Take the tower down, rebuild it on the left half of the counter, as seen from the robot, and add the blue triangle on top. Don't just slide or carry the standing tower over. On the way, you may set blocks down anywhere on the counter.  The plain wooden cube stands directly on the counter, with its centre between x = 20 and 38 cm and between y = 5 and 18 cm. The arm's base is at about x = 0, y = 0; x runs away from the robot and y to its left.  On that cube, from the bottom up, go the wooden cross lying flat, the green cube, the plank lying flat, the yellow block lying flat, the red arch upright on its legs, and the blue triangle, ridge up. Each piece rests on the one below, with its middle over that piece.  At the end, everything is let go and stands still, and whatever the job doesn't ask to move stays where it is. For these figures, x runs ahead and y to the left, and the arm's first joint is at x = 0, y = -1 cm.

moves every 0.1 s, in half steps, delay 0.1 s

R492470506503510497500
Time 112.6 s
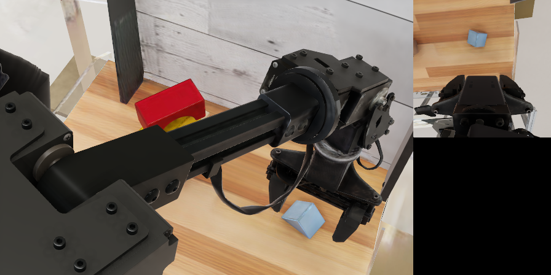C557 R524628312491599487413499550056

R475444508499520498500
R456426526503526495500
R440424541506530493500
R429442546503522495500
R431458544503516495500
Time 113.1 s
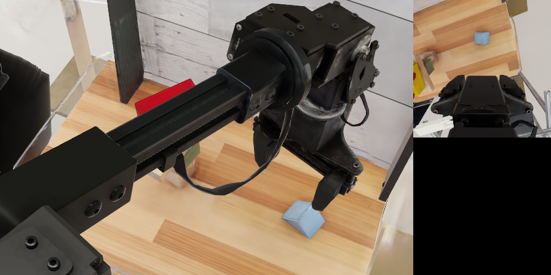C557 R518615317494600493429501570056

R434468539501514496500
R434472539501516496500
R432476541501516496500
R430480540500514498500
R433488537500512498500
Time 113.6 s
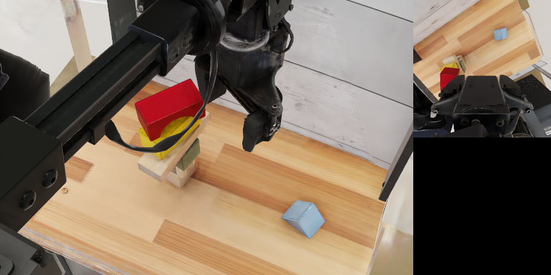C557 R504607327499600499445500583056

R441494530500510498500
R448498526499508498500
R458498520499506498500
R466500514496504499500
R476508506
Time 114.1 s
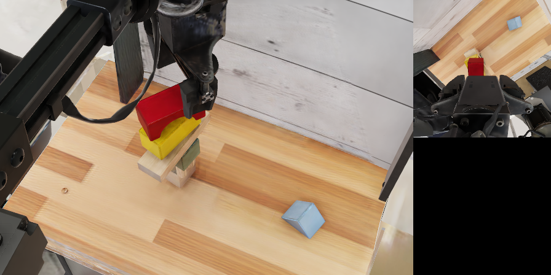C557 R494605334500600501456499590056

R485518502
R490522498
R490522498
R489522495
R489524495
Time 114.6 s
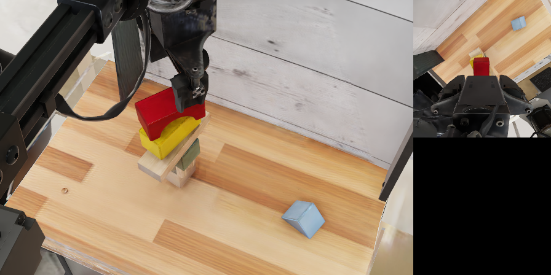C557 R493605336501600504456497590056

R491520496
R491516496494500500500
R489514495494500500500
R489512493492498500500
R491510494492498500500
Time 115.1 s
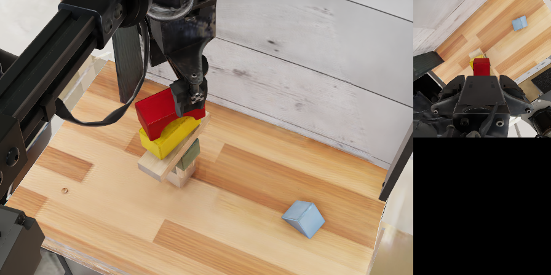C557 R492607336501600504457497590056

R489510495494498500500
R493508496
R497506497
R498504500
R499504498
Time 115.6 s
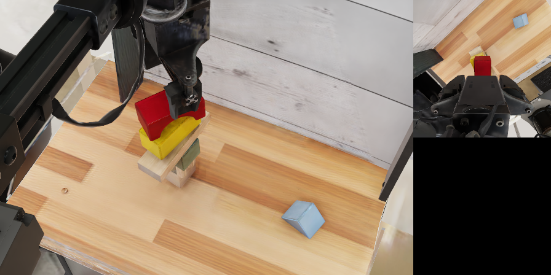C557 R491608336501600503456497590056

hold
hold
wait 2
R500516500500498502500
R499532498
R500538498498498501489
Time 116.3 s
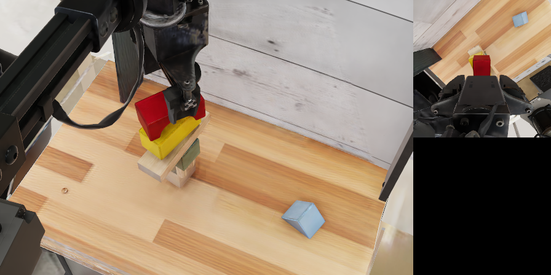C557 R491610335500600502456498590056

R500536498498498501489
R500528500500498500486
R502520500500498500491
R501510502500498500491
R500506502500498500494
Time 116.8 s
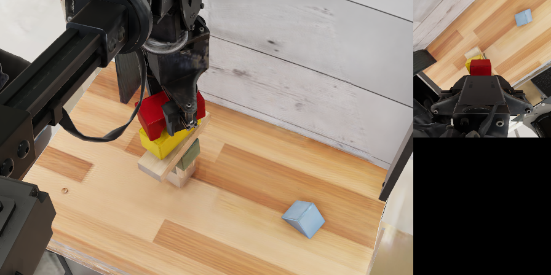C557 R491617335500600501456499590037

R500504500500498500494
hold
hold
hold
R503490505504500499485
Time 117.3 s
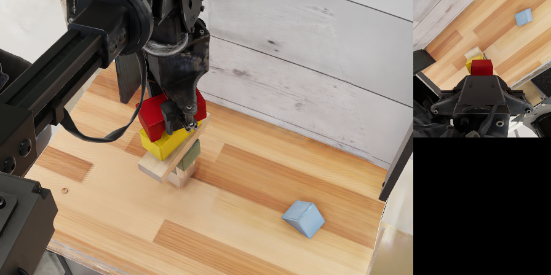C557 R491618335500600500456500590030

R507482506506502500485
R507472506504502499487
R503466503502502500487
R503462505504500499487
R503464503
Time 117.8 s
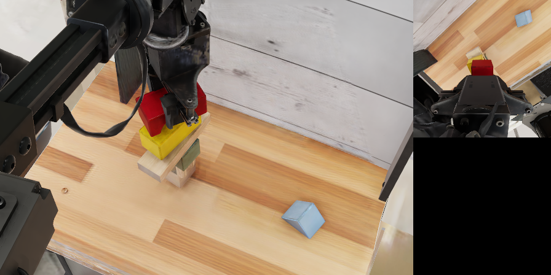C557 R491616336500600500456500590029

R503472503
R506480501
R502486500
R502486500
R504486501
R504488501
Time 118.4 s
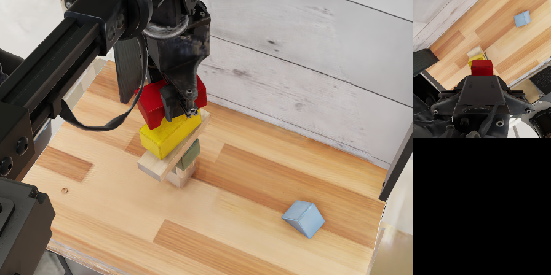C557 R491613336500600501455499590029

R501492502
R500496500
hold
hold
hold
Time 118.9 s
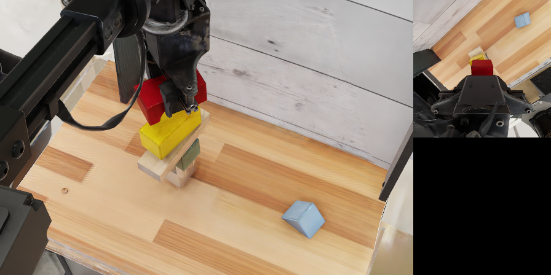C557 R491612336501600502455498589029

hold
R515506475498488501490
R527512449497474503490
R521510458500486502490
R523526458500490502490
R522544454498478501490
R524546453497482503490
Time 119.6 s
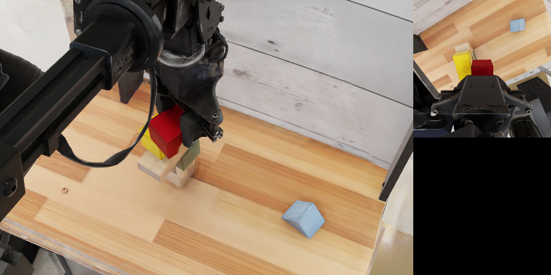C557 R495615327500600500437500578029

R523550458499480504490
R520560462498478501490
R513560464497482503490
R512564470497480503490
R511572474495478503490
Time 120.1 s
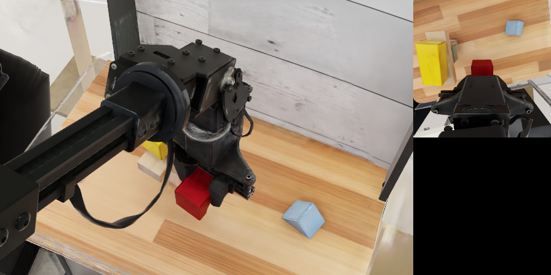C557 R500627319501600501421500561029

R506574477493480504490
R501568482495486505490
R499556487495492505490
R497546489495496505490
R496540491495496505490
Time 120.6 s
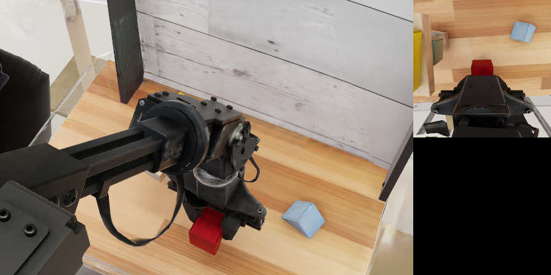C557 R502640317500600499412501547029

R498534491
R498530493
R496526491
R496524491
R496524491
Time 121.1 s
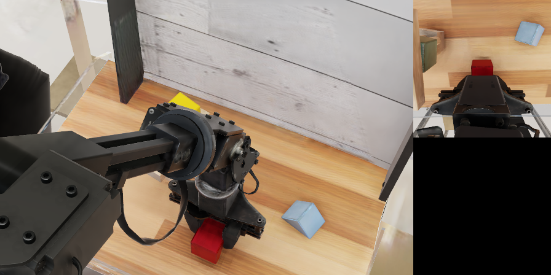C557 R502646317500600498411501545029

R496522493
R496520493
R496516493498502501508
R496514491
R496512493500502502514
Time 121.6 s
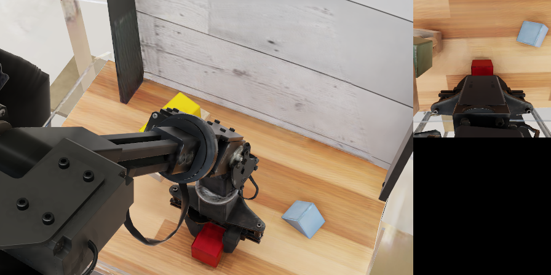C557 R502648317500600498411501545030

R498510493497502503513
R496510493497502503507
R496510493
R498506493
R499504496
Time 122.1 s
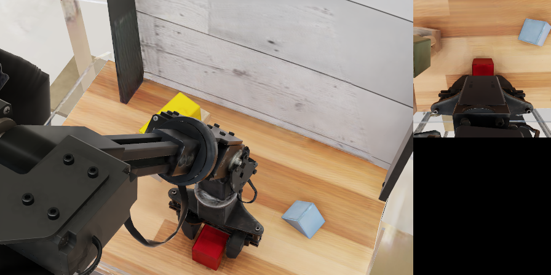C557 R502649316499600498411500545041

hold
hold
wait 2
R500464500500502500511
R500428500500502500511
R502398509505508497505
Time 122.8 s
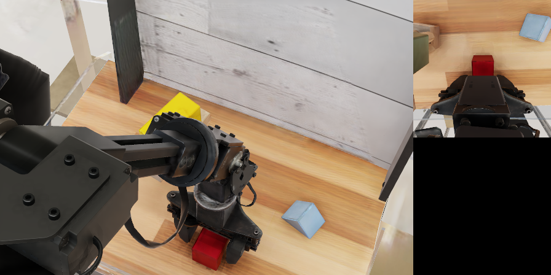C557 R500648314497600495411499546049

R504378517508514492500
R499374529509516490500
R492378539508514492500
R480394557508512492500
R467410574506512491500
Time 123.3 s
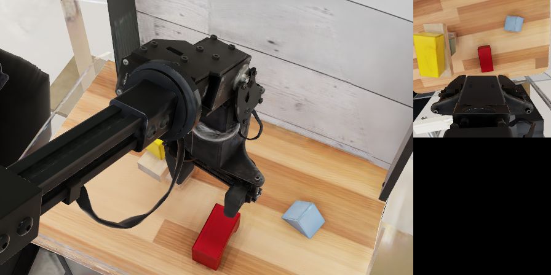C557 R500621319496600498420498560052

R462452571504506493500
R466492560503502495500
R472510545499502498500
R478508538499502496500
R484504531
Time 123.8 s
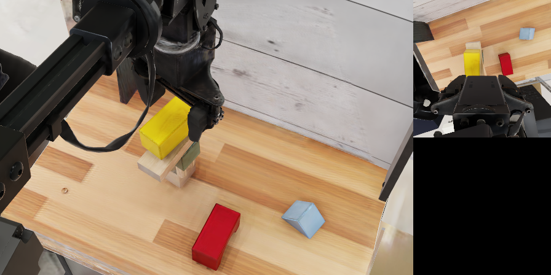C557 R492613332498600500426498567052

R489510520
R496514509
R499512506
R499512504
R497514503
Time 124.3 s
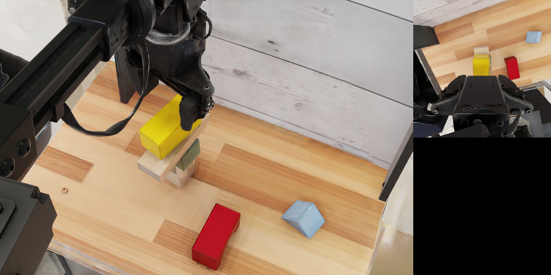C557 R491615336499600502426498567052

R496516501499500498500
R498514501
R498508501
hold
hold
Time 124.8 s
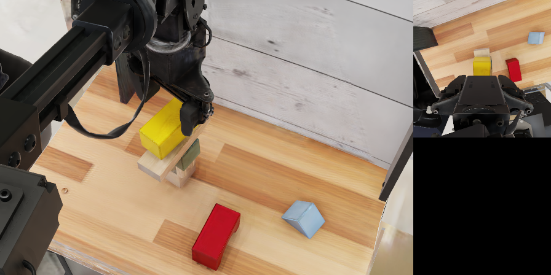C557 R491618336499600502426498567052

hold
hold
hold
hold
hold
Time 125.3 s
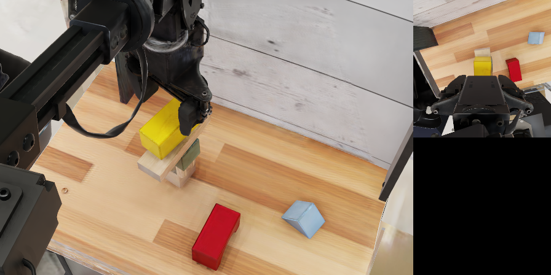C557 R491618336499600501426499567052

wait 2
R500514498
R500528498
R499532498500502500492
R499530498500502502492
R499522498500500502488
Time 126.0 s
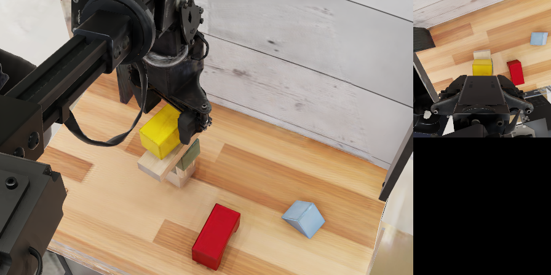C557 R491623336500600502426499568047

R499516498498500501491
R500508500500500500491
R500506500500500500494
R500502500500500500494
hold
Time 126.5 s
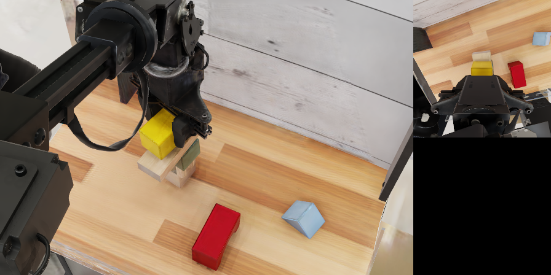C557 R491626336500600502426499568031

R498500500
hold
R504492501502500500486
R507482504502502499486
R505474503502502500488
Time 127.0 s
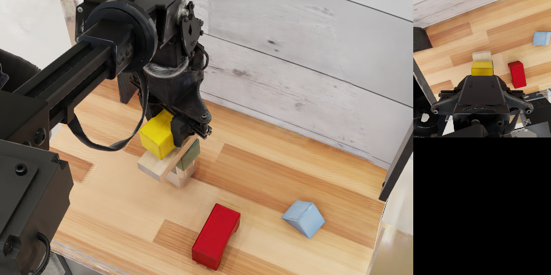C557 R491626336500600502426499568028

R505466503502502500488
R505462503502502499488
R503462505
R503470503
R503480503
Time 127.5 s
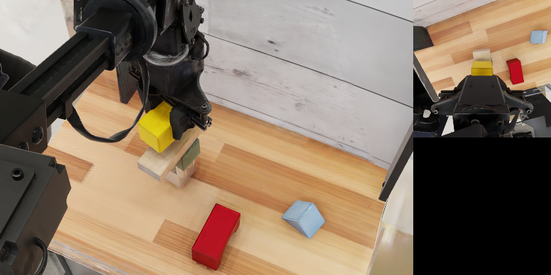C557 R491622336500600500427500568028

R506486501
R506486501
R503486503
R501490502
R502496500
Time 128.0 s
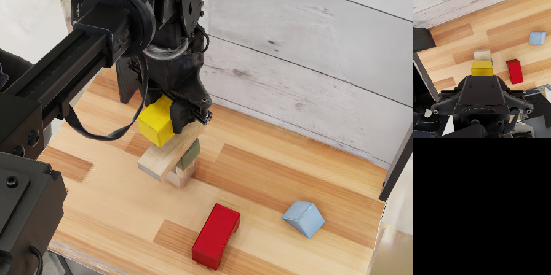C557 R491620337500600501426499568028

hold
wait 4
R520504478500494502490
R541508459500488502490
R547520452501490502490
R550538449500494502490
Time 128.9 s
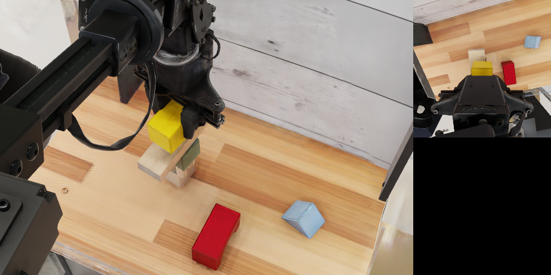C557 R495620333500600501421499562028

R546544450498492501490
R529528468
R529530468500498502490
R535544461500490502490
R541554451495492505490
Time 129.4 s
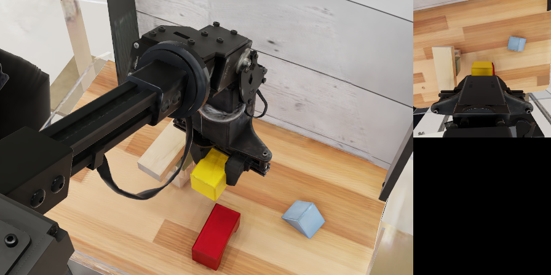C557 R504627324501600502417500555028

R527536466
R525540465497498505490
R530552462497490503490
R532558454495494505490
R521544464495498505490
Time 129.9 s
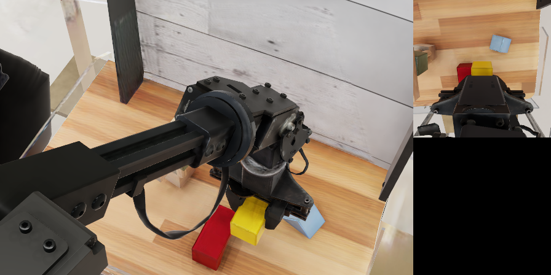C557 R513636316501600502412500548028

R512542476
R508544484497498503490
R504544483497496505490
R502538484497498505490
R499528487
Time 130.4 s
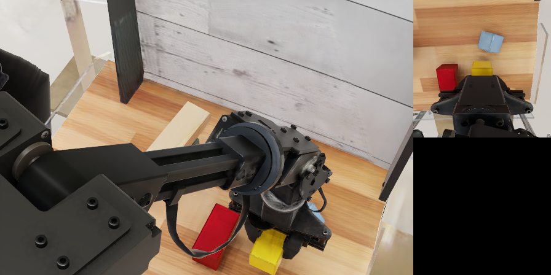C557 R517644313501600501411501546028

R496526491
R496524493
R494526492
R496524493
R494522492
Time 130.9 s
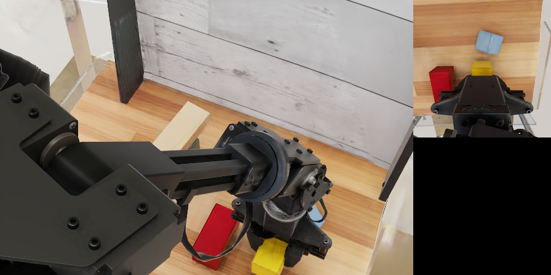C557 R518647312501600500411501546028

R496520493
R496518493497498503508
R496516493
R494514492500500502514
R495512495500500502514
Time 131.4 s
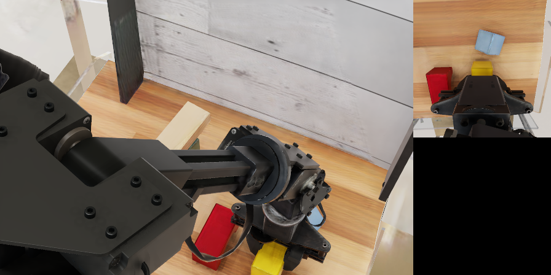C557 R518649312501600500411501546031

R496510493499500504508
R496510493
R494510492
R495508495
R497506497
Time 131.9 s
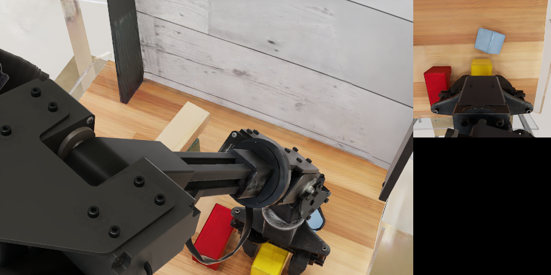C557 R517650312501600499411501545041

hold
hold
hold
hold
R500466502500500500511
R500430502500502500511
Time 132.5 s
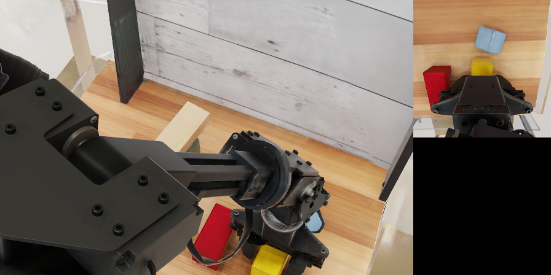C557 R517651311499600499411500545044

R482410522501504496506
R468398546506506493500
R456406561506506493500
R440416576506502491500
R439436569506498493500
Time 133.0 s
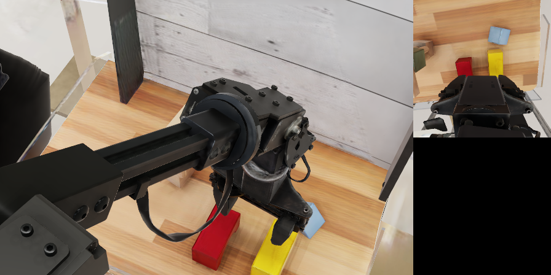C557 R510633317497600498416499554052

R444450560505496495500
R447456553503498497500
R466468537
R466480535503498497500
R464484536
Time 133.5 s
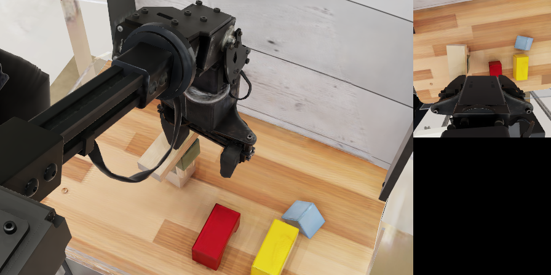C557 R499624328499600500417499556052

R462486538503498497500
R467488531
R476492523500498498500
R486504513
R492512506
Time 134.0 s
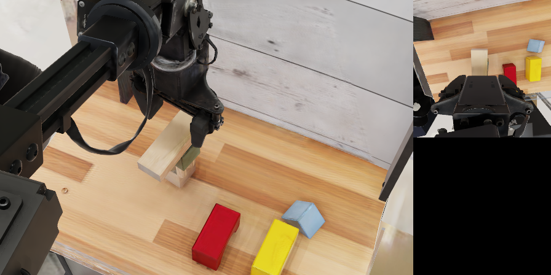C557 R492621335500600503418499557052

R495514505
R495514503
R497514503
R493514502
R494512500
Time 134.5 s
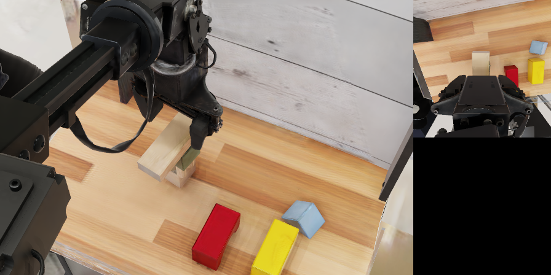C557 R492624336500600502418499557052

R494508500
R494504500
R494500500
R495500503
R495500503
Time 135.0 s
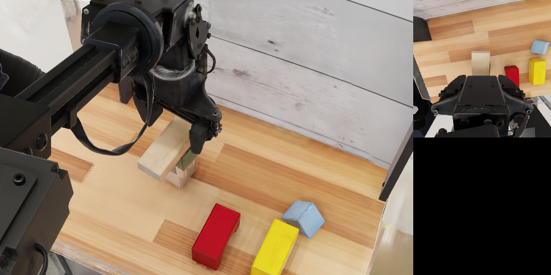C557 R492625335500600502418499557052

hold
hold
hold
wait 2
R502508500
R502518500498502500500
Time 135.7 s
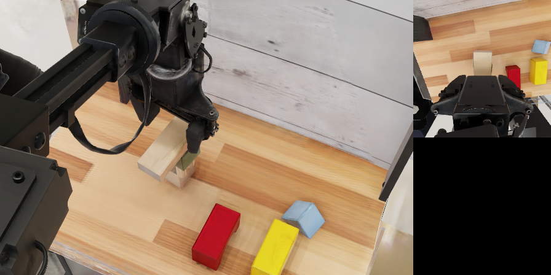C557 R492625336500600502417499556052

R500522498498502500492
R499524498498500500492
R499516498498500500488
R499510498500500500491
R500506498500500500490
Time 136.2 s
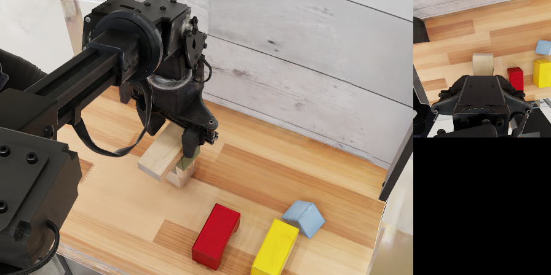C557 R492630336500600502418499558039

R500504498498500500494
R500504498500500500495
hold
R500502498500498500495
hold
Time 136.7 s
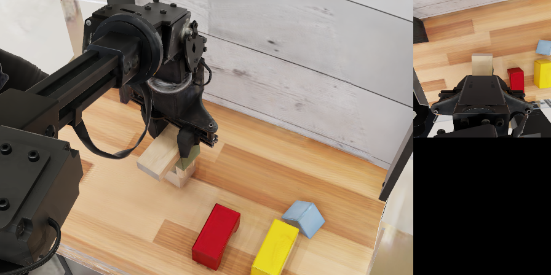C557 R492631336500600502418499558029

R502492500500500500486
R507482504502502499487
R507474504502500499487
R505466503
R505464503
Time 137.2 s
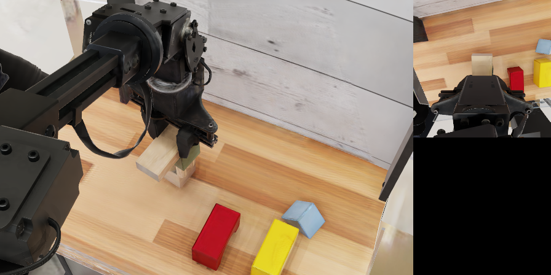C557 R491630336500600500418500558029

R505460503
R505470503
R505482503
R506488501
R505488503
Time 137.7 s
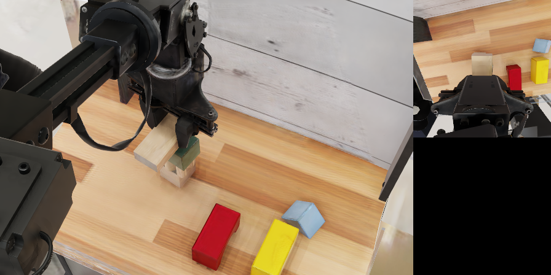C557 R491626336499600500418499558029

R505488503
R506488501
R504492501
R501492502
R500498500
hold
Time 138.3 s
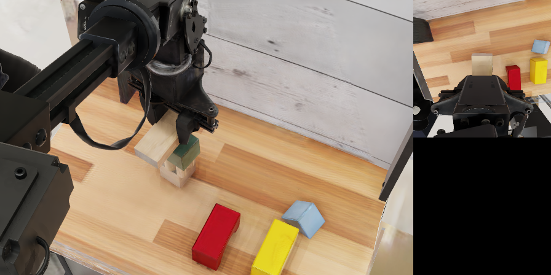C557 R492625336500600501418499557029

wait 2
R530500503500498502490
R558500506500494502490
R554504505
R556526500495500503490
R559542503493496502490
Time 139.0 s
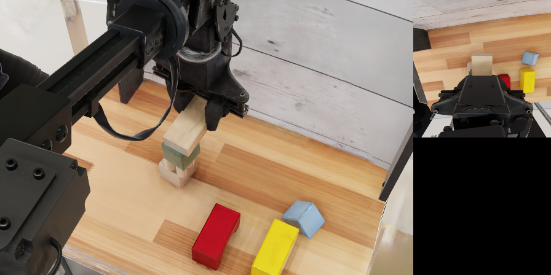C557 R499622338501600504415499553029

R567548505493498502490
R546536499495500503490
R530548497495500503490
R527566499497494503490
R527578501495494505490
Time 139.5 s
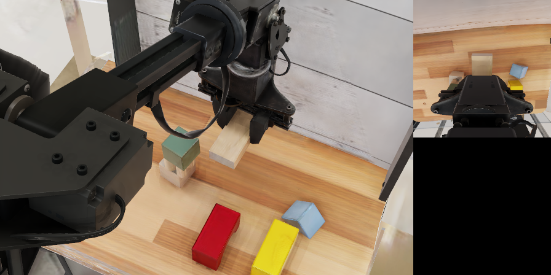C557 R510631339500600500413500549029

R519560497495498505490
R509552496
R505548497
R501548494497500503490
R500542494
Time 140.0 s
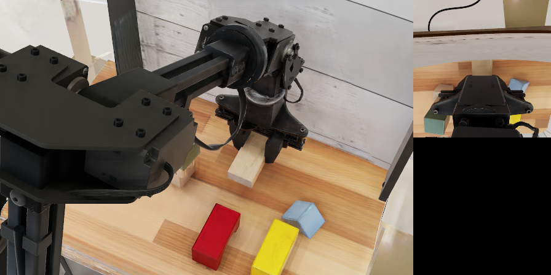C557 R514642340500600500411500546029

R500538494495498503490
R500532494
R500528494
R499528496
R498526493
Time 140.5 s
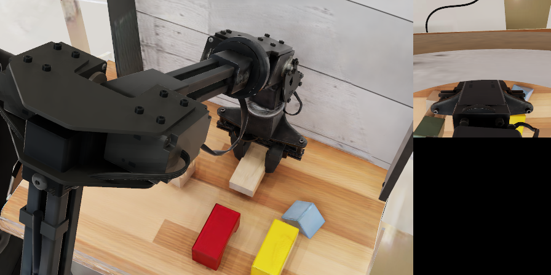C557 R514648340500600499411501545029

R498524493
R498522493
R498520493497502503508
R498516493
R498514493500502502514
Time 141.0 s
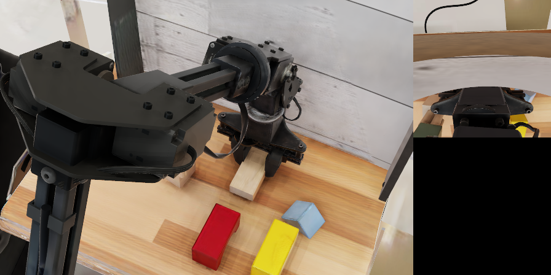C557 R514650341500600499411501545029

R498512493500502502514
R498512491497500503508
R498512493
R498510493
R497508495
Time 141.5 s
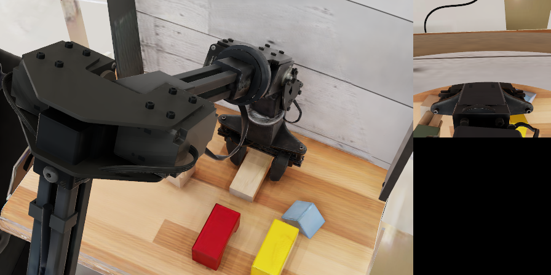C557 R515651340500600499411501545042

hold
hold
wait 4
R500470500500502500510
R500442500500504500510
R491418502502510499506
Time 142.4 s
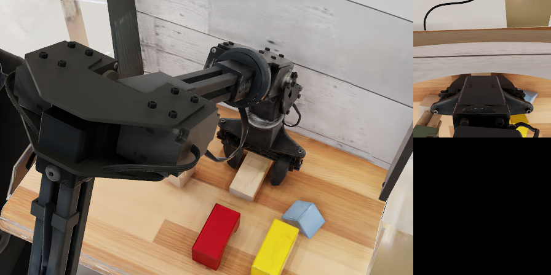C557 R514651339499600497411500545049

R486394505505514495500
R470390505508514494500
R456398503508514494500
R438414501506512493500
R416432499505510495500
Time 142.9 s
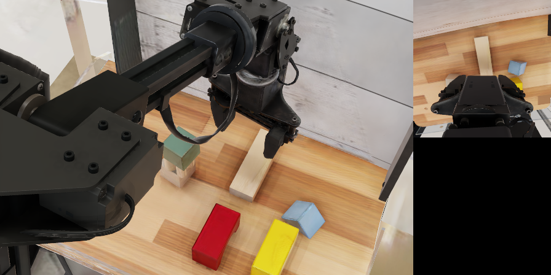C557 R509629337499600500420500560052

R424466497503506497500
R444492500503502497500
R459504498
R467502500503500497500
R481496503
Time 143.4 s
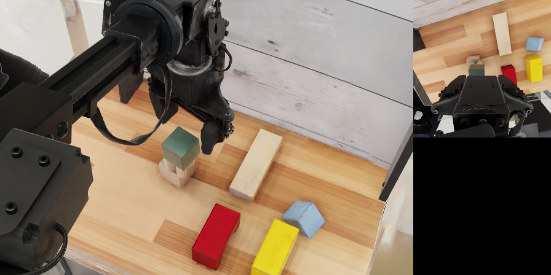C557 R495626336499600498424500565052

R491500502
R497504503
R496508501
R498510501
R498510501
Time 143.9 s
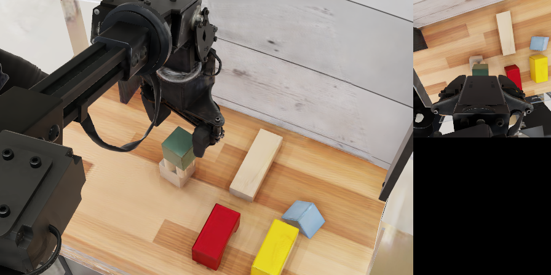C557 R494628336500600501424499565052

R495510503
R496506501
R496502501
R496500501
hold
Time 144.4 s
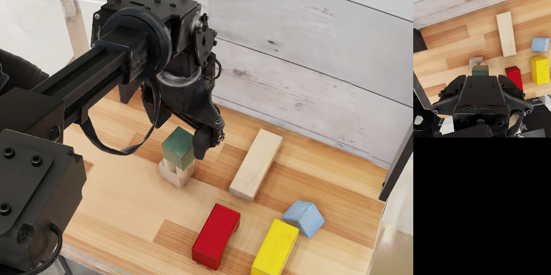C557 R494629336500600502424499565052

R497500503
R496500501
hold
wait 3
R500512500
R500526500
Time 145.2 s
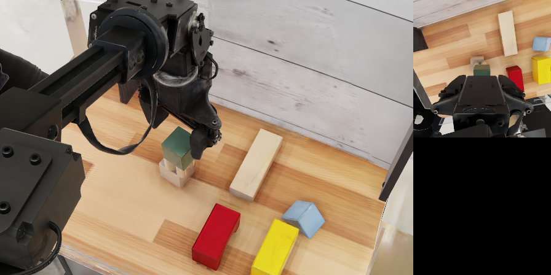C557 R493629337501600502424499565052

R499532498498498501492
R499532498498498501492
R500526498498498501487
R499518496498500500491
R499510498500500500491
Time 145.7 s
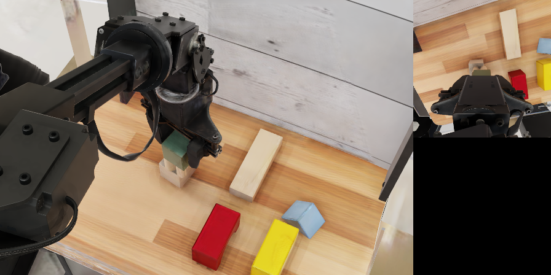C557 R493635337501600502424499565039

R499506498498498501494
R500504500498498500494
R500504500
hold
hold
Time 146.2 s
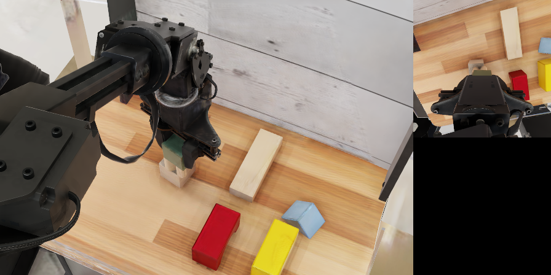C557 R493636336501600502424500565029

R504492501502500500486
R509482504502502499486
R507474504502502499488
R503468503502502500488
R505464503502502500488
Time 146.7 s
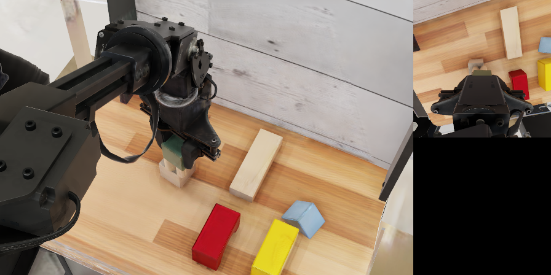C557 R493636336500600500424500565028

R505460505
R505472505
R505482503
R505488503
R504488501
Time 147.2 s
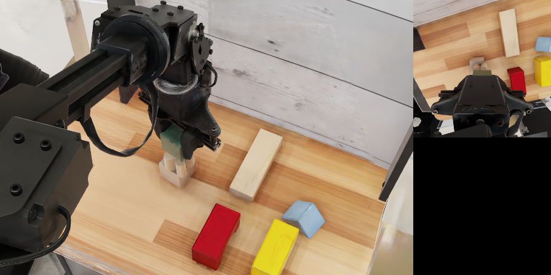C557 R493632336500600501424500565028

R503488503
R503488503
R503492503
R502496500
hold
hold
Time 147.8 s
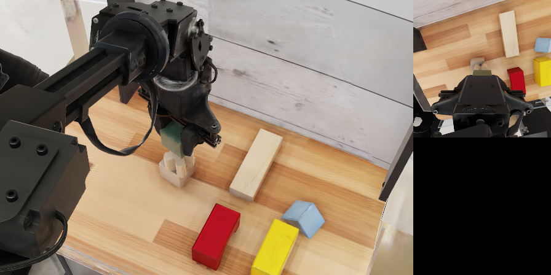C557 R493631337500600502424499564028

R487508476500492500490
R476520449498486500490
R475520444496486501490
R477524453498486501490
R474528454500484500490
R471534449498484501490
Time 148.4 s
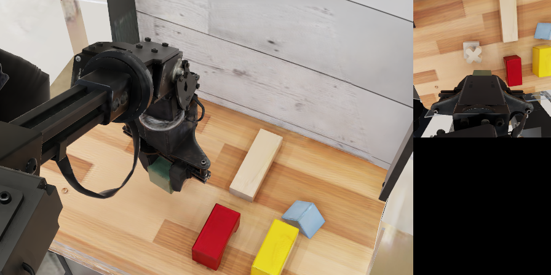C557 R489634326500600500419500558028

R471532451498484501490
R483520471498490501490
R488526483498492501490
R491538487500492500490
R490540483498494501490
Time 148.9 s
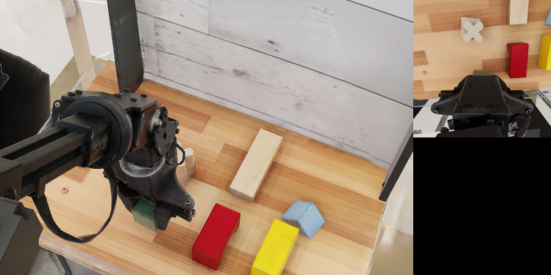C557 R485640320501600501413500550028

R490536483495494503490
R490532483495494503490
R493528488
R492526492
R494526492
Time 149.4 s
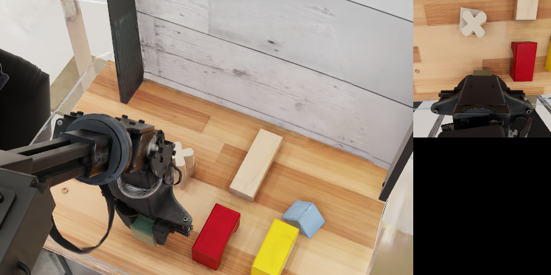C557 R485646318501600502412500547028

R494526490
R494522490
R496518493
R494516492495500503508
R494514492
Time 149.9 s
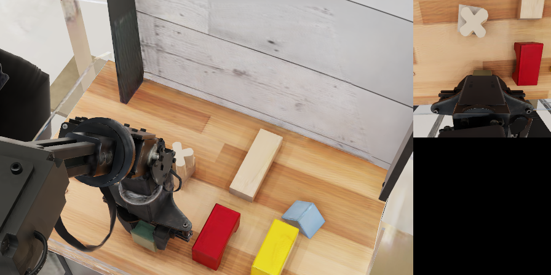C557 R484649318501600502412500547028

R496512493496498501514
R496510493496500501514
R496508493498500501508
R495508495
R496508493
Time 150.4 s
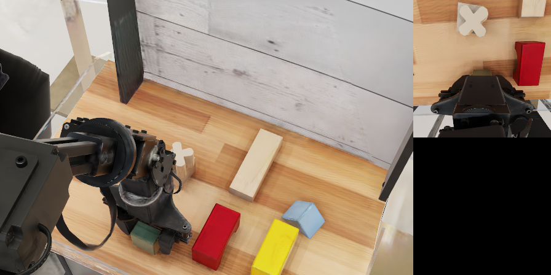C557 R484650318500600501412500547041

R497506495
R497504497
R499502498
hold
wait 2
R500474500500500500511
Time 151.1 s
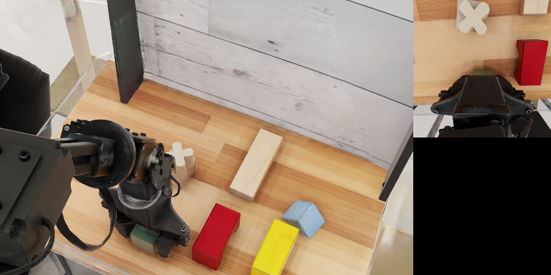C557 R484650317500600500412500547041

R500448500500500500511
R512434528502504499505
R525430558507508496500
R532440570510510494500
R532454562505510495500
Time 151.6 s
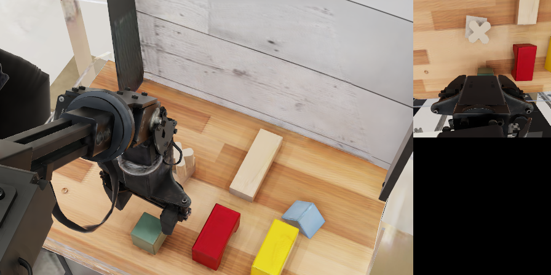C557 R485640322498600499413499549052

R530464551503510497500
R528478544501508496500
R526490537499506496500
R523494531499506498500
R521494524499508498500
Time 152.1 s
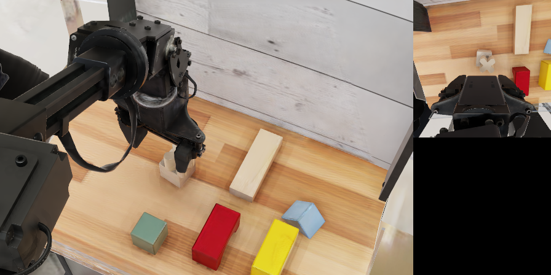C557 R488633335500600503414498552052

R519496515500506498500
R515504506
R511510499
R510510501
R509512498
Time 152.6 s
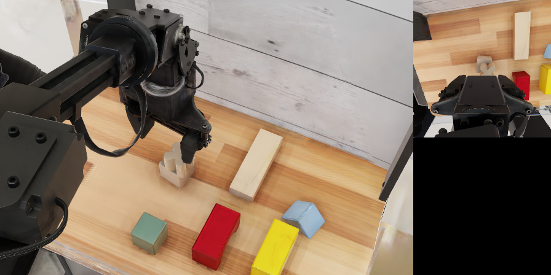C557 R490634337500600502415499553052

R510514501
R508510500
R509506498
R509502496
R507500498
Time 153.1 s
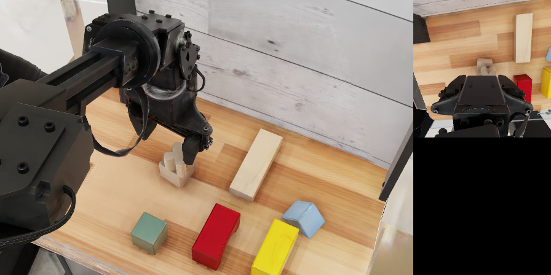C557 R490636338500600502416499554052

R509500498
R509500496
R507500498
R504500499
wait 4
R499514498
R499526498498502500500
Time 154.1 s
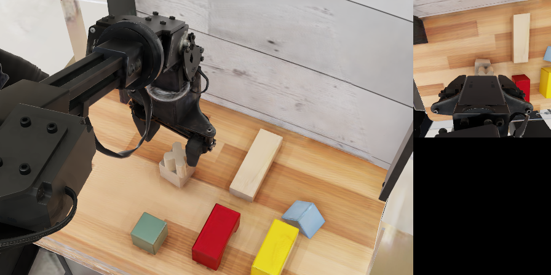C557 R491636338500600503416499554052

R497530495496502501491
R497530497498500501491
R496522499500500500487
R496516499500500500491
R496510499500500502491
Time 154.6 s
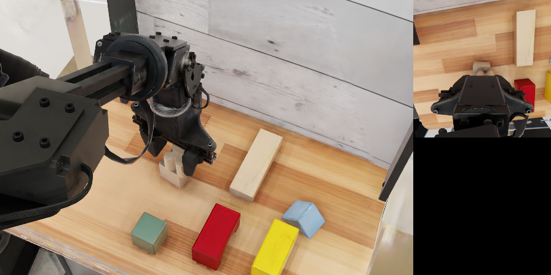C557 R491642338501600502416500555038

R496506499500500502495
R496504499500500500495
hold
R498502501500500502495
hold
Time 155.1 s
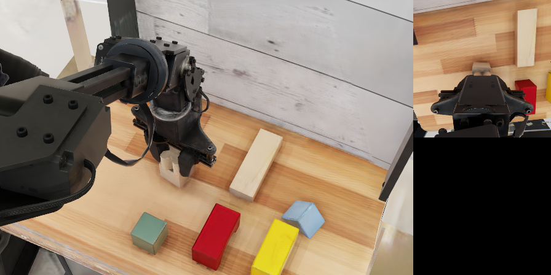C557 R491643338501600502416500555028

R499492504502500500487
R502484507502502499488
R504472507502502499489
R503464505502500499489
R501464504502500500489
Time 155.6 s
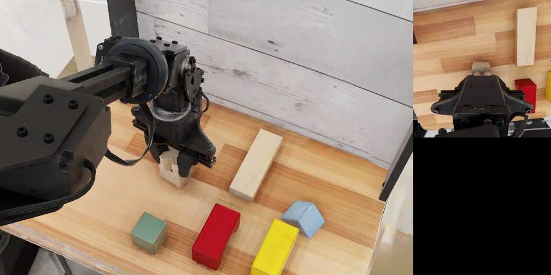C557 R491643337500600500416500555027

R504458509
R502470507
R504482507
R502488507
R501488504
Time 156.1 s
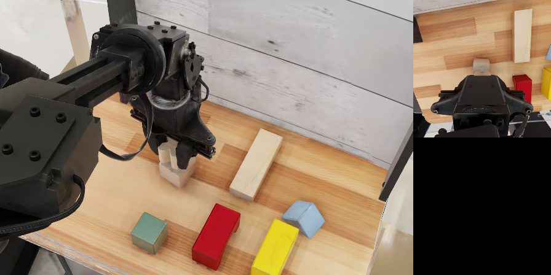C557 R491639337500600500416500555027

R503488505
R502488507
R503492505
R502496500
hold
hold
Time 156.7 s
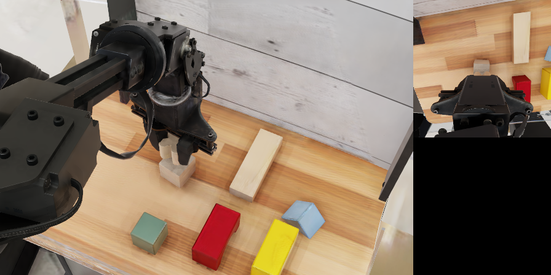C557 R491638338500600501416500555027

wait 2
R474504487500496500490
R447510474500494500490
R432514468498492500490
R425518469498486500490
R433516471500486500490
R435520471500488500490
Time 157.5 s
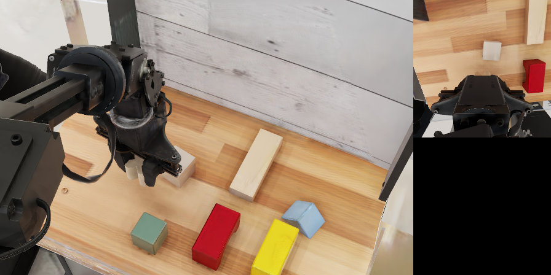C557 R481640331500600500415500553027

R439522472500490500490
R445522474498490501490
R459516481498492501490
R478522490
R487528493
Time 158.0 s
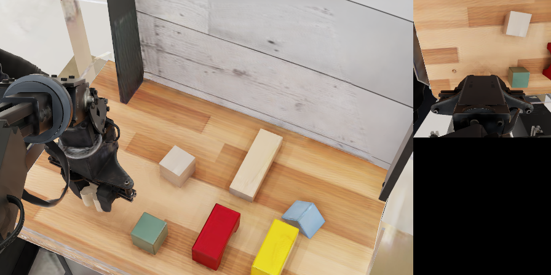C557 R470644327501600500412500547027

R490530491
R490528489
R492528490
R494526490
R494526490
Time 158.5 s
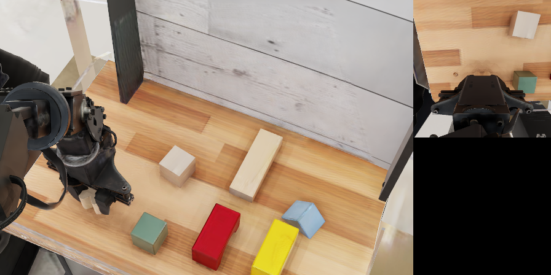C557 R469647327501600503411499546027

R494520490
R494518490
R494516492
R494516490496498501508
R494514490
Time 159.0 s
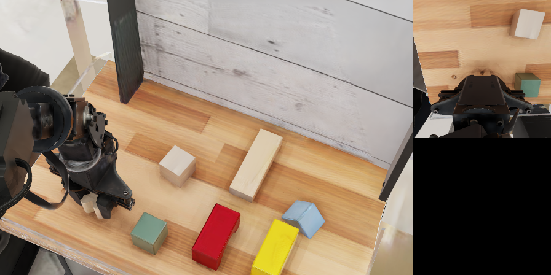C557 R469649327501600503412500547027

R494512490496500501515
R494510492498500501515
R494510490498500501509
R494510492
R496508493
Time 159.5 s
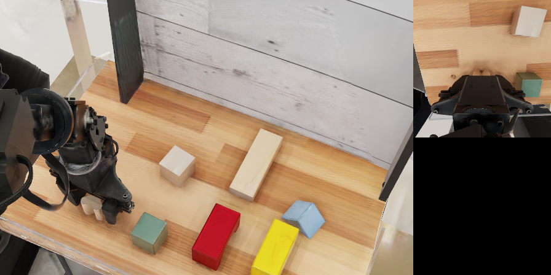C557 R469650327500600502412499547041

R497504497
hold
hold
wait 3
R500470500500500500511
R500438500500500500511
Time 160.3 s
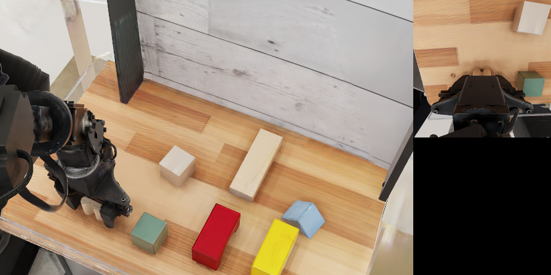C557 R469651326500600501412500547044

R526424519502506499505
R552420538507510498500
R568444548507514498500
R578470544507514498500
R574484535503512497500
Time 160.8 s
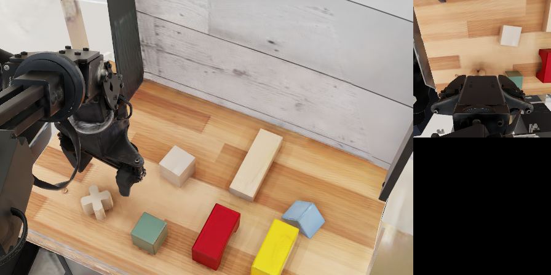C557 R475637331499600501414499551052

R567498529500512498500
R558508525499510498500
R549510519499508498500
R540508512499506498500
R534504511
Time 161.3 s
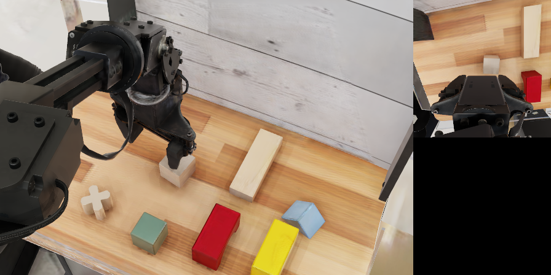C557 R487638338500600503418498557052

R523508506
R515512500
R511514499
R511514499
R511514499
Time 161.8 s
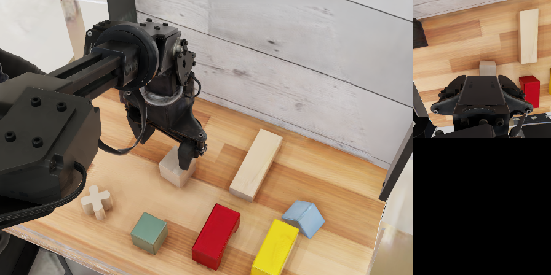C557 R489640339500600501418499558052

R511514499
R511508499
R511502499
R511500499
R511498499
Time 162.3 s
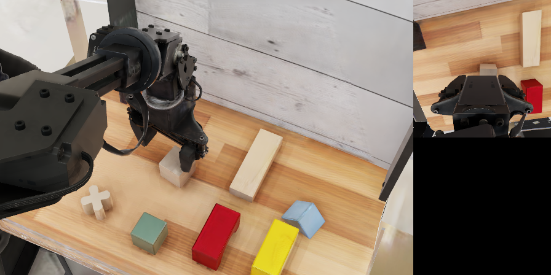C557 R489642340500600502418499558052

R511498499
R511498499
R509498498
hold
hold
hold
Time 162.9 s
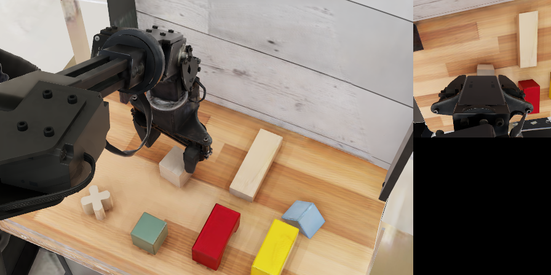C557 R490642340501600502418500558052

hold
R499514498500504502500
R499528496
R498536493498504501493
R496538493496504501493
R497528495498502501488
R497520497498502501491
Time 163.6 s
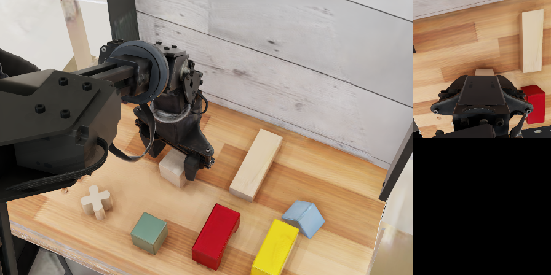C557 R491648340501600502419500558044

R495512497500502502490
R497508497500502502494
R497504497500502502494
R496504499
R496504499
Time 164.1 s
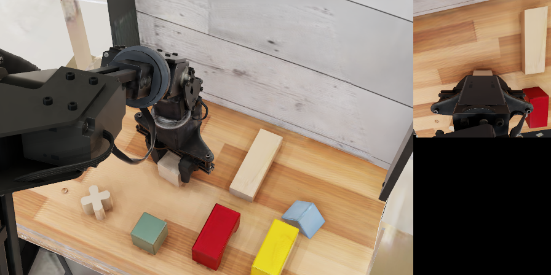C557 R491650339501600501419500558030

R499504498
R501492502500502500486
R502482509502502499486
R502470507502502499487
R503460505502502499488
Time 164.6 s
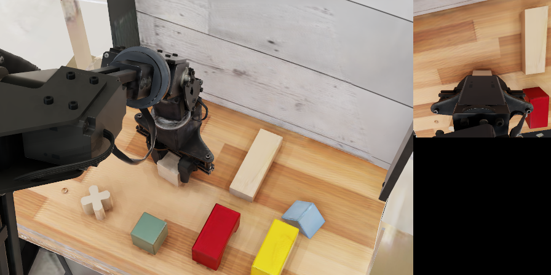C557 R491650339501600501419500558029

R500454506504500499488
R502450509
R502466509
R502480507
R503488505
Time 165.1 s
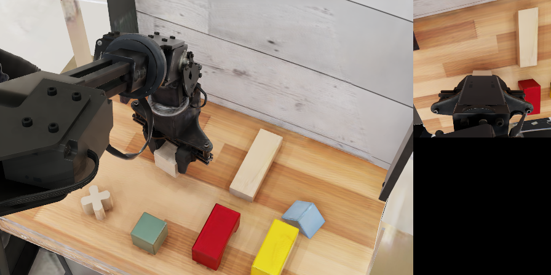C557 R491644339501600501419500559029

R503488505
R501488504
R503488505
R501492504
R501496504
hold
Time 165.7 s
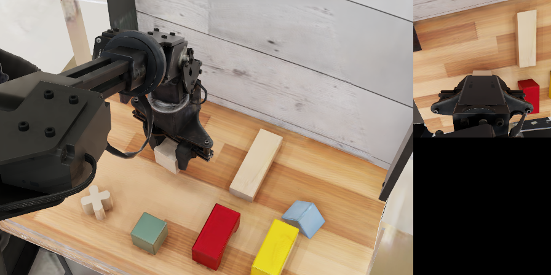C557 R491643339501600502419500559029

hold
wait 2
R470500495498494500490
R440500491498486500490
R436498492500482500490
R431512489498480500490
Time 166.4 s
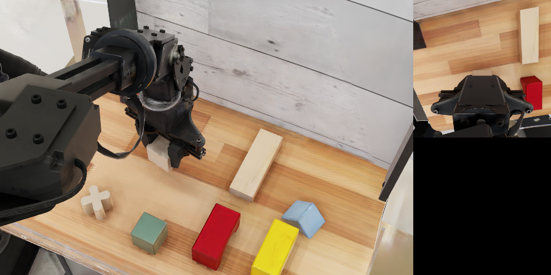C557 R487641339501600502418499558029

R439520489498482500490
R445520490498484500490
R454516493500488500490
R468512494500490500490
R483518494498494501490
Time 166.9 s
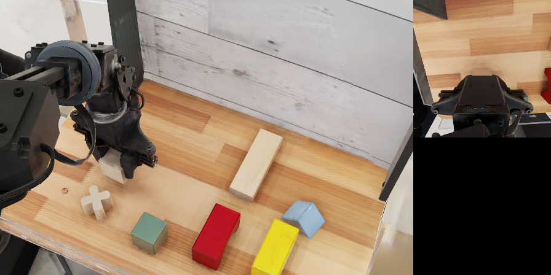C557 R475644337501600501412500548029

R492524498
R495526495
R494526492
R494526492
R494526492
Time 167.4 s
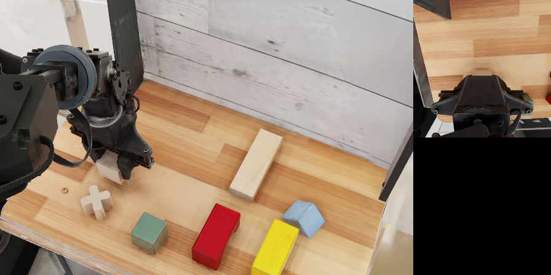C557 R474646338501600503412500547029

R494528492
R494522492
R494516492
R494512492
R493510494
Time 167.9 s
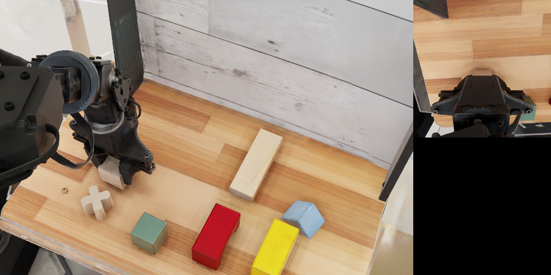C557 R475649338501600503412500547029

R493510494
R494510492
R493508494
R497504497
hold
hold
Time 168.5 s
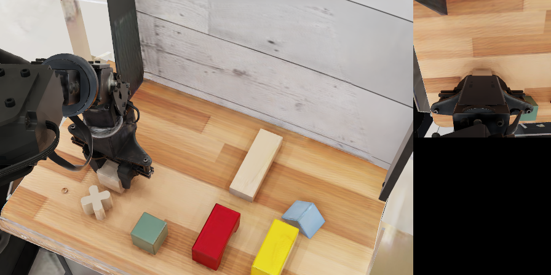C557 R474650337501600502412500547029

hold
hold
R498502500500500500514
R498502500500500500512
R500500500500500500508
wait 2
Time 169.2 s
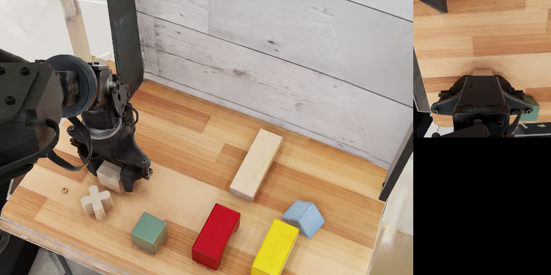C557 R474651337501600501412500547039

hold
R500466500500500500513
R499434496500500500513
R490436481502500499506
R483452471506500500500
R482468466
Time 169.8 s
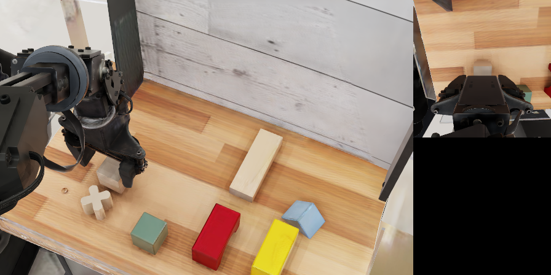C557 R472643334500600501412500547052

R485476469
R490480481
R494496490
R499508496
R500510498
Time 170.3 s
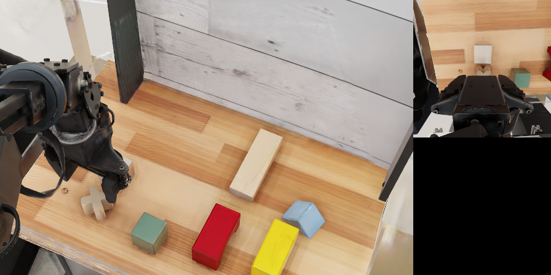C557 R469640328500600501411500546052

R499512498
R500512500
R500516498
R499516496
R499508498
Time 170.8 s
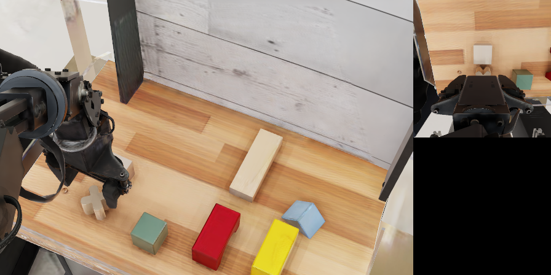C557 R469643328500600502411499546052

hold
hold
hold
R500514498
R501526496
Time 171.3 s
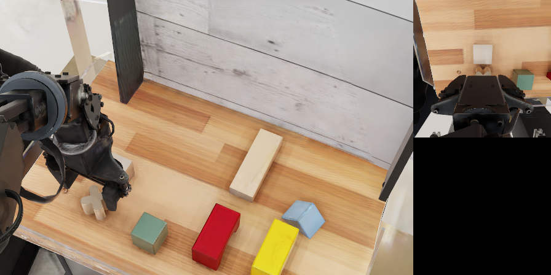C557 R469644328500600502411499546052

R500532494496502499491
R499530496496502499491
R500522498498500500487
R500516498498500500491
R500510498500500500491
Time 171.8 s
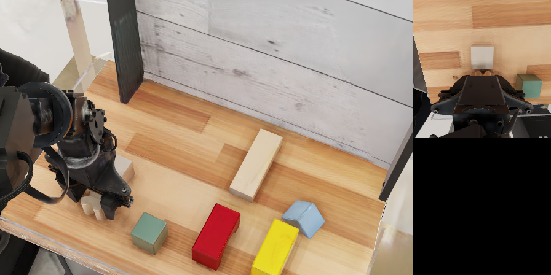C557 R469650328501600501412500547038

R500506498500500500495
R500502498500500500495
hold
R500502498500500500495
hold
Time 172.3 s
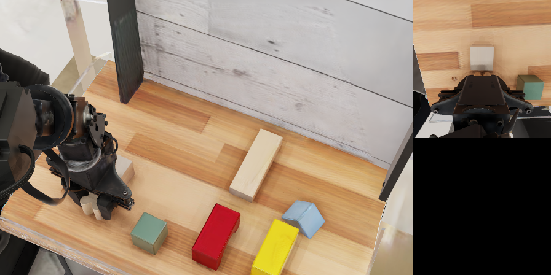C557 R469651328501600501412500547028

R505494505500502500488
R508484510502504500488
R508470510504504501489
R504460507504502501489
R502454509504502499489
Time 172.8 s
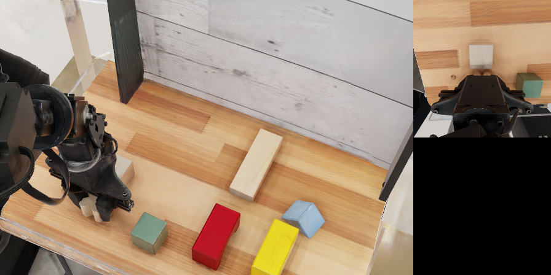C557 R469650327501600499412501547027

R501452511
R501468511
R503482511
R504490507
R504490507
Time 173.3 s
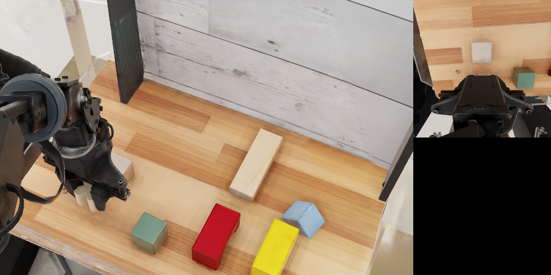C557 R469644327500600500412500548027

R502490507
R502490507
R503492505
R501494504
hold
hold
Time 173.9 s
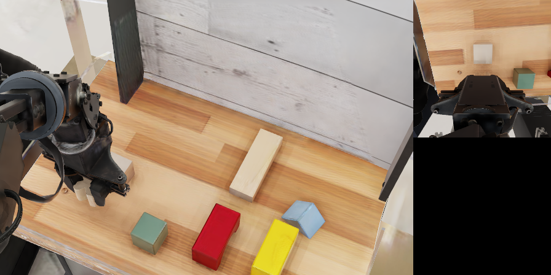C557 R469643328500600501412500548027

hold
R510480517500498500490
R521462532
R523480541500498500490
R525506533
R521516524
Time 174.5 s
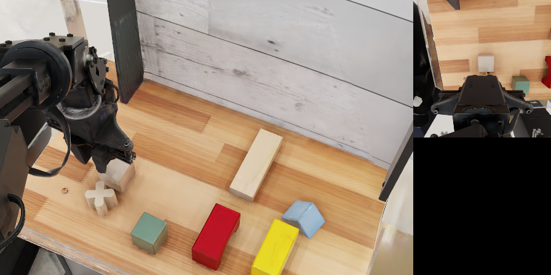C557 R471637335500600504412498547016

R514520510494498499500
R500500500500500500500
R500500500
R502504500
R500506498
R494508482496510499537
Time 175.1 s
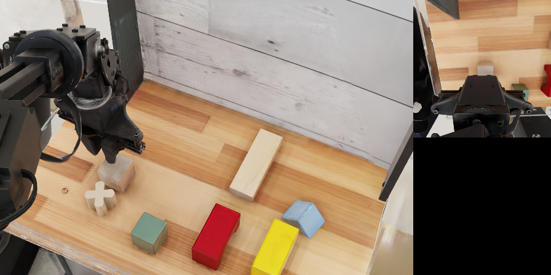C557 R473638338500600504412499547016

R488512466496522499537
R490510475498512500522
R490510475498510501500
R489512477498514500500
R490514475498512500500
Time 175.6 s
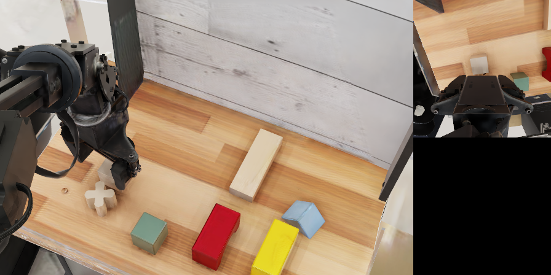C557 R472640332500600500420500560051

R490510481498508500500
R493512488
R494514492500504500500
R494518490
R495522488496504501500
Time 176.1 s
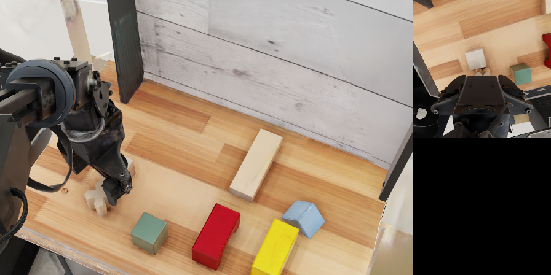C557 R471642330500600500425500566051

R494520490496504501500
R496514493
R496512493
R496512493
R496512493
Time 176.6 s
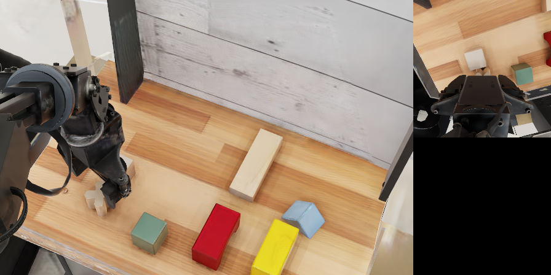C557 R471642330501600502427499568051

R496510493
R496510493
R498508493
R499504496
hold
hold
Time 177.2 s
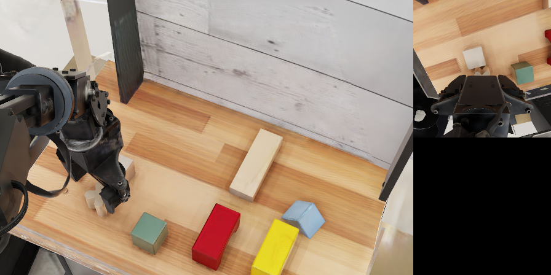C557 R470644329501600500426500568051

hold
R500514500
R498526500502502500500
R499530496500502500491
R499528496498500500491
R499520498500500502488
R499514498500500502492
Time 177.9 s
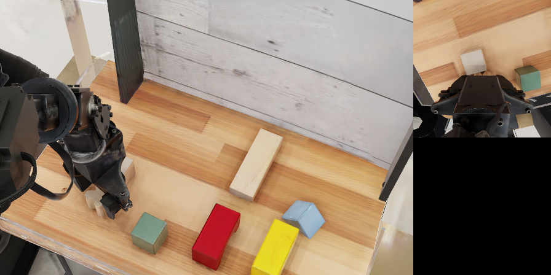C557 R470649329501600501427500568042

R499508498498500500491
R500504500500500500494
R498502500500500500494
hold
R500500500500500502495
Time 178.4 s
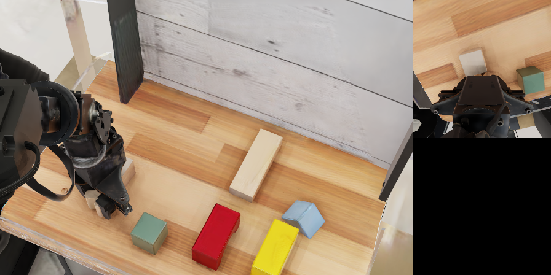C557 R470651329501600501427500568029

R500502500
R501492504502500500488
R499484510502500499488
R500470508502500499489
R500460502
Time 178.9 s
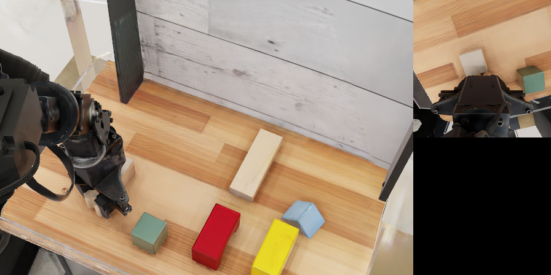C557 R470651329501600500427500569027

R499456504
R499454506506498500490
R499468506
R499482510506498500490
R502488509
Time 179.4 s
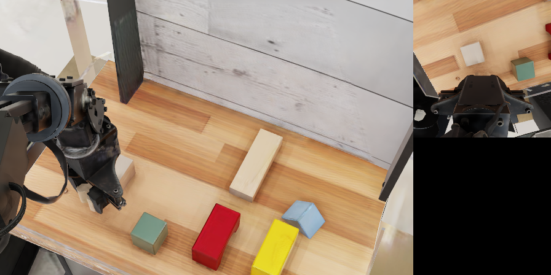C557 R469644327500600500428500569027

R502490507
R500490506
R502490509
R503494505
R501496502
hold
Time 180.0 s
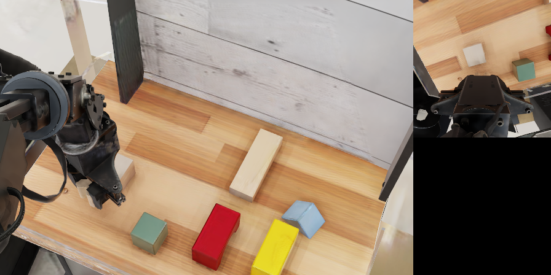C557 R469643328500600501428499569027

hold
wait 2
R509482515498484500490
R520462528498470501490
R525476539500470500490
R526498537502476500490
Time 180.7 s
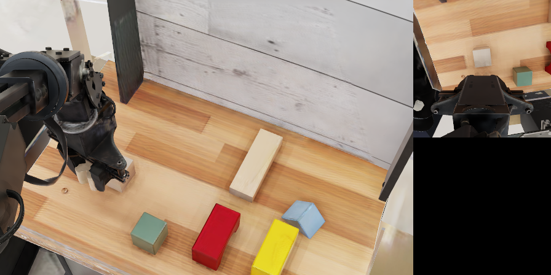C557 R470638332500600501417500555027

R524510527498482501490
R516524508494494500490
R508530500
R503528497
R503526495
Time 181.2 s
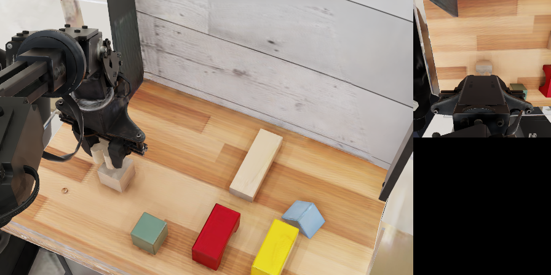C557 R473639337501600501411500545027

R503524497
R503524497
R503524495
R503522495
R501516494
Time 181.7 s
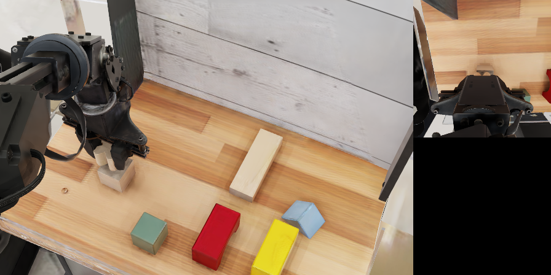C557 R473642338501600502411500545027

R502512492
R504512493
R502512492
R501510494
R501508494
R503504497
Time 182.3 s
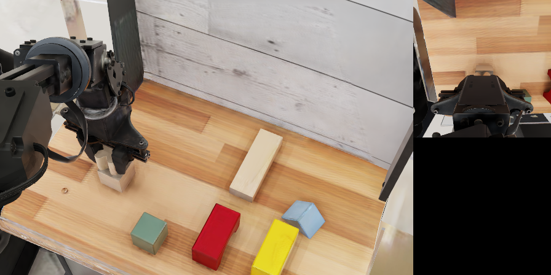C557 R473643338501600501411500545027

hold
hold
hold
R500502500500502500514
R500502500500500500514
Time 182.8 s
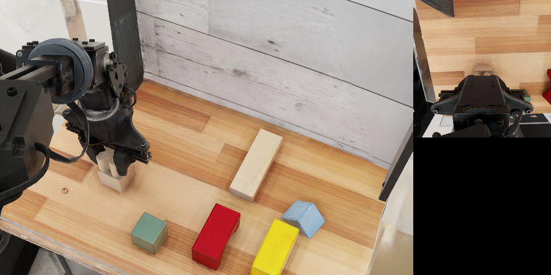C557 R474644338501600501411500545029

R498500500500500500509
hold
hold
hold
R500468500500502500513
R500438500500500500513
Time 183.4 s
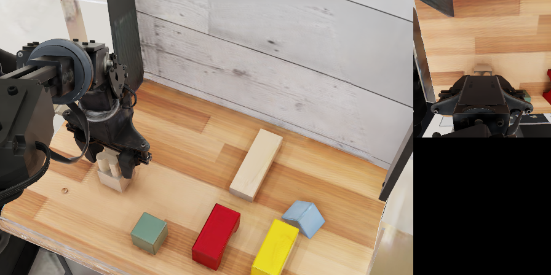C557 R474644337501600500411501545042

R509422488504500501506
R518412476508502500500
R529448458506502500500
R534488447
R533508444
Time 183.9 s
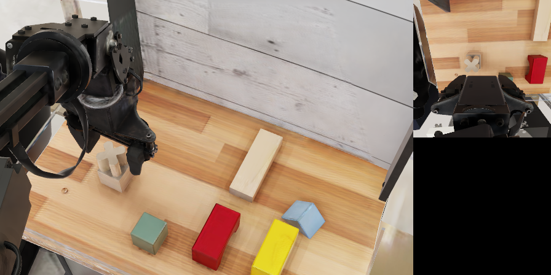C557 R477632330500600499411500546052

R525514457
R521520466504504499500
R518522471
R514518479
R512510485
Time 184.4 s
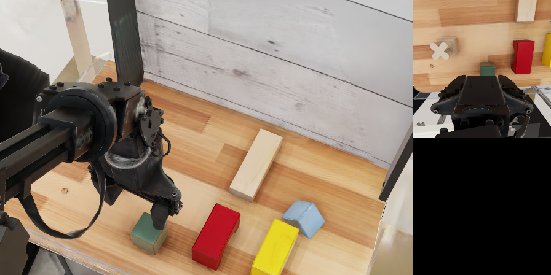C557 R483638319500600499412500548052

R506510491
R504512499
R502512500
R500512500
R500516498
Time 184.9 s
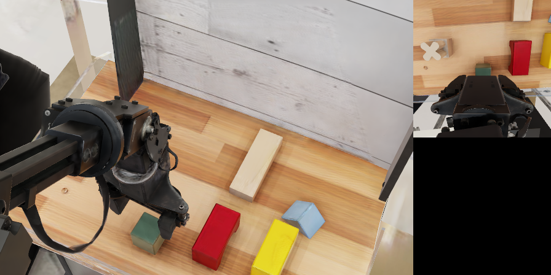C557 R484640319501600502412500548052

R500516498
R500510500
R500506498
hold
hold
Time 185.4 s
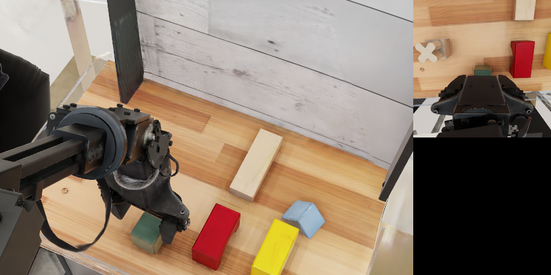C557 R484642318501600501412500548052

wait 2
R498512500
R498526500498498500500
R495532497498496501492
R495532497498496501492
R495522497498500501488
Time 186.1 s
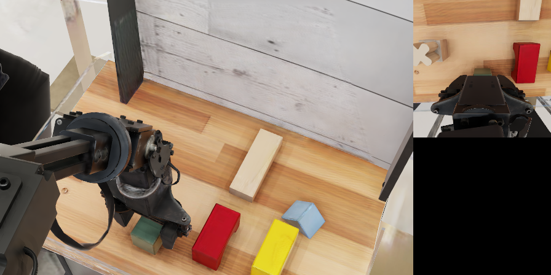C557 R484647318501600502411501546047

R494516499498500501491
R496510501500500502491
R496506501500500502494
R496502499500500500494
hold
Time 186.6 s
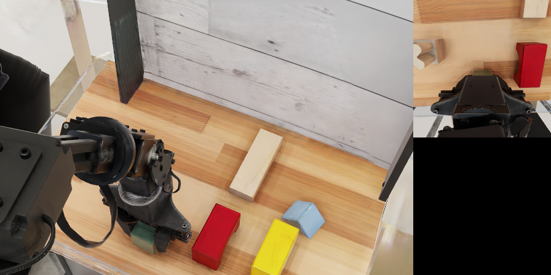C557 R484650318501600501411501546031

hold
hold
R501494504500502500487
R503486511502502499487
R503470511504502499488
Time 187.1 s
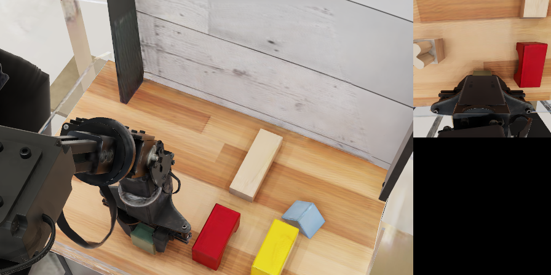C557 R484650318501600501411501546028

R500460506504502499488
R502454509504500499488
R503452511
R503468511505500497490
R503482511507500498490
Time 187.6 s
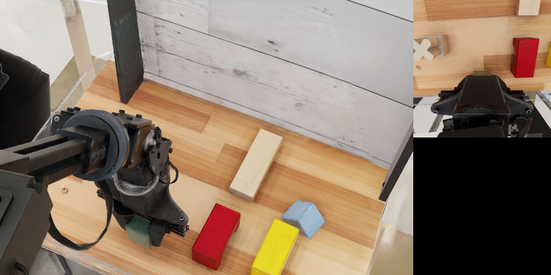C557 R484644317500600499412500547028

R502492507
R502492507
R500492506
R502492507
R502492507
R501494504
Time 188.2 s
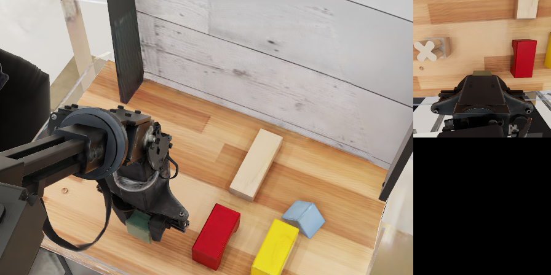C557 R484643318500600501412500547028

hold
hold
hold
R489480518
R476458537498498500490
R470456552
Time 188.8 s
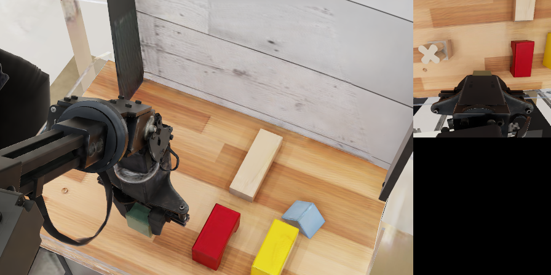C557 R483640320500600500413500549028

R463464557502494499490
R464472551500494498490
R468492544499494498490
R474508539496494499490
R477518527494496500490
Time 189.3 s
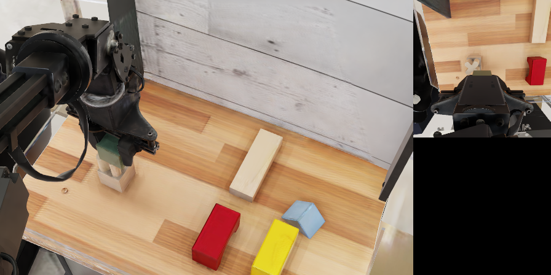C557 R476630334500600504412498548028

R483516518
R490520508
R496524501
R496524499
R497526497
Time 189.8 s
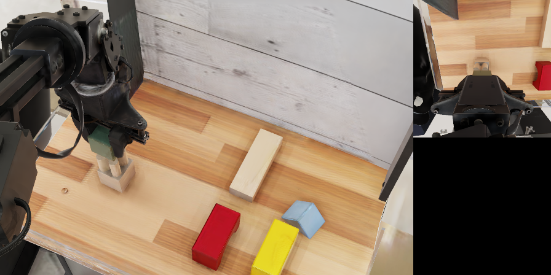C557 R474633337500600502411499547028

R497526497
R497526497
R497524497
R497518495
R496514493
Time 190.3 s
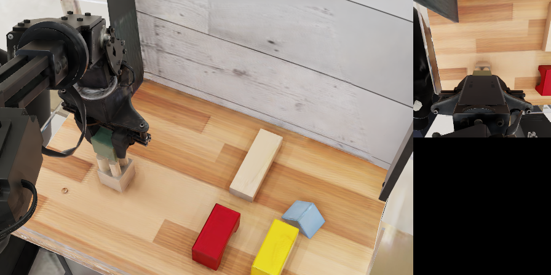C557 R474635338501600503411499547028

R496512493
R495512495
R497510495
R497510495
R497508497
R497506497
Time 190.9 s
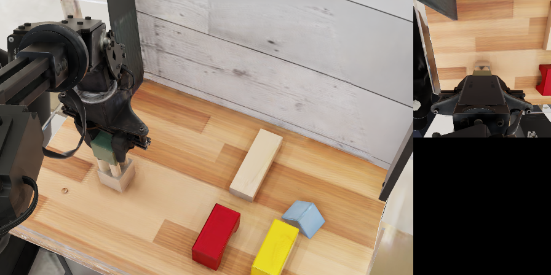C557 R474636338500600502411500546028

hold
hold
R500502500500500500514
R500502500500500500513
R499502498498500500509
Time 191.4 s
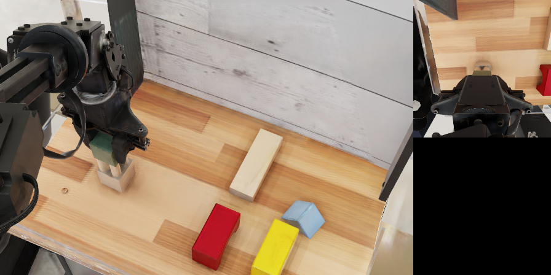C557 R474637337500600502411500546035

hold
hold
hold
R501466502500500500512
R502436500500500500512
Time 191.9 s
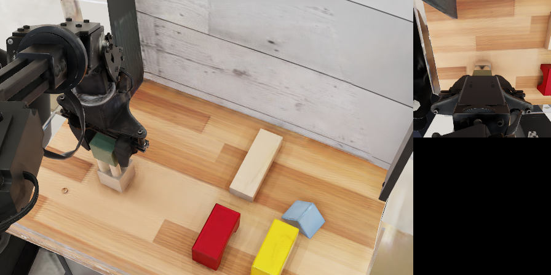C557 R474637337500600500411500546043

R522420503502500499506
R542404513508500500500
R565444512508500500500
R581482512506502500500
R581500506
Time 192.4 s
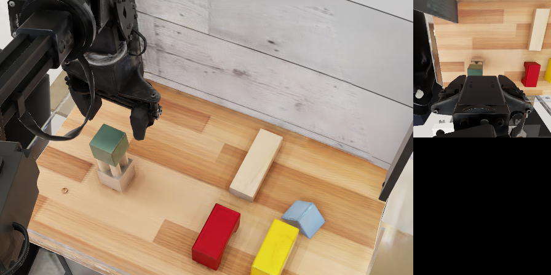C557 R479623338500600500410500543051

R579514506
R576530503
R574532502
R573536504
R571540504
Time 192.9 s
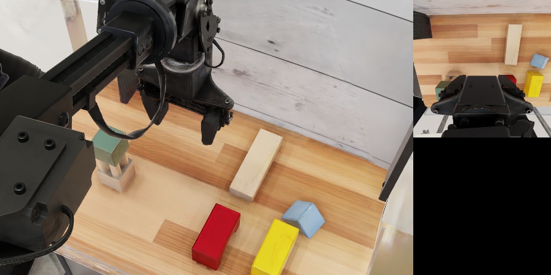C557 R496628339500600500410500544051

R569540503
R564540502
R553538501
R544534499
R537526501
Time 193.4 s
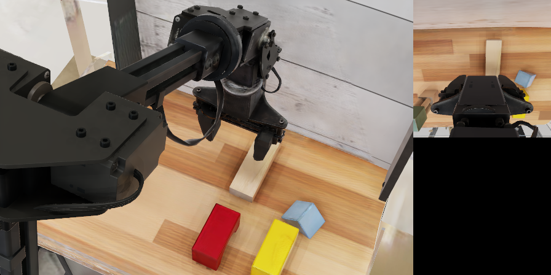C557 R509638340500600499410500544051

R531520502
R520516501
R515514500
R510514501
R510514501
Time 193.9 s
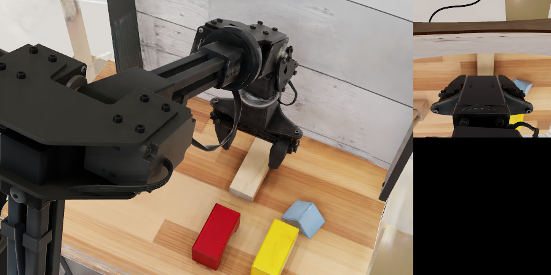C557 R513643340500600500411500545051

R509514498
R507514498
R509508498
R509504498
R509500498
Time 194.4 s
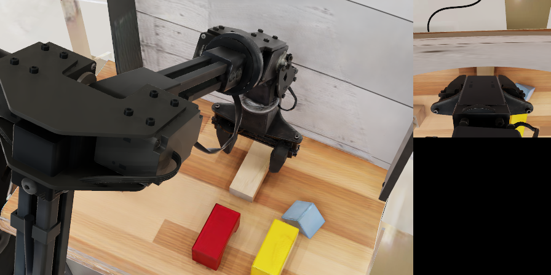C557 R513646341501600500411501545051

R509498498
R508498500
R509500498
R506500500
hold
hold
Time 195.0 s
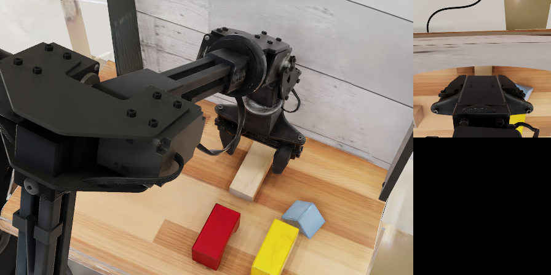C557 R514646341501600500411501545051

hold
R500510498
R497520497500498502500
R497524497500498502493
R497524495498500501493
R497516495498500501488
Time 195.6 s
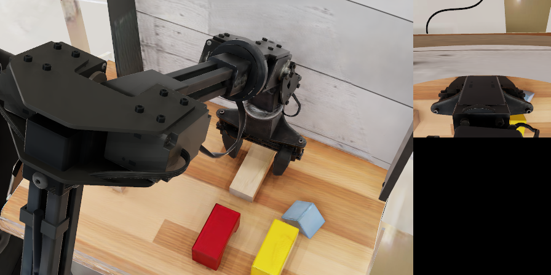C557 R514649341501600501410501543047

R497510495498500501491
R499506498500500500490
R499506498500500500494
R497504497500500502495
R497504497
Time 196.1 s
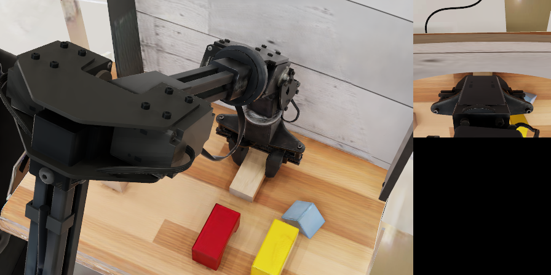C557 R514651341501600501410501543031

R499504498498500500495
R499502498
R500494502500502500486
R504482507502504499487
R505470505502502499488
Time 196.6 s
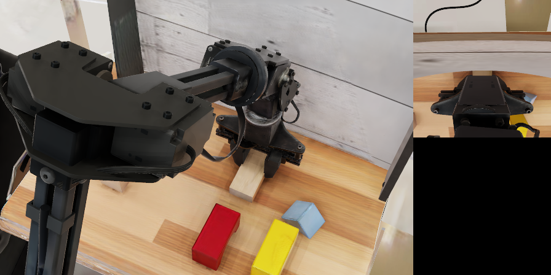C557 R514651341501600501410501543028

R503458503502502499488
R502454500500502498488
R504448507
R504464507
R504478507
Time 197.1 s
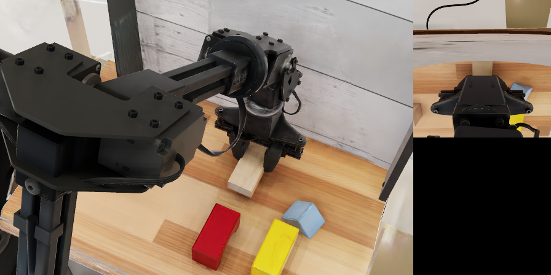C557 R514646340500600499410500543028

R503484505
R503486505
R503486505
R503486505
R503490505
R501494502
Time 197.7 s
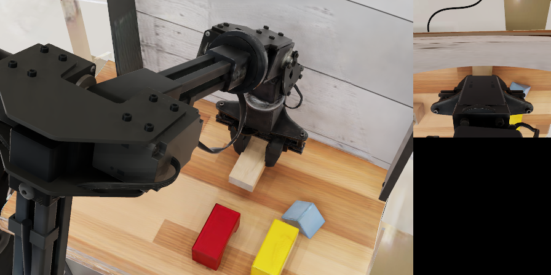C557 R514644341501600501410500544028

hold
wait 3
R476482498
R453464497
R436458498
R427464496
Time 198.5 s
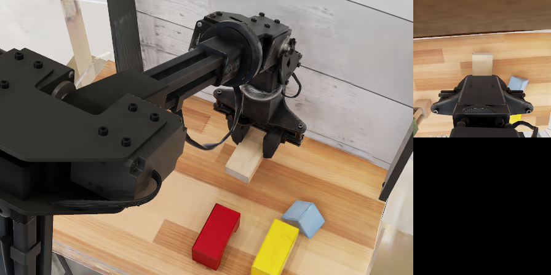C557 R512638340502600503413500548028

R427470496498494500490
R429472496
R425474495
R427476494
R429476495500494498490
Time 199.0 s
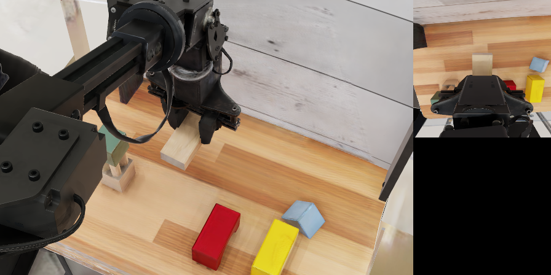C557 R495630340501600502412500548028

R425478494
R428480492
R454490495498494500490
R462502495
R460510494
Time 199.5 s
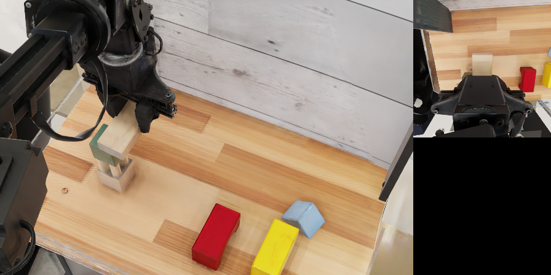C557 R481625339502600503412500547028

R456510493
R467508494
R481514495
R491520496
R493522494
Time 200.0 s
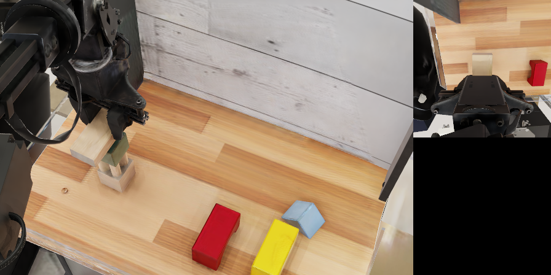C557 R475626338502600501412501547028

R495524495
R495524497
R495524497
R495522495
R493518494
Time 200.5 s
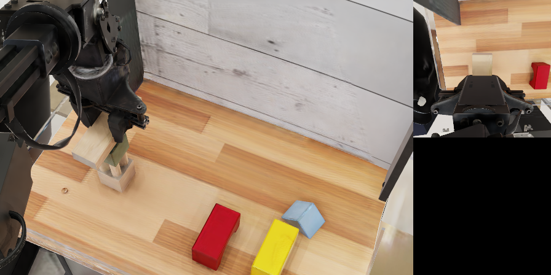C557 R475628338502600503412500547028

R495514495
R495514495
R495512497
R495512495
R497510497
R499506498
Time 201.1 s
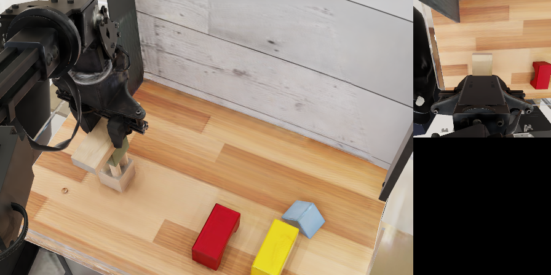C557 R474630338502600502411501546028

hold
hold
hold
R498502500500500500514
R498502500500500500513
R498502500500500500509
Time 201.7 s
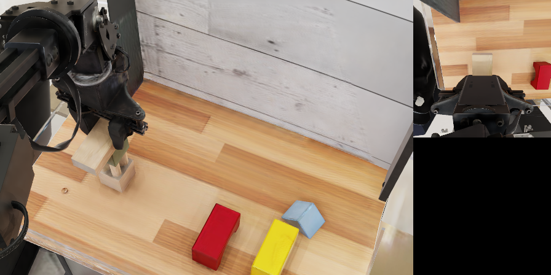C557 R474630338502600502411501546035

hold
hold
hold
R504464499500500500512
R507430496500500500512
R528434486502500500506
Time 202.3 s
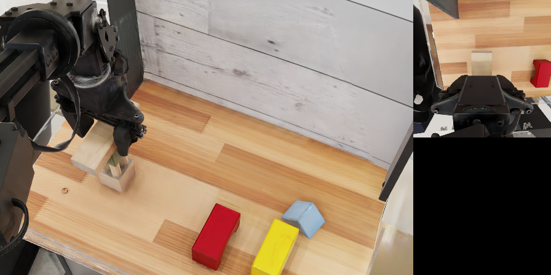C557 R474629336501600498411502546048

R552440482508500500500
R556454473
R567476470504506501500
R570496466
R572508460
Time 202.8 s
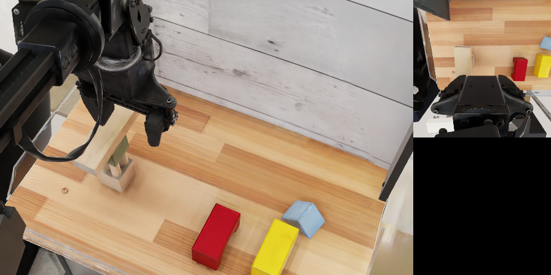C557 R483620332501600500410501543051

R548504473
R545506476
R555516471
R565524463
R546514474
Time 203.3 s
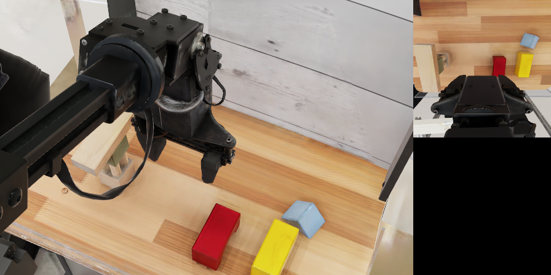C557 R496624324501600500410501543051

R544518474500504502500
R553528470
R561536462498506501500
R540526471497506503500
R535526476
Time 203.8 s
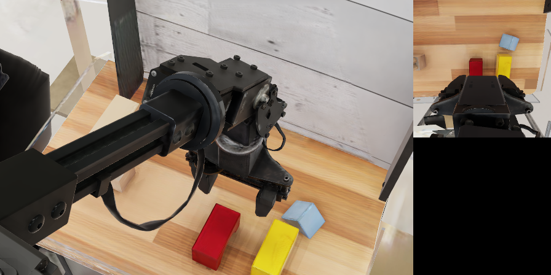C557 R508629318502600501410501544051

R539530477
R539532475
R533528475
R526522480
R516512487
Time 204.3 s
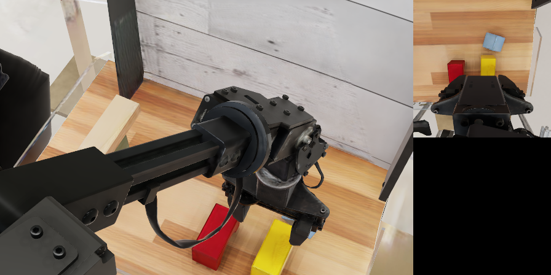C557 R516636314502600501410501544051

R508514492
R505516495
R503518495
R503516495
R503516495
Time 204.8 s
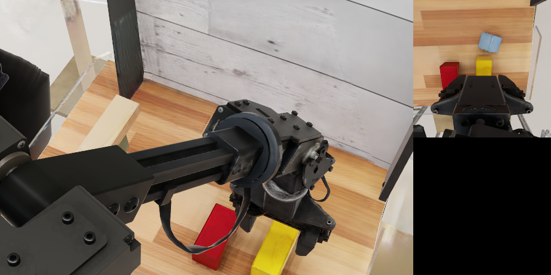C557 R517639313502600500411502545051

R505516495
R504514493
R503506495
R503502495
R503502495
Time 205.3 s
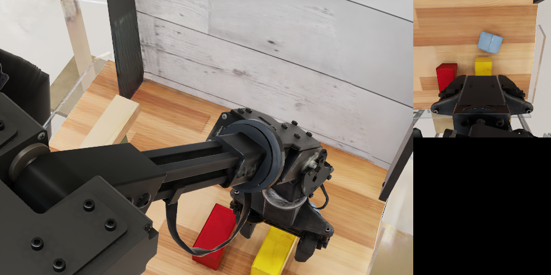C557 R517642313502600500410502545051

R505500497
R503500497
R503502497
R503500497
hold
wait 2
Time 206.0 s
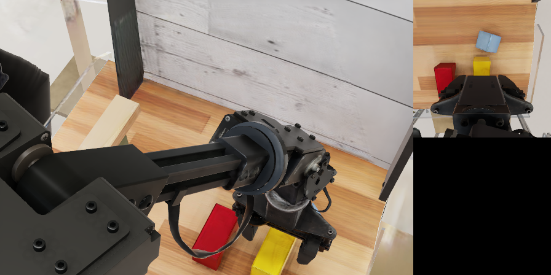C557 R518642312502600500411502545051

hold
R498514501
R498526501
R494534499499500504493
R494532500500500502493
R494524499498500501488
R496516499498500501491
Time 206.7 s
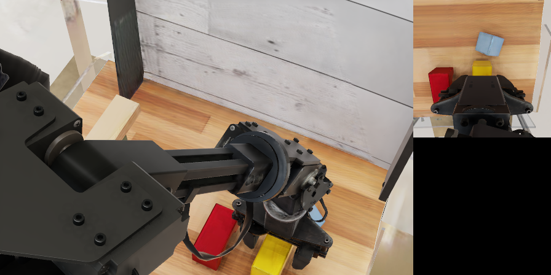C557 R518648313501600501411501545043

R498510501500498500490
R498506501500498500494
R498504500500500500494
R498504501
R498502501500500500496
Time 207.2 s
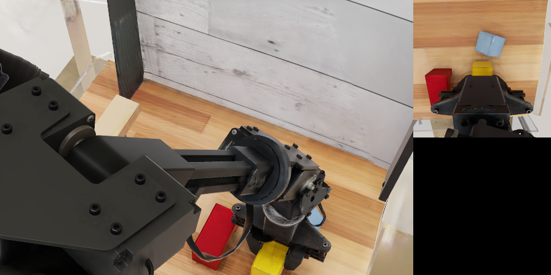C557 R518650313501600500411501545030

R498502500
R501494504500500500487
R506484508500502498487
R504472507501502496488
R503460505
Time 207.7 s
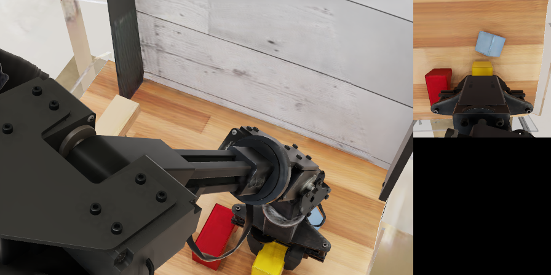C557 R518650312501600500411501545028

R503456505
R508450508
R508466508
R509480506
R505488503
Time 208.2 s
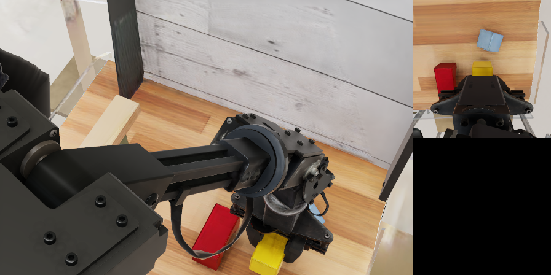C557 R517644312500600500411500546028

R505488505
R505488505
R505490505
R505492503
R503496503
hold
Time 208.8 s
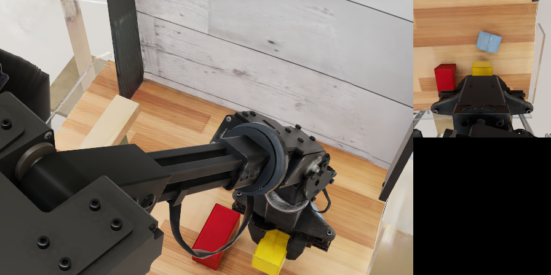C557 R518643313501600500411501546028

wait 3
R476486513
R454472526
R464478520
R459480525502492500490
R446478528
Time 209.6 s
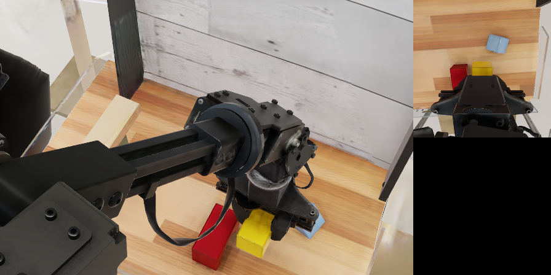C557 R513638316502600501412501548028

R443474531
R438472532502496499490
R436472533
R438472532500494500490
R440472532500492498490
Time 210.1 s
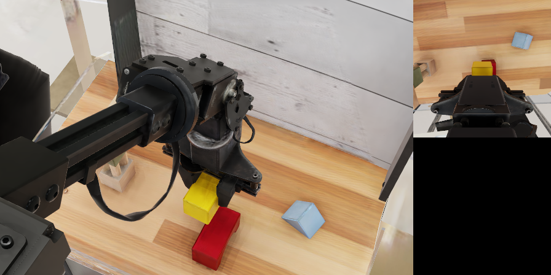C557 R499631323501600501413501549028

R439472536502494499490
R440472534502494499490
R438474534
R438474534
R440476532502494499490
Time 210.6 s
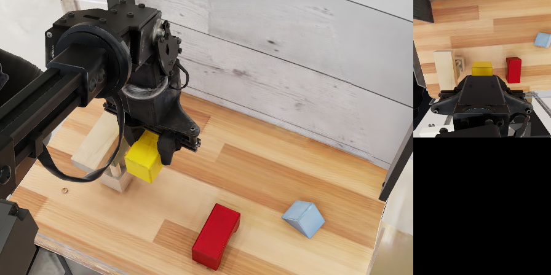C557 R486624331502600502413501549028

R462488519
R467502514
R467506516
R465508518
R472508514
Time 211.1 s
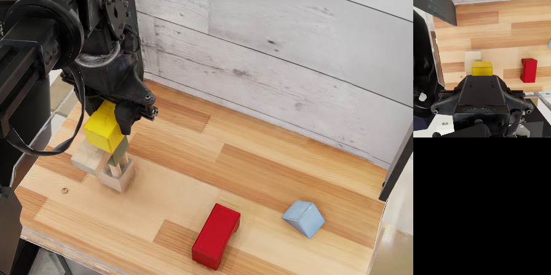C557 R477620336502600505412500548028

R483520504
R494524500
R496526499
R497526497
R496526499
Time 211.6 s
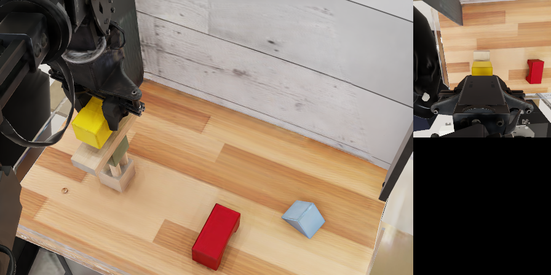C557 R474622338502600505412500547028

R497528497
R497524495
R497518495
R495514497
R495512497
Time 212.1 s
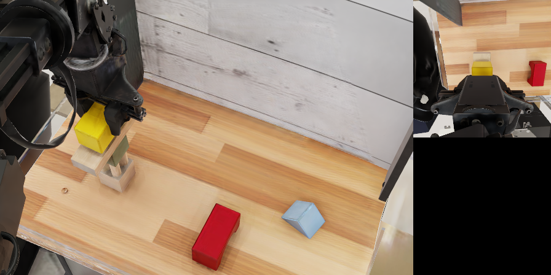C557 R474624338502600505412500547028

R497512497
R497510497
R498506500
hold
hold
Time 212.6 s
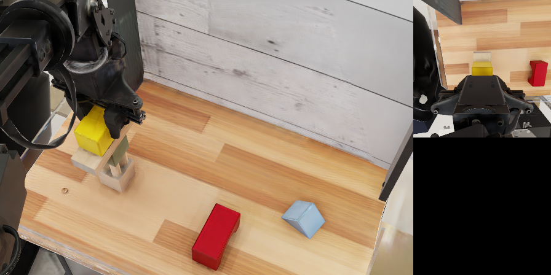C557 R474625338502600504412500547028

R500502500498500500514
R500502498498500500513
R498500500500500500508
R500498500
hold
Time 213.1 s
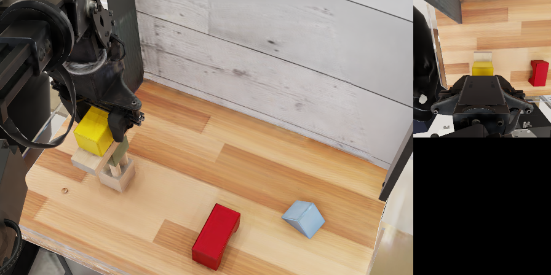C557 R474626338502600503412501547040

hold
R500466498500500500513
R502434500500500500513
R517424492502500500506
R530414487506498501500
R549456471
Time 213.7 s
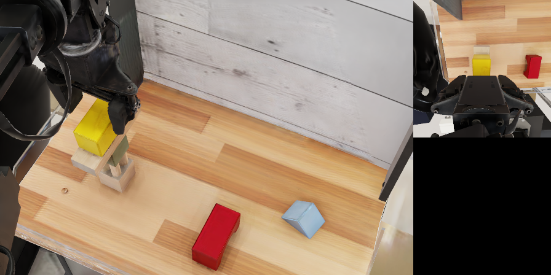C557 R474617336502600499411502545052

R560496466
R559512463
R554526464501504502500
R552534464
R551538463
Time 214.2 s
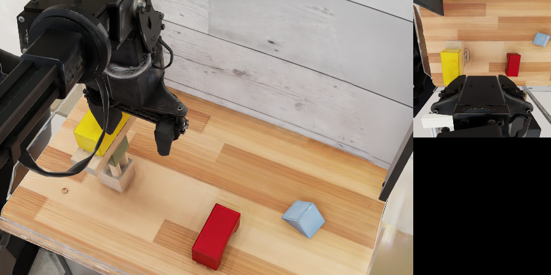C557 R485619328502600500409501542052

R548540467500504502500
R545544468
R545546468
R539548469
R534546473497504503500
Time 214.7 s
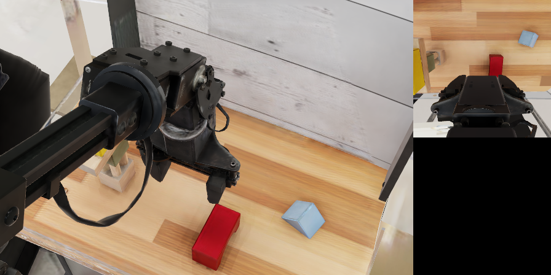C557 R496629321503600502409502542052

R526538478497502505500
R521532483
R516526487
R508522492
R503520495
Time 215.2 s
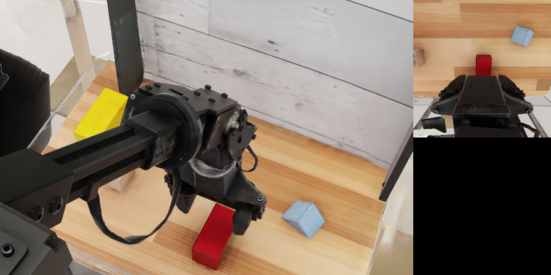C557 R502637317502600500409502542052

R503518497
R503518497
R501518496
R501516496
R500512498
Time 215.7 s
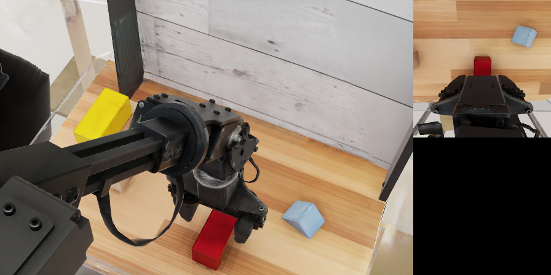C557 R502641317502600500409502542052

R500506498
R500504498
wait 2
R500514498
R498528500
R497532497500500502493
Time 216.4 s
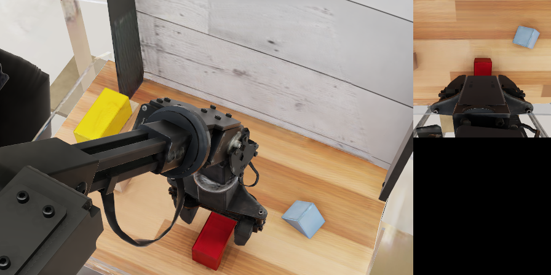C557 R502643317502600501410501543052

R497532497500500502493
R497524497500500502488
R499516498498500501491
R498510500500500502491
R498506500500502502495
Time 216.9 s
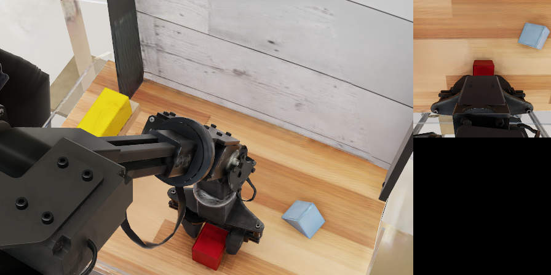C557 R502649317501600500409501543037

R500502500500502500494
hold
R500502500500500500495
hold
R505494503502502500486
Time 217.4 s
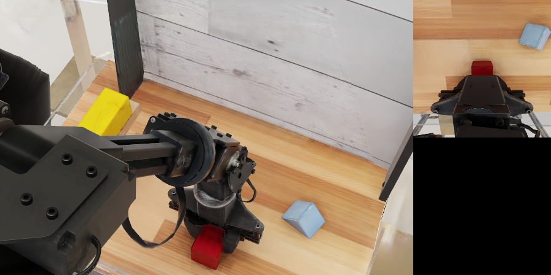C557 R502649317501600500409501542030

R508486508502502499486
R506472508502502499487
R503462503
R505456505
R506452508
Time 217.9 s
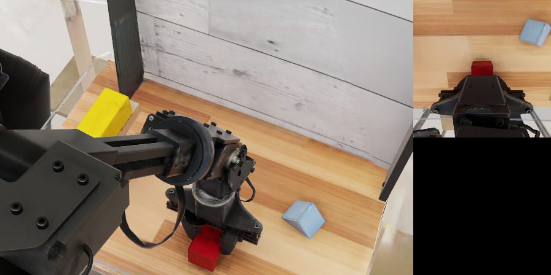C557 R501647316500600499410500543029

R506466508
R506480508
R507488506
R505490505
R507490506
R507490506
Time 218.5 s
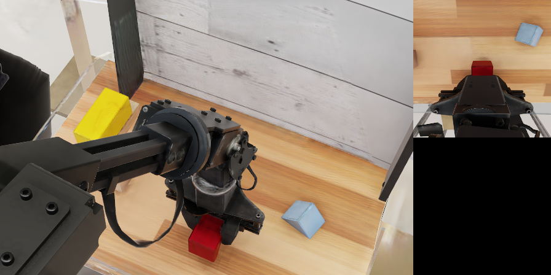C557 R501643317500600500409500542029

R503492503
R502496500
hold
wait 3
R490470506
R480442514
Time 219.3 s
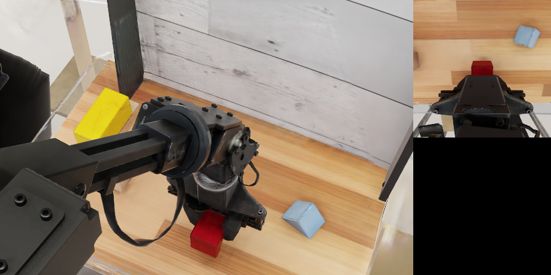C557 R502641317500600500410500544029

R461426531503500497490
R444424542503498495490
R429428552505492495490
R425434553505492497490
R420438556503492497490
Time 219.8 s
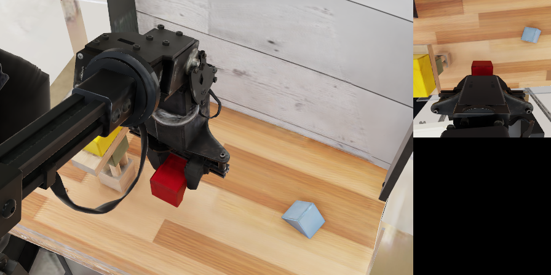C557 R492624325501600501413500550029

R418444556501492496490
R431468546501490496490
R447494532500492498490
R462504521
R471508515496494499490
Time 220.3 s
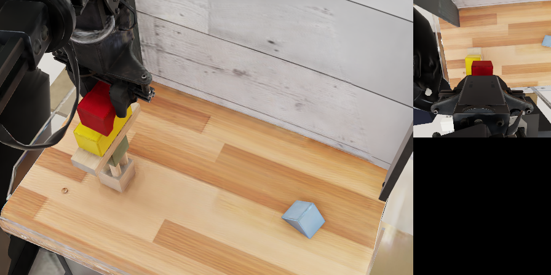C557 R477612336502600506413499549029

R483518508496496499490
R491524504
R496528501
R494526499
R494526499
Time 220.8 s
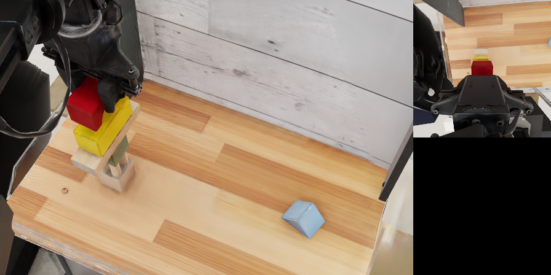C557 R474613337502600505412499548029

R495528497
R494526499
R494520499
R497516497
R496512499
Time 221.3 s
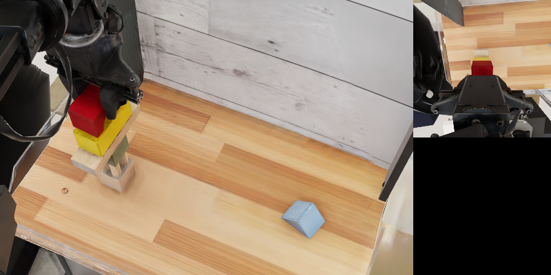C557 R474616338502600505412499548029

R494512499
R494512499
R496512499
R497510497
R499506498
R499504498
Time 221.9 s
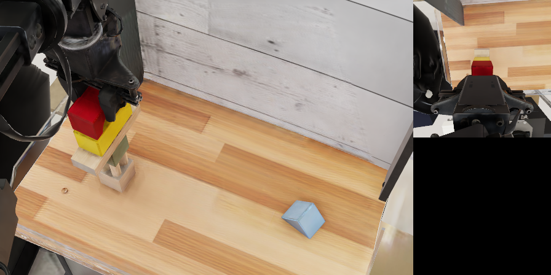C557 R474617338502600504412500547029

hold
R498502500500498500514
R498502500500498500512
R500502500498500500508
hold
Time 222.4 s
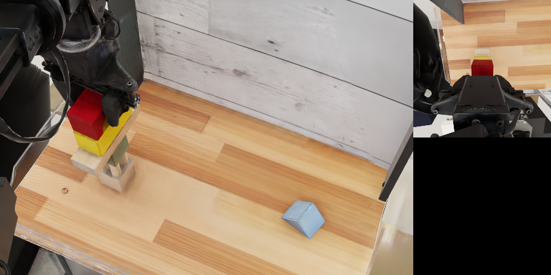C557 R473618337502600503412500547040

hold
hold
R502464500502496500512
R502434500500492500512
R519428499502478500506
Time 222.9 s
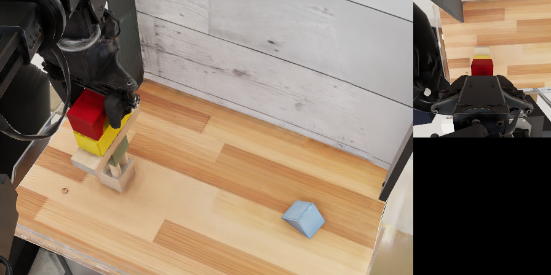C557 R473616337502600501411501546048

R539432493504466501500
R559462486504466501500
R574490484504468501500
R553498487504486501500
R549508486504486501500
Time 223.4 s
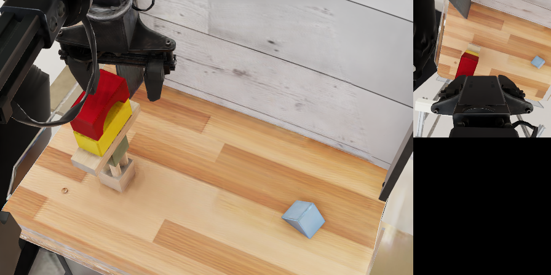C557 R482607335501600501401501515051

R558522482500470502500
R545514485500486502500
R545522485500486502500
R555532485501470502500
R543524486500484502500
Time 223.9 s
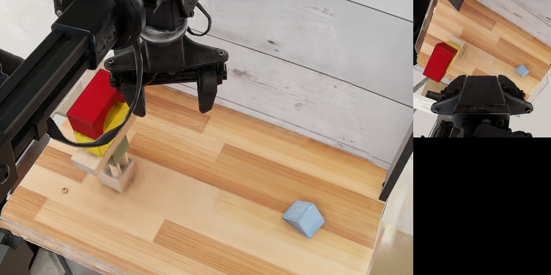C557 R493611332502600503401503490051

R543528484500486502500
R551538484500470502500
R539530485497486503500
R541532484497486503500
R550540484500470502500
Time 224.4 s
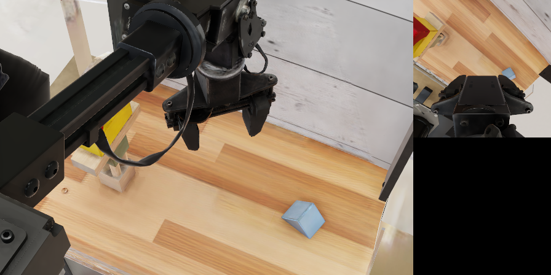C557 R504618330502600502405503470051

R537532485499486504500
R537534485499486504500
R547542485500470502500
R534534486499484504500
R537536485499484504500
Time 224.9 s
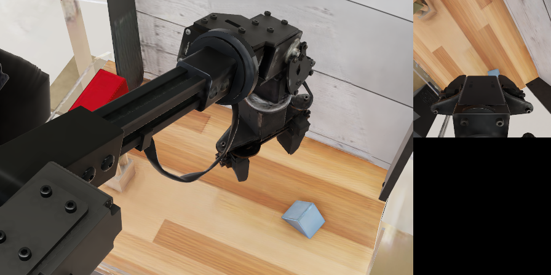C557 R514627327503600501415503447051

R545540487500472502500
R534532486499486504500
R530530487499488504500
R533530492502482500500
R531530491502486500500
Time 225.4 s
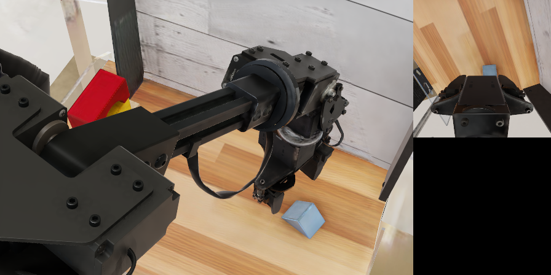C557 R521636324501600499428500431051

R525524492501490502500
R517518496
R511518499502500500500
R506516500
R506514500
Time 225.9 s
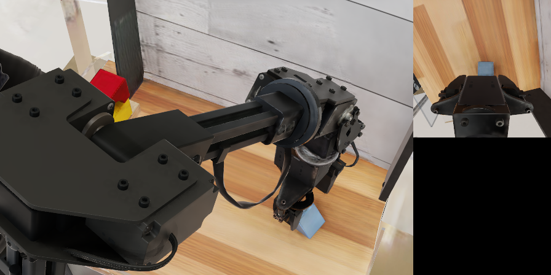C557 R525642323501600499433500425051

R504516499501500502500
R504516499
R504514499
R502506499
R503502497
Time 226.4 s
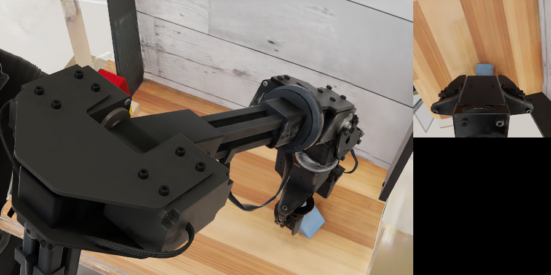C557 R526645323501600498434499425051

R504500499
R504498501
hold
R504500499
hold
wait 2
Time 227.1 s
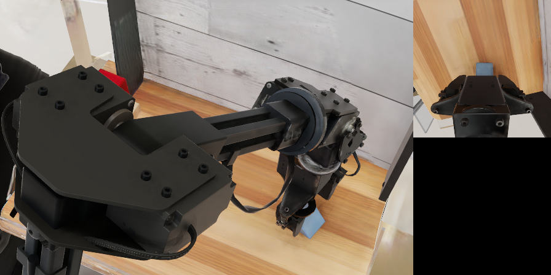C557 R526645323500600499434500425051

hold
R498512501500498500500
R495524503
R491528502500498502493
R491526502500498502493
R492520500498498501488
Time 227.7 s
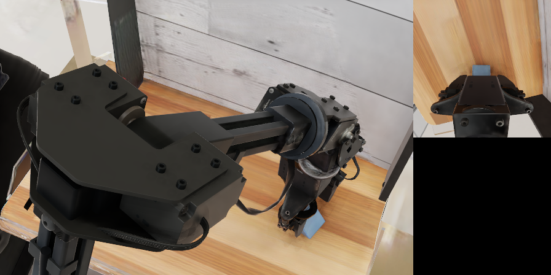C557 R527649324501600501434502425047

R494514499498498501491
R496508499498498500491
R496504499498498500494
R494504499498498500494
R496504499
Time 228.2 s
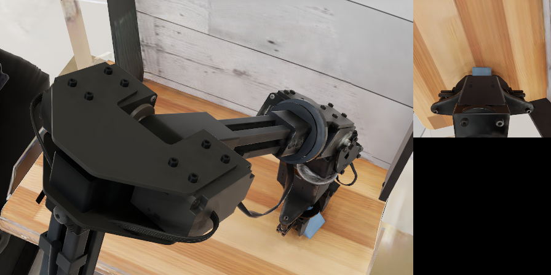C557 R527651324501600501434501425032

R496502501
R496502499
R501494502500500500486
R504484509502500499486
R504470507502500499487
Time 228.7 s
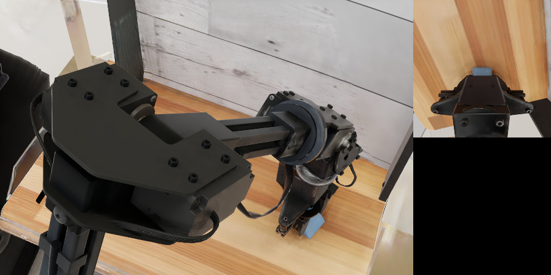C557 R527651324501600501434501425029

R503458505502500499488
R501456502500500498488
R506450508
R506464510
R506478508
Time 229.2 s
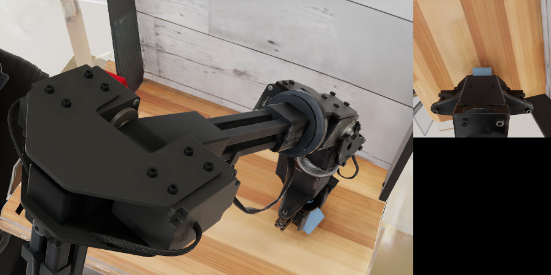C557 R526646323499600499434499425029

R505486505
R505488503
R507486506
R507486506
R505490503
R502494500
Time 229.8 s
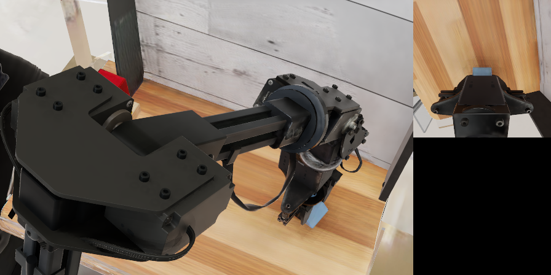C557 R526644324500600501434501425029

hold
hold
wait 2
R487478503500516500490
R471458507500530500490
R460448513502532499490
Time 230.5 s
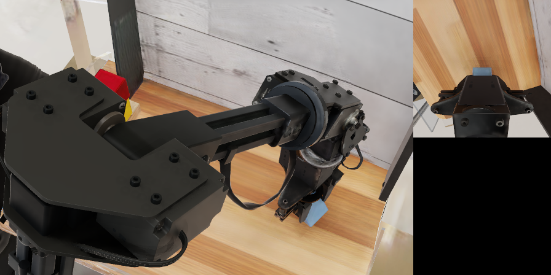C557 R526641324500600500426500432029

R449450516502530499490
R444454517502530499490
R441458514502530499490
R439460513500530500490
R439460513500530500490
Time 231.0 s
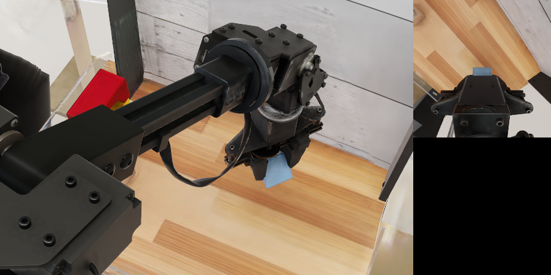C557 R514628328502600503408503461029

R438462515500530498490
R438464515500530498490
R437464513502528500490
R437464513502530500490
R436464515502530499490
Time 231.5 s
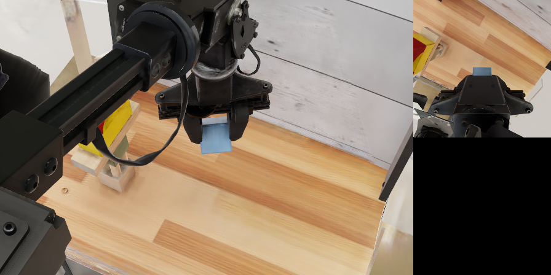C557 R500618331502600503400502494029

R436466517500528498490
R435466519502528499490
R435466519502530499490
R434468516502528500490
R438472515502524499490
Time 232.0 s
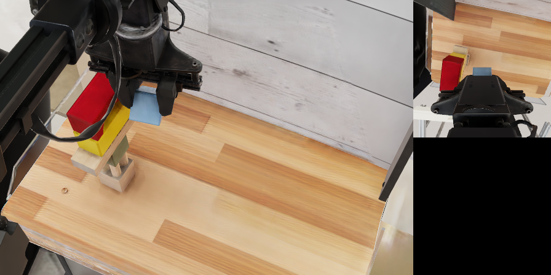C557 R485610334502600502404501528029

R458484510500514500490
R465498510500512500490
R465508508500518500490
R465510508500512500490
R478518505
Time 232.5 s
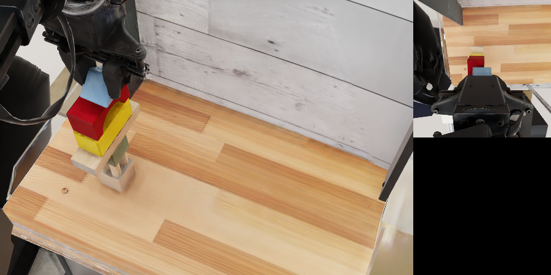C557 R476607336502600502411501546029

R489524501
R496524501
R496524499
R496524499
R496526499
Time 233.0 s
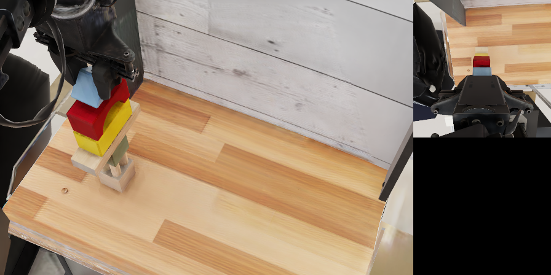C557 R474608337502600504412500547029

R496526499
R497520497
R497516497
R496514499
R496512499
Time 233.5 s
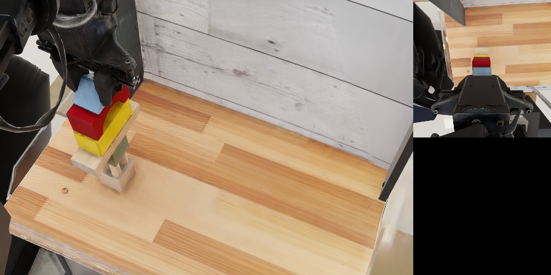C557 R474610337502600504412500547029

R496512499
R496512499
R498508500
R498504500
R498504500
hold
R500502500500500500514
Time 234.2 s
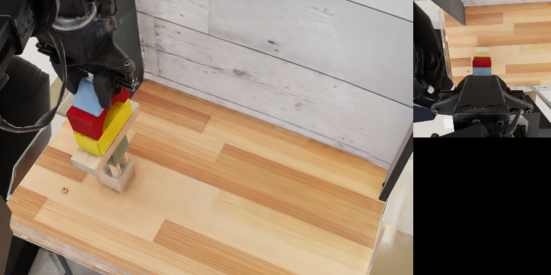C557 R474611337502600504411500547029

R500502500500500500513
R500502500500500500508
hold
hold
hold
R506482501502502500512
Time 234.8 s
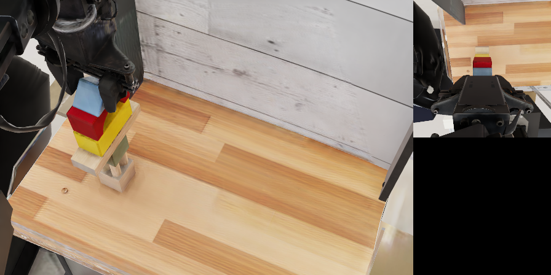C557 R474612337502600503411501546040

R512466501504504499512
R510452501504504499507
R506442501
R505432497
R502432490
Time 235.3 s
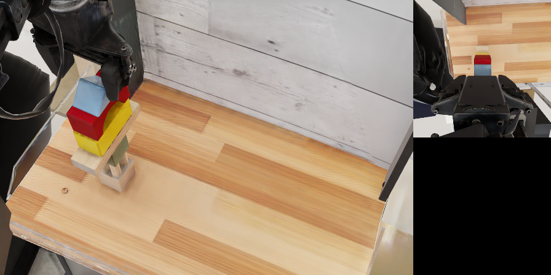C557 R473606337502600502411501546052

R502444490
R504458493
R503476495
R505484497
R505488497
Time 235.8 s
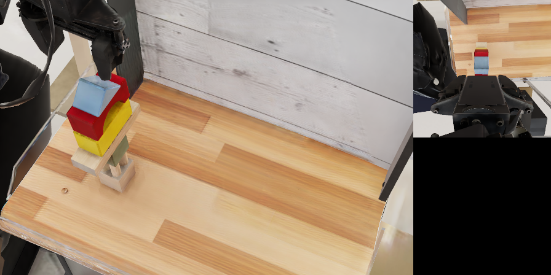C557 R473597336502600503411500546052

R504488499
R502490499
R502488499
R502492499
R502496499
hold
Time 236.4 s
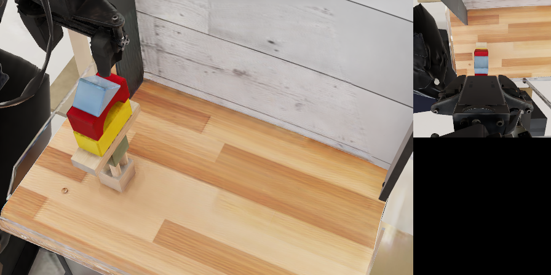C557 R473596335502600504411500546052

hold
hold
hold
hold
hold
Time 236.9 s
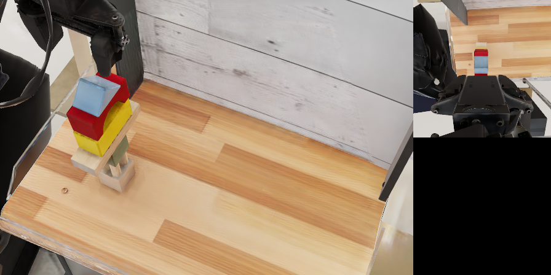C557 R473596335502600504411500546052

hold
hold
hold
hold
hold
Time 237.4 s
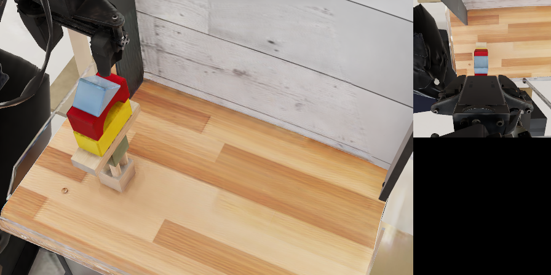C557 R473596335502600504411500546052

hold
hold
hold
hold
hold
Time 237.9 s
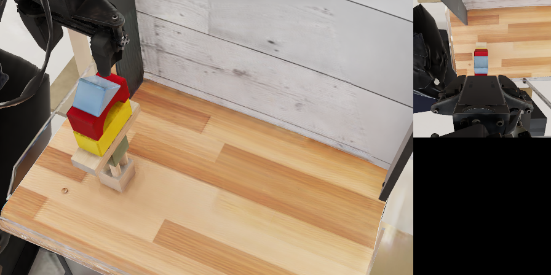C557 R473596335502600504411500546052

done
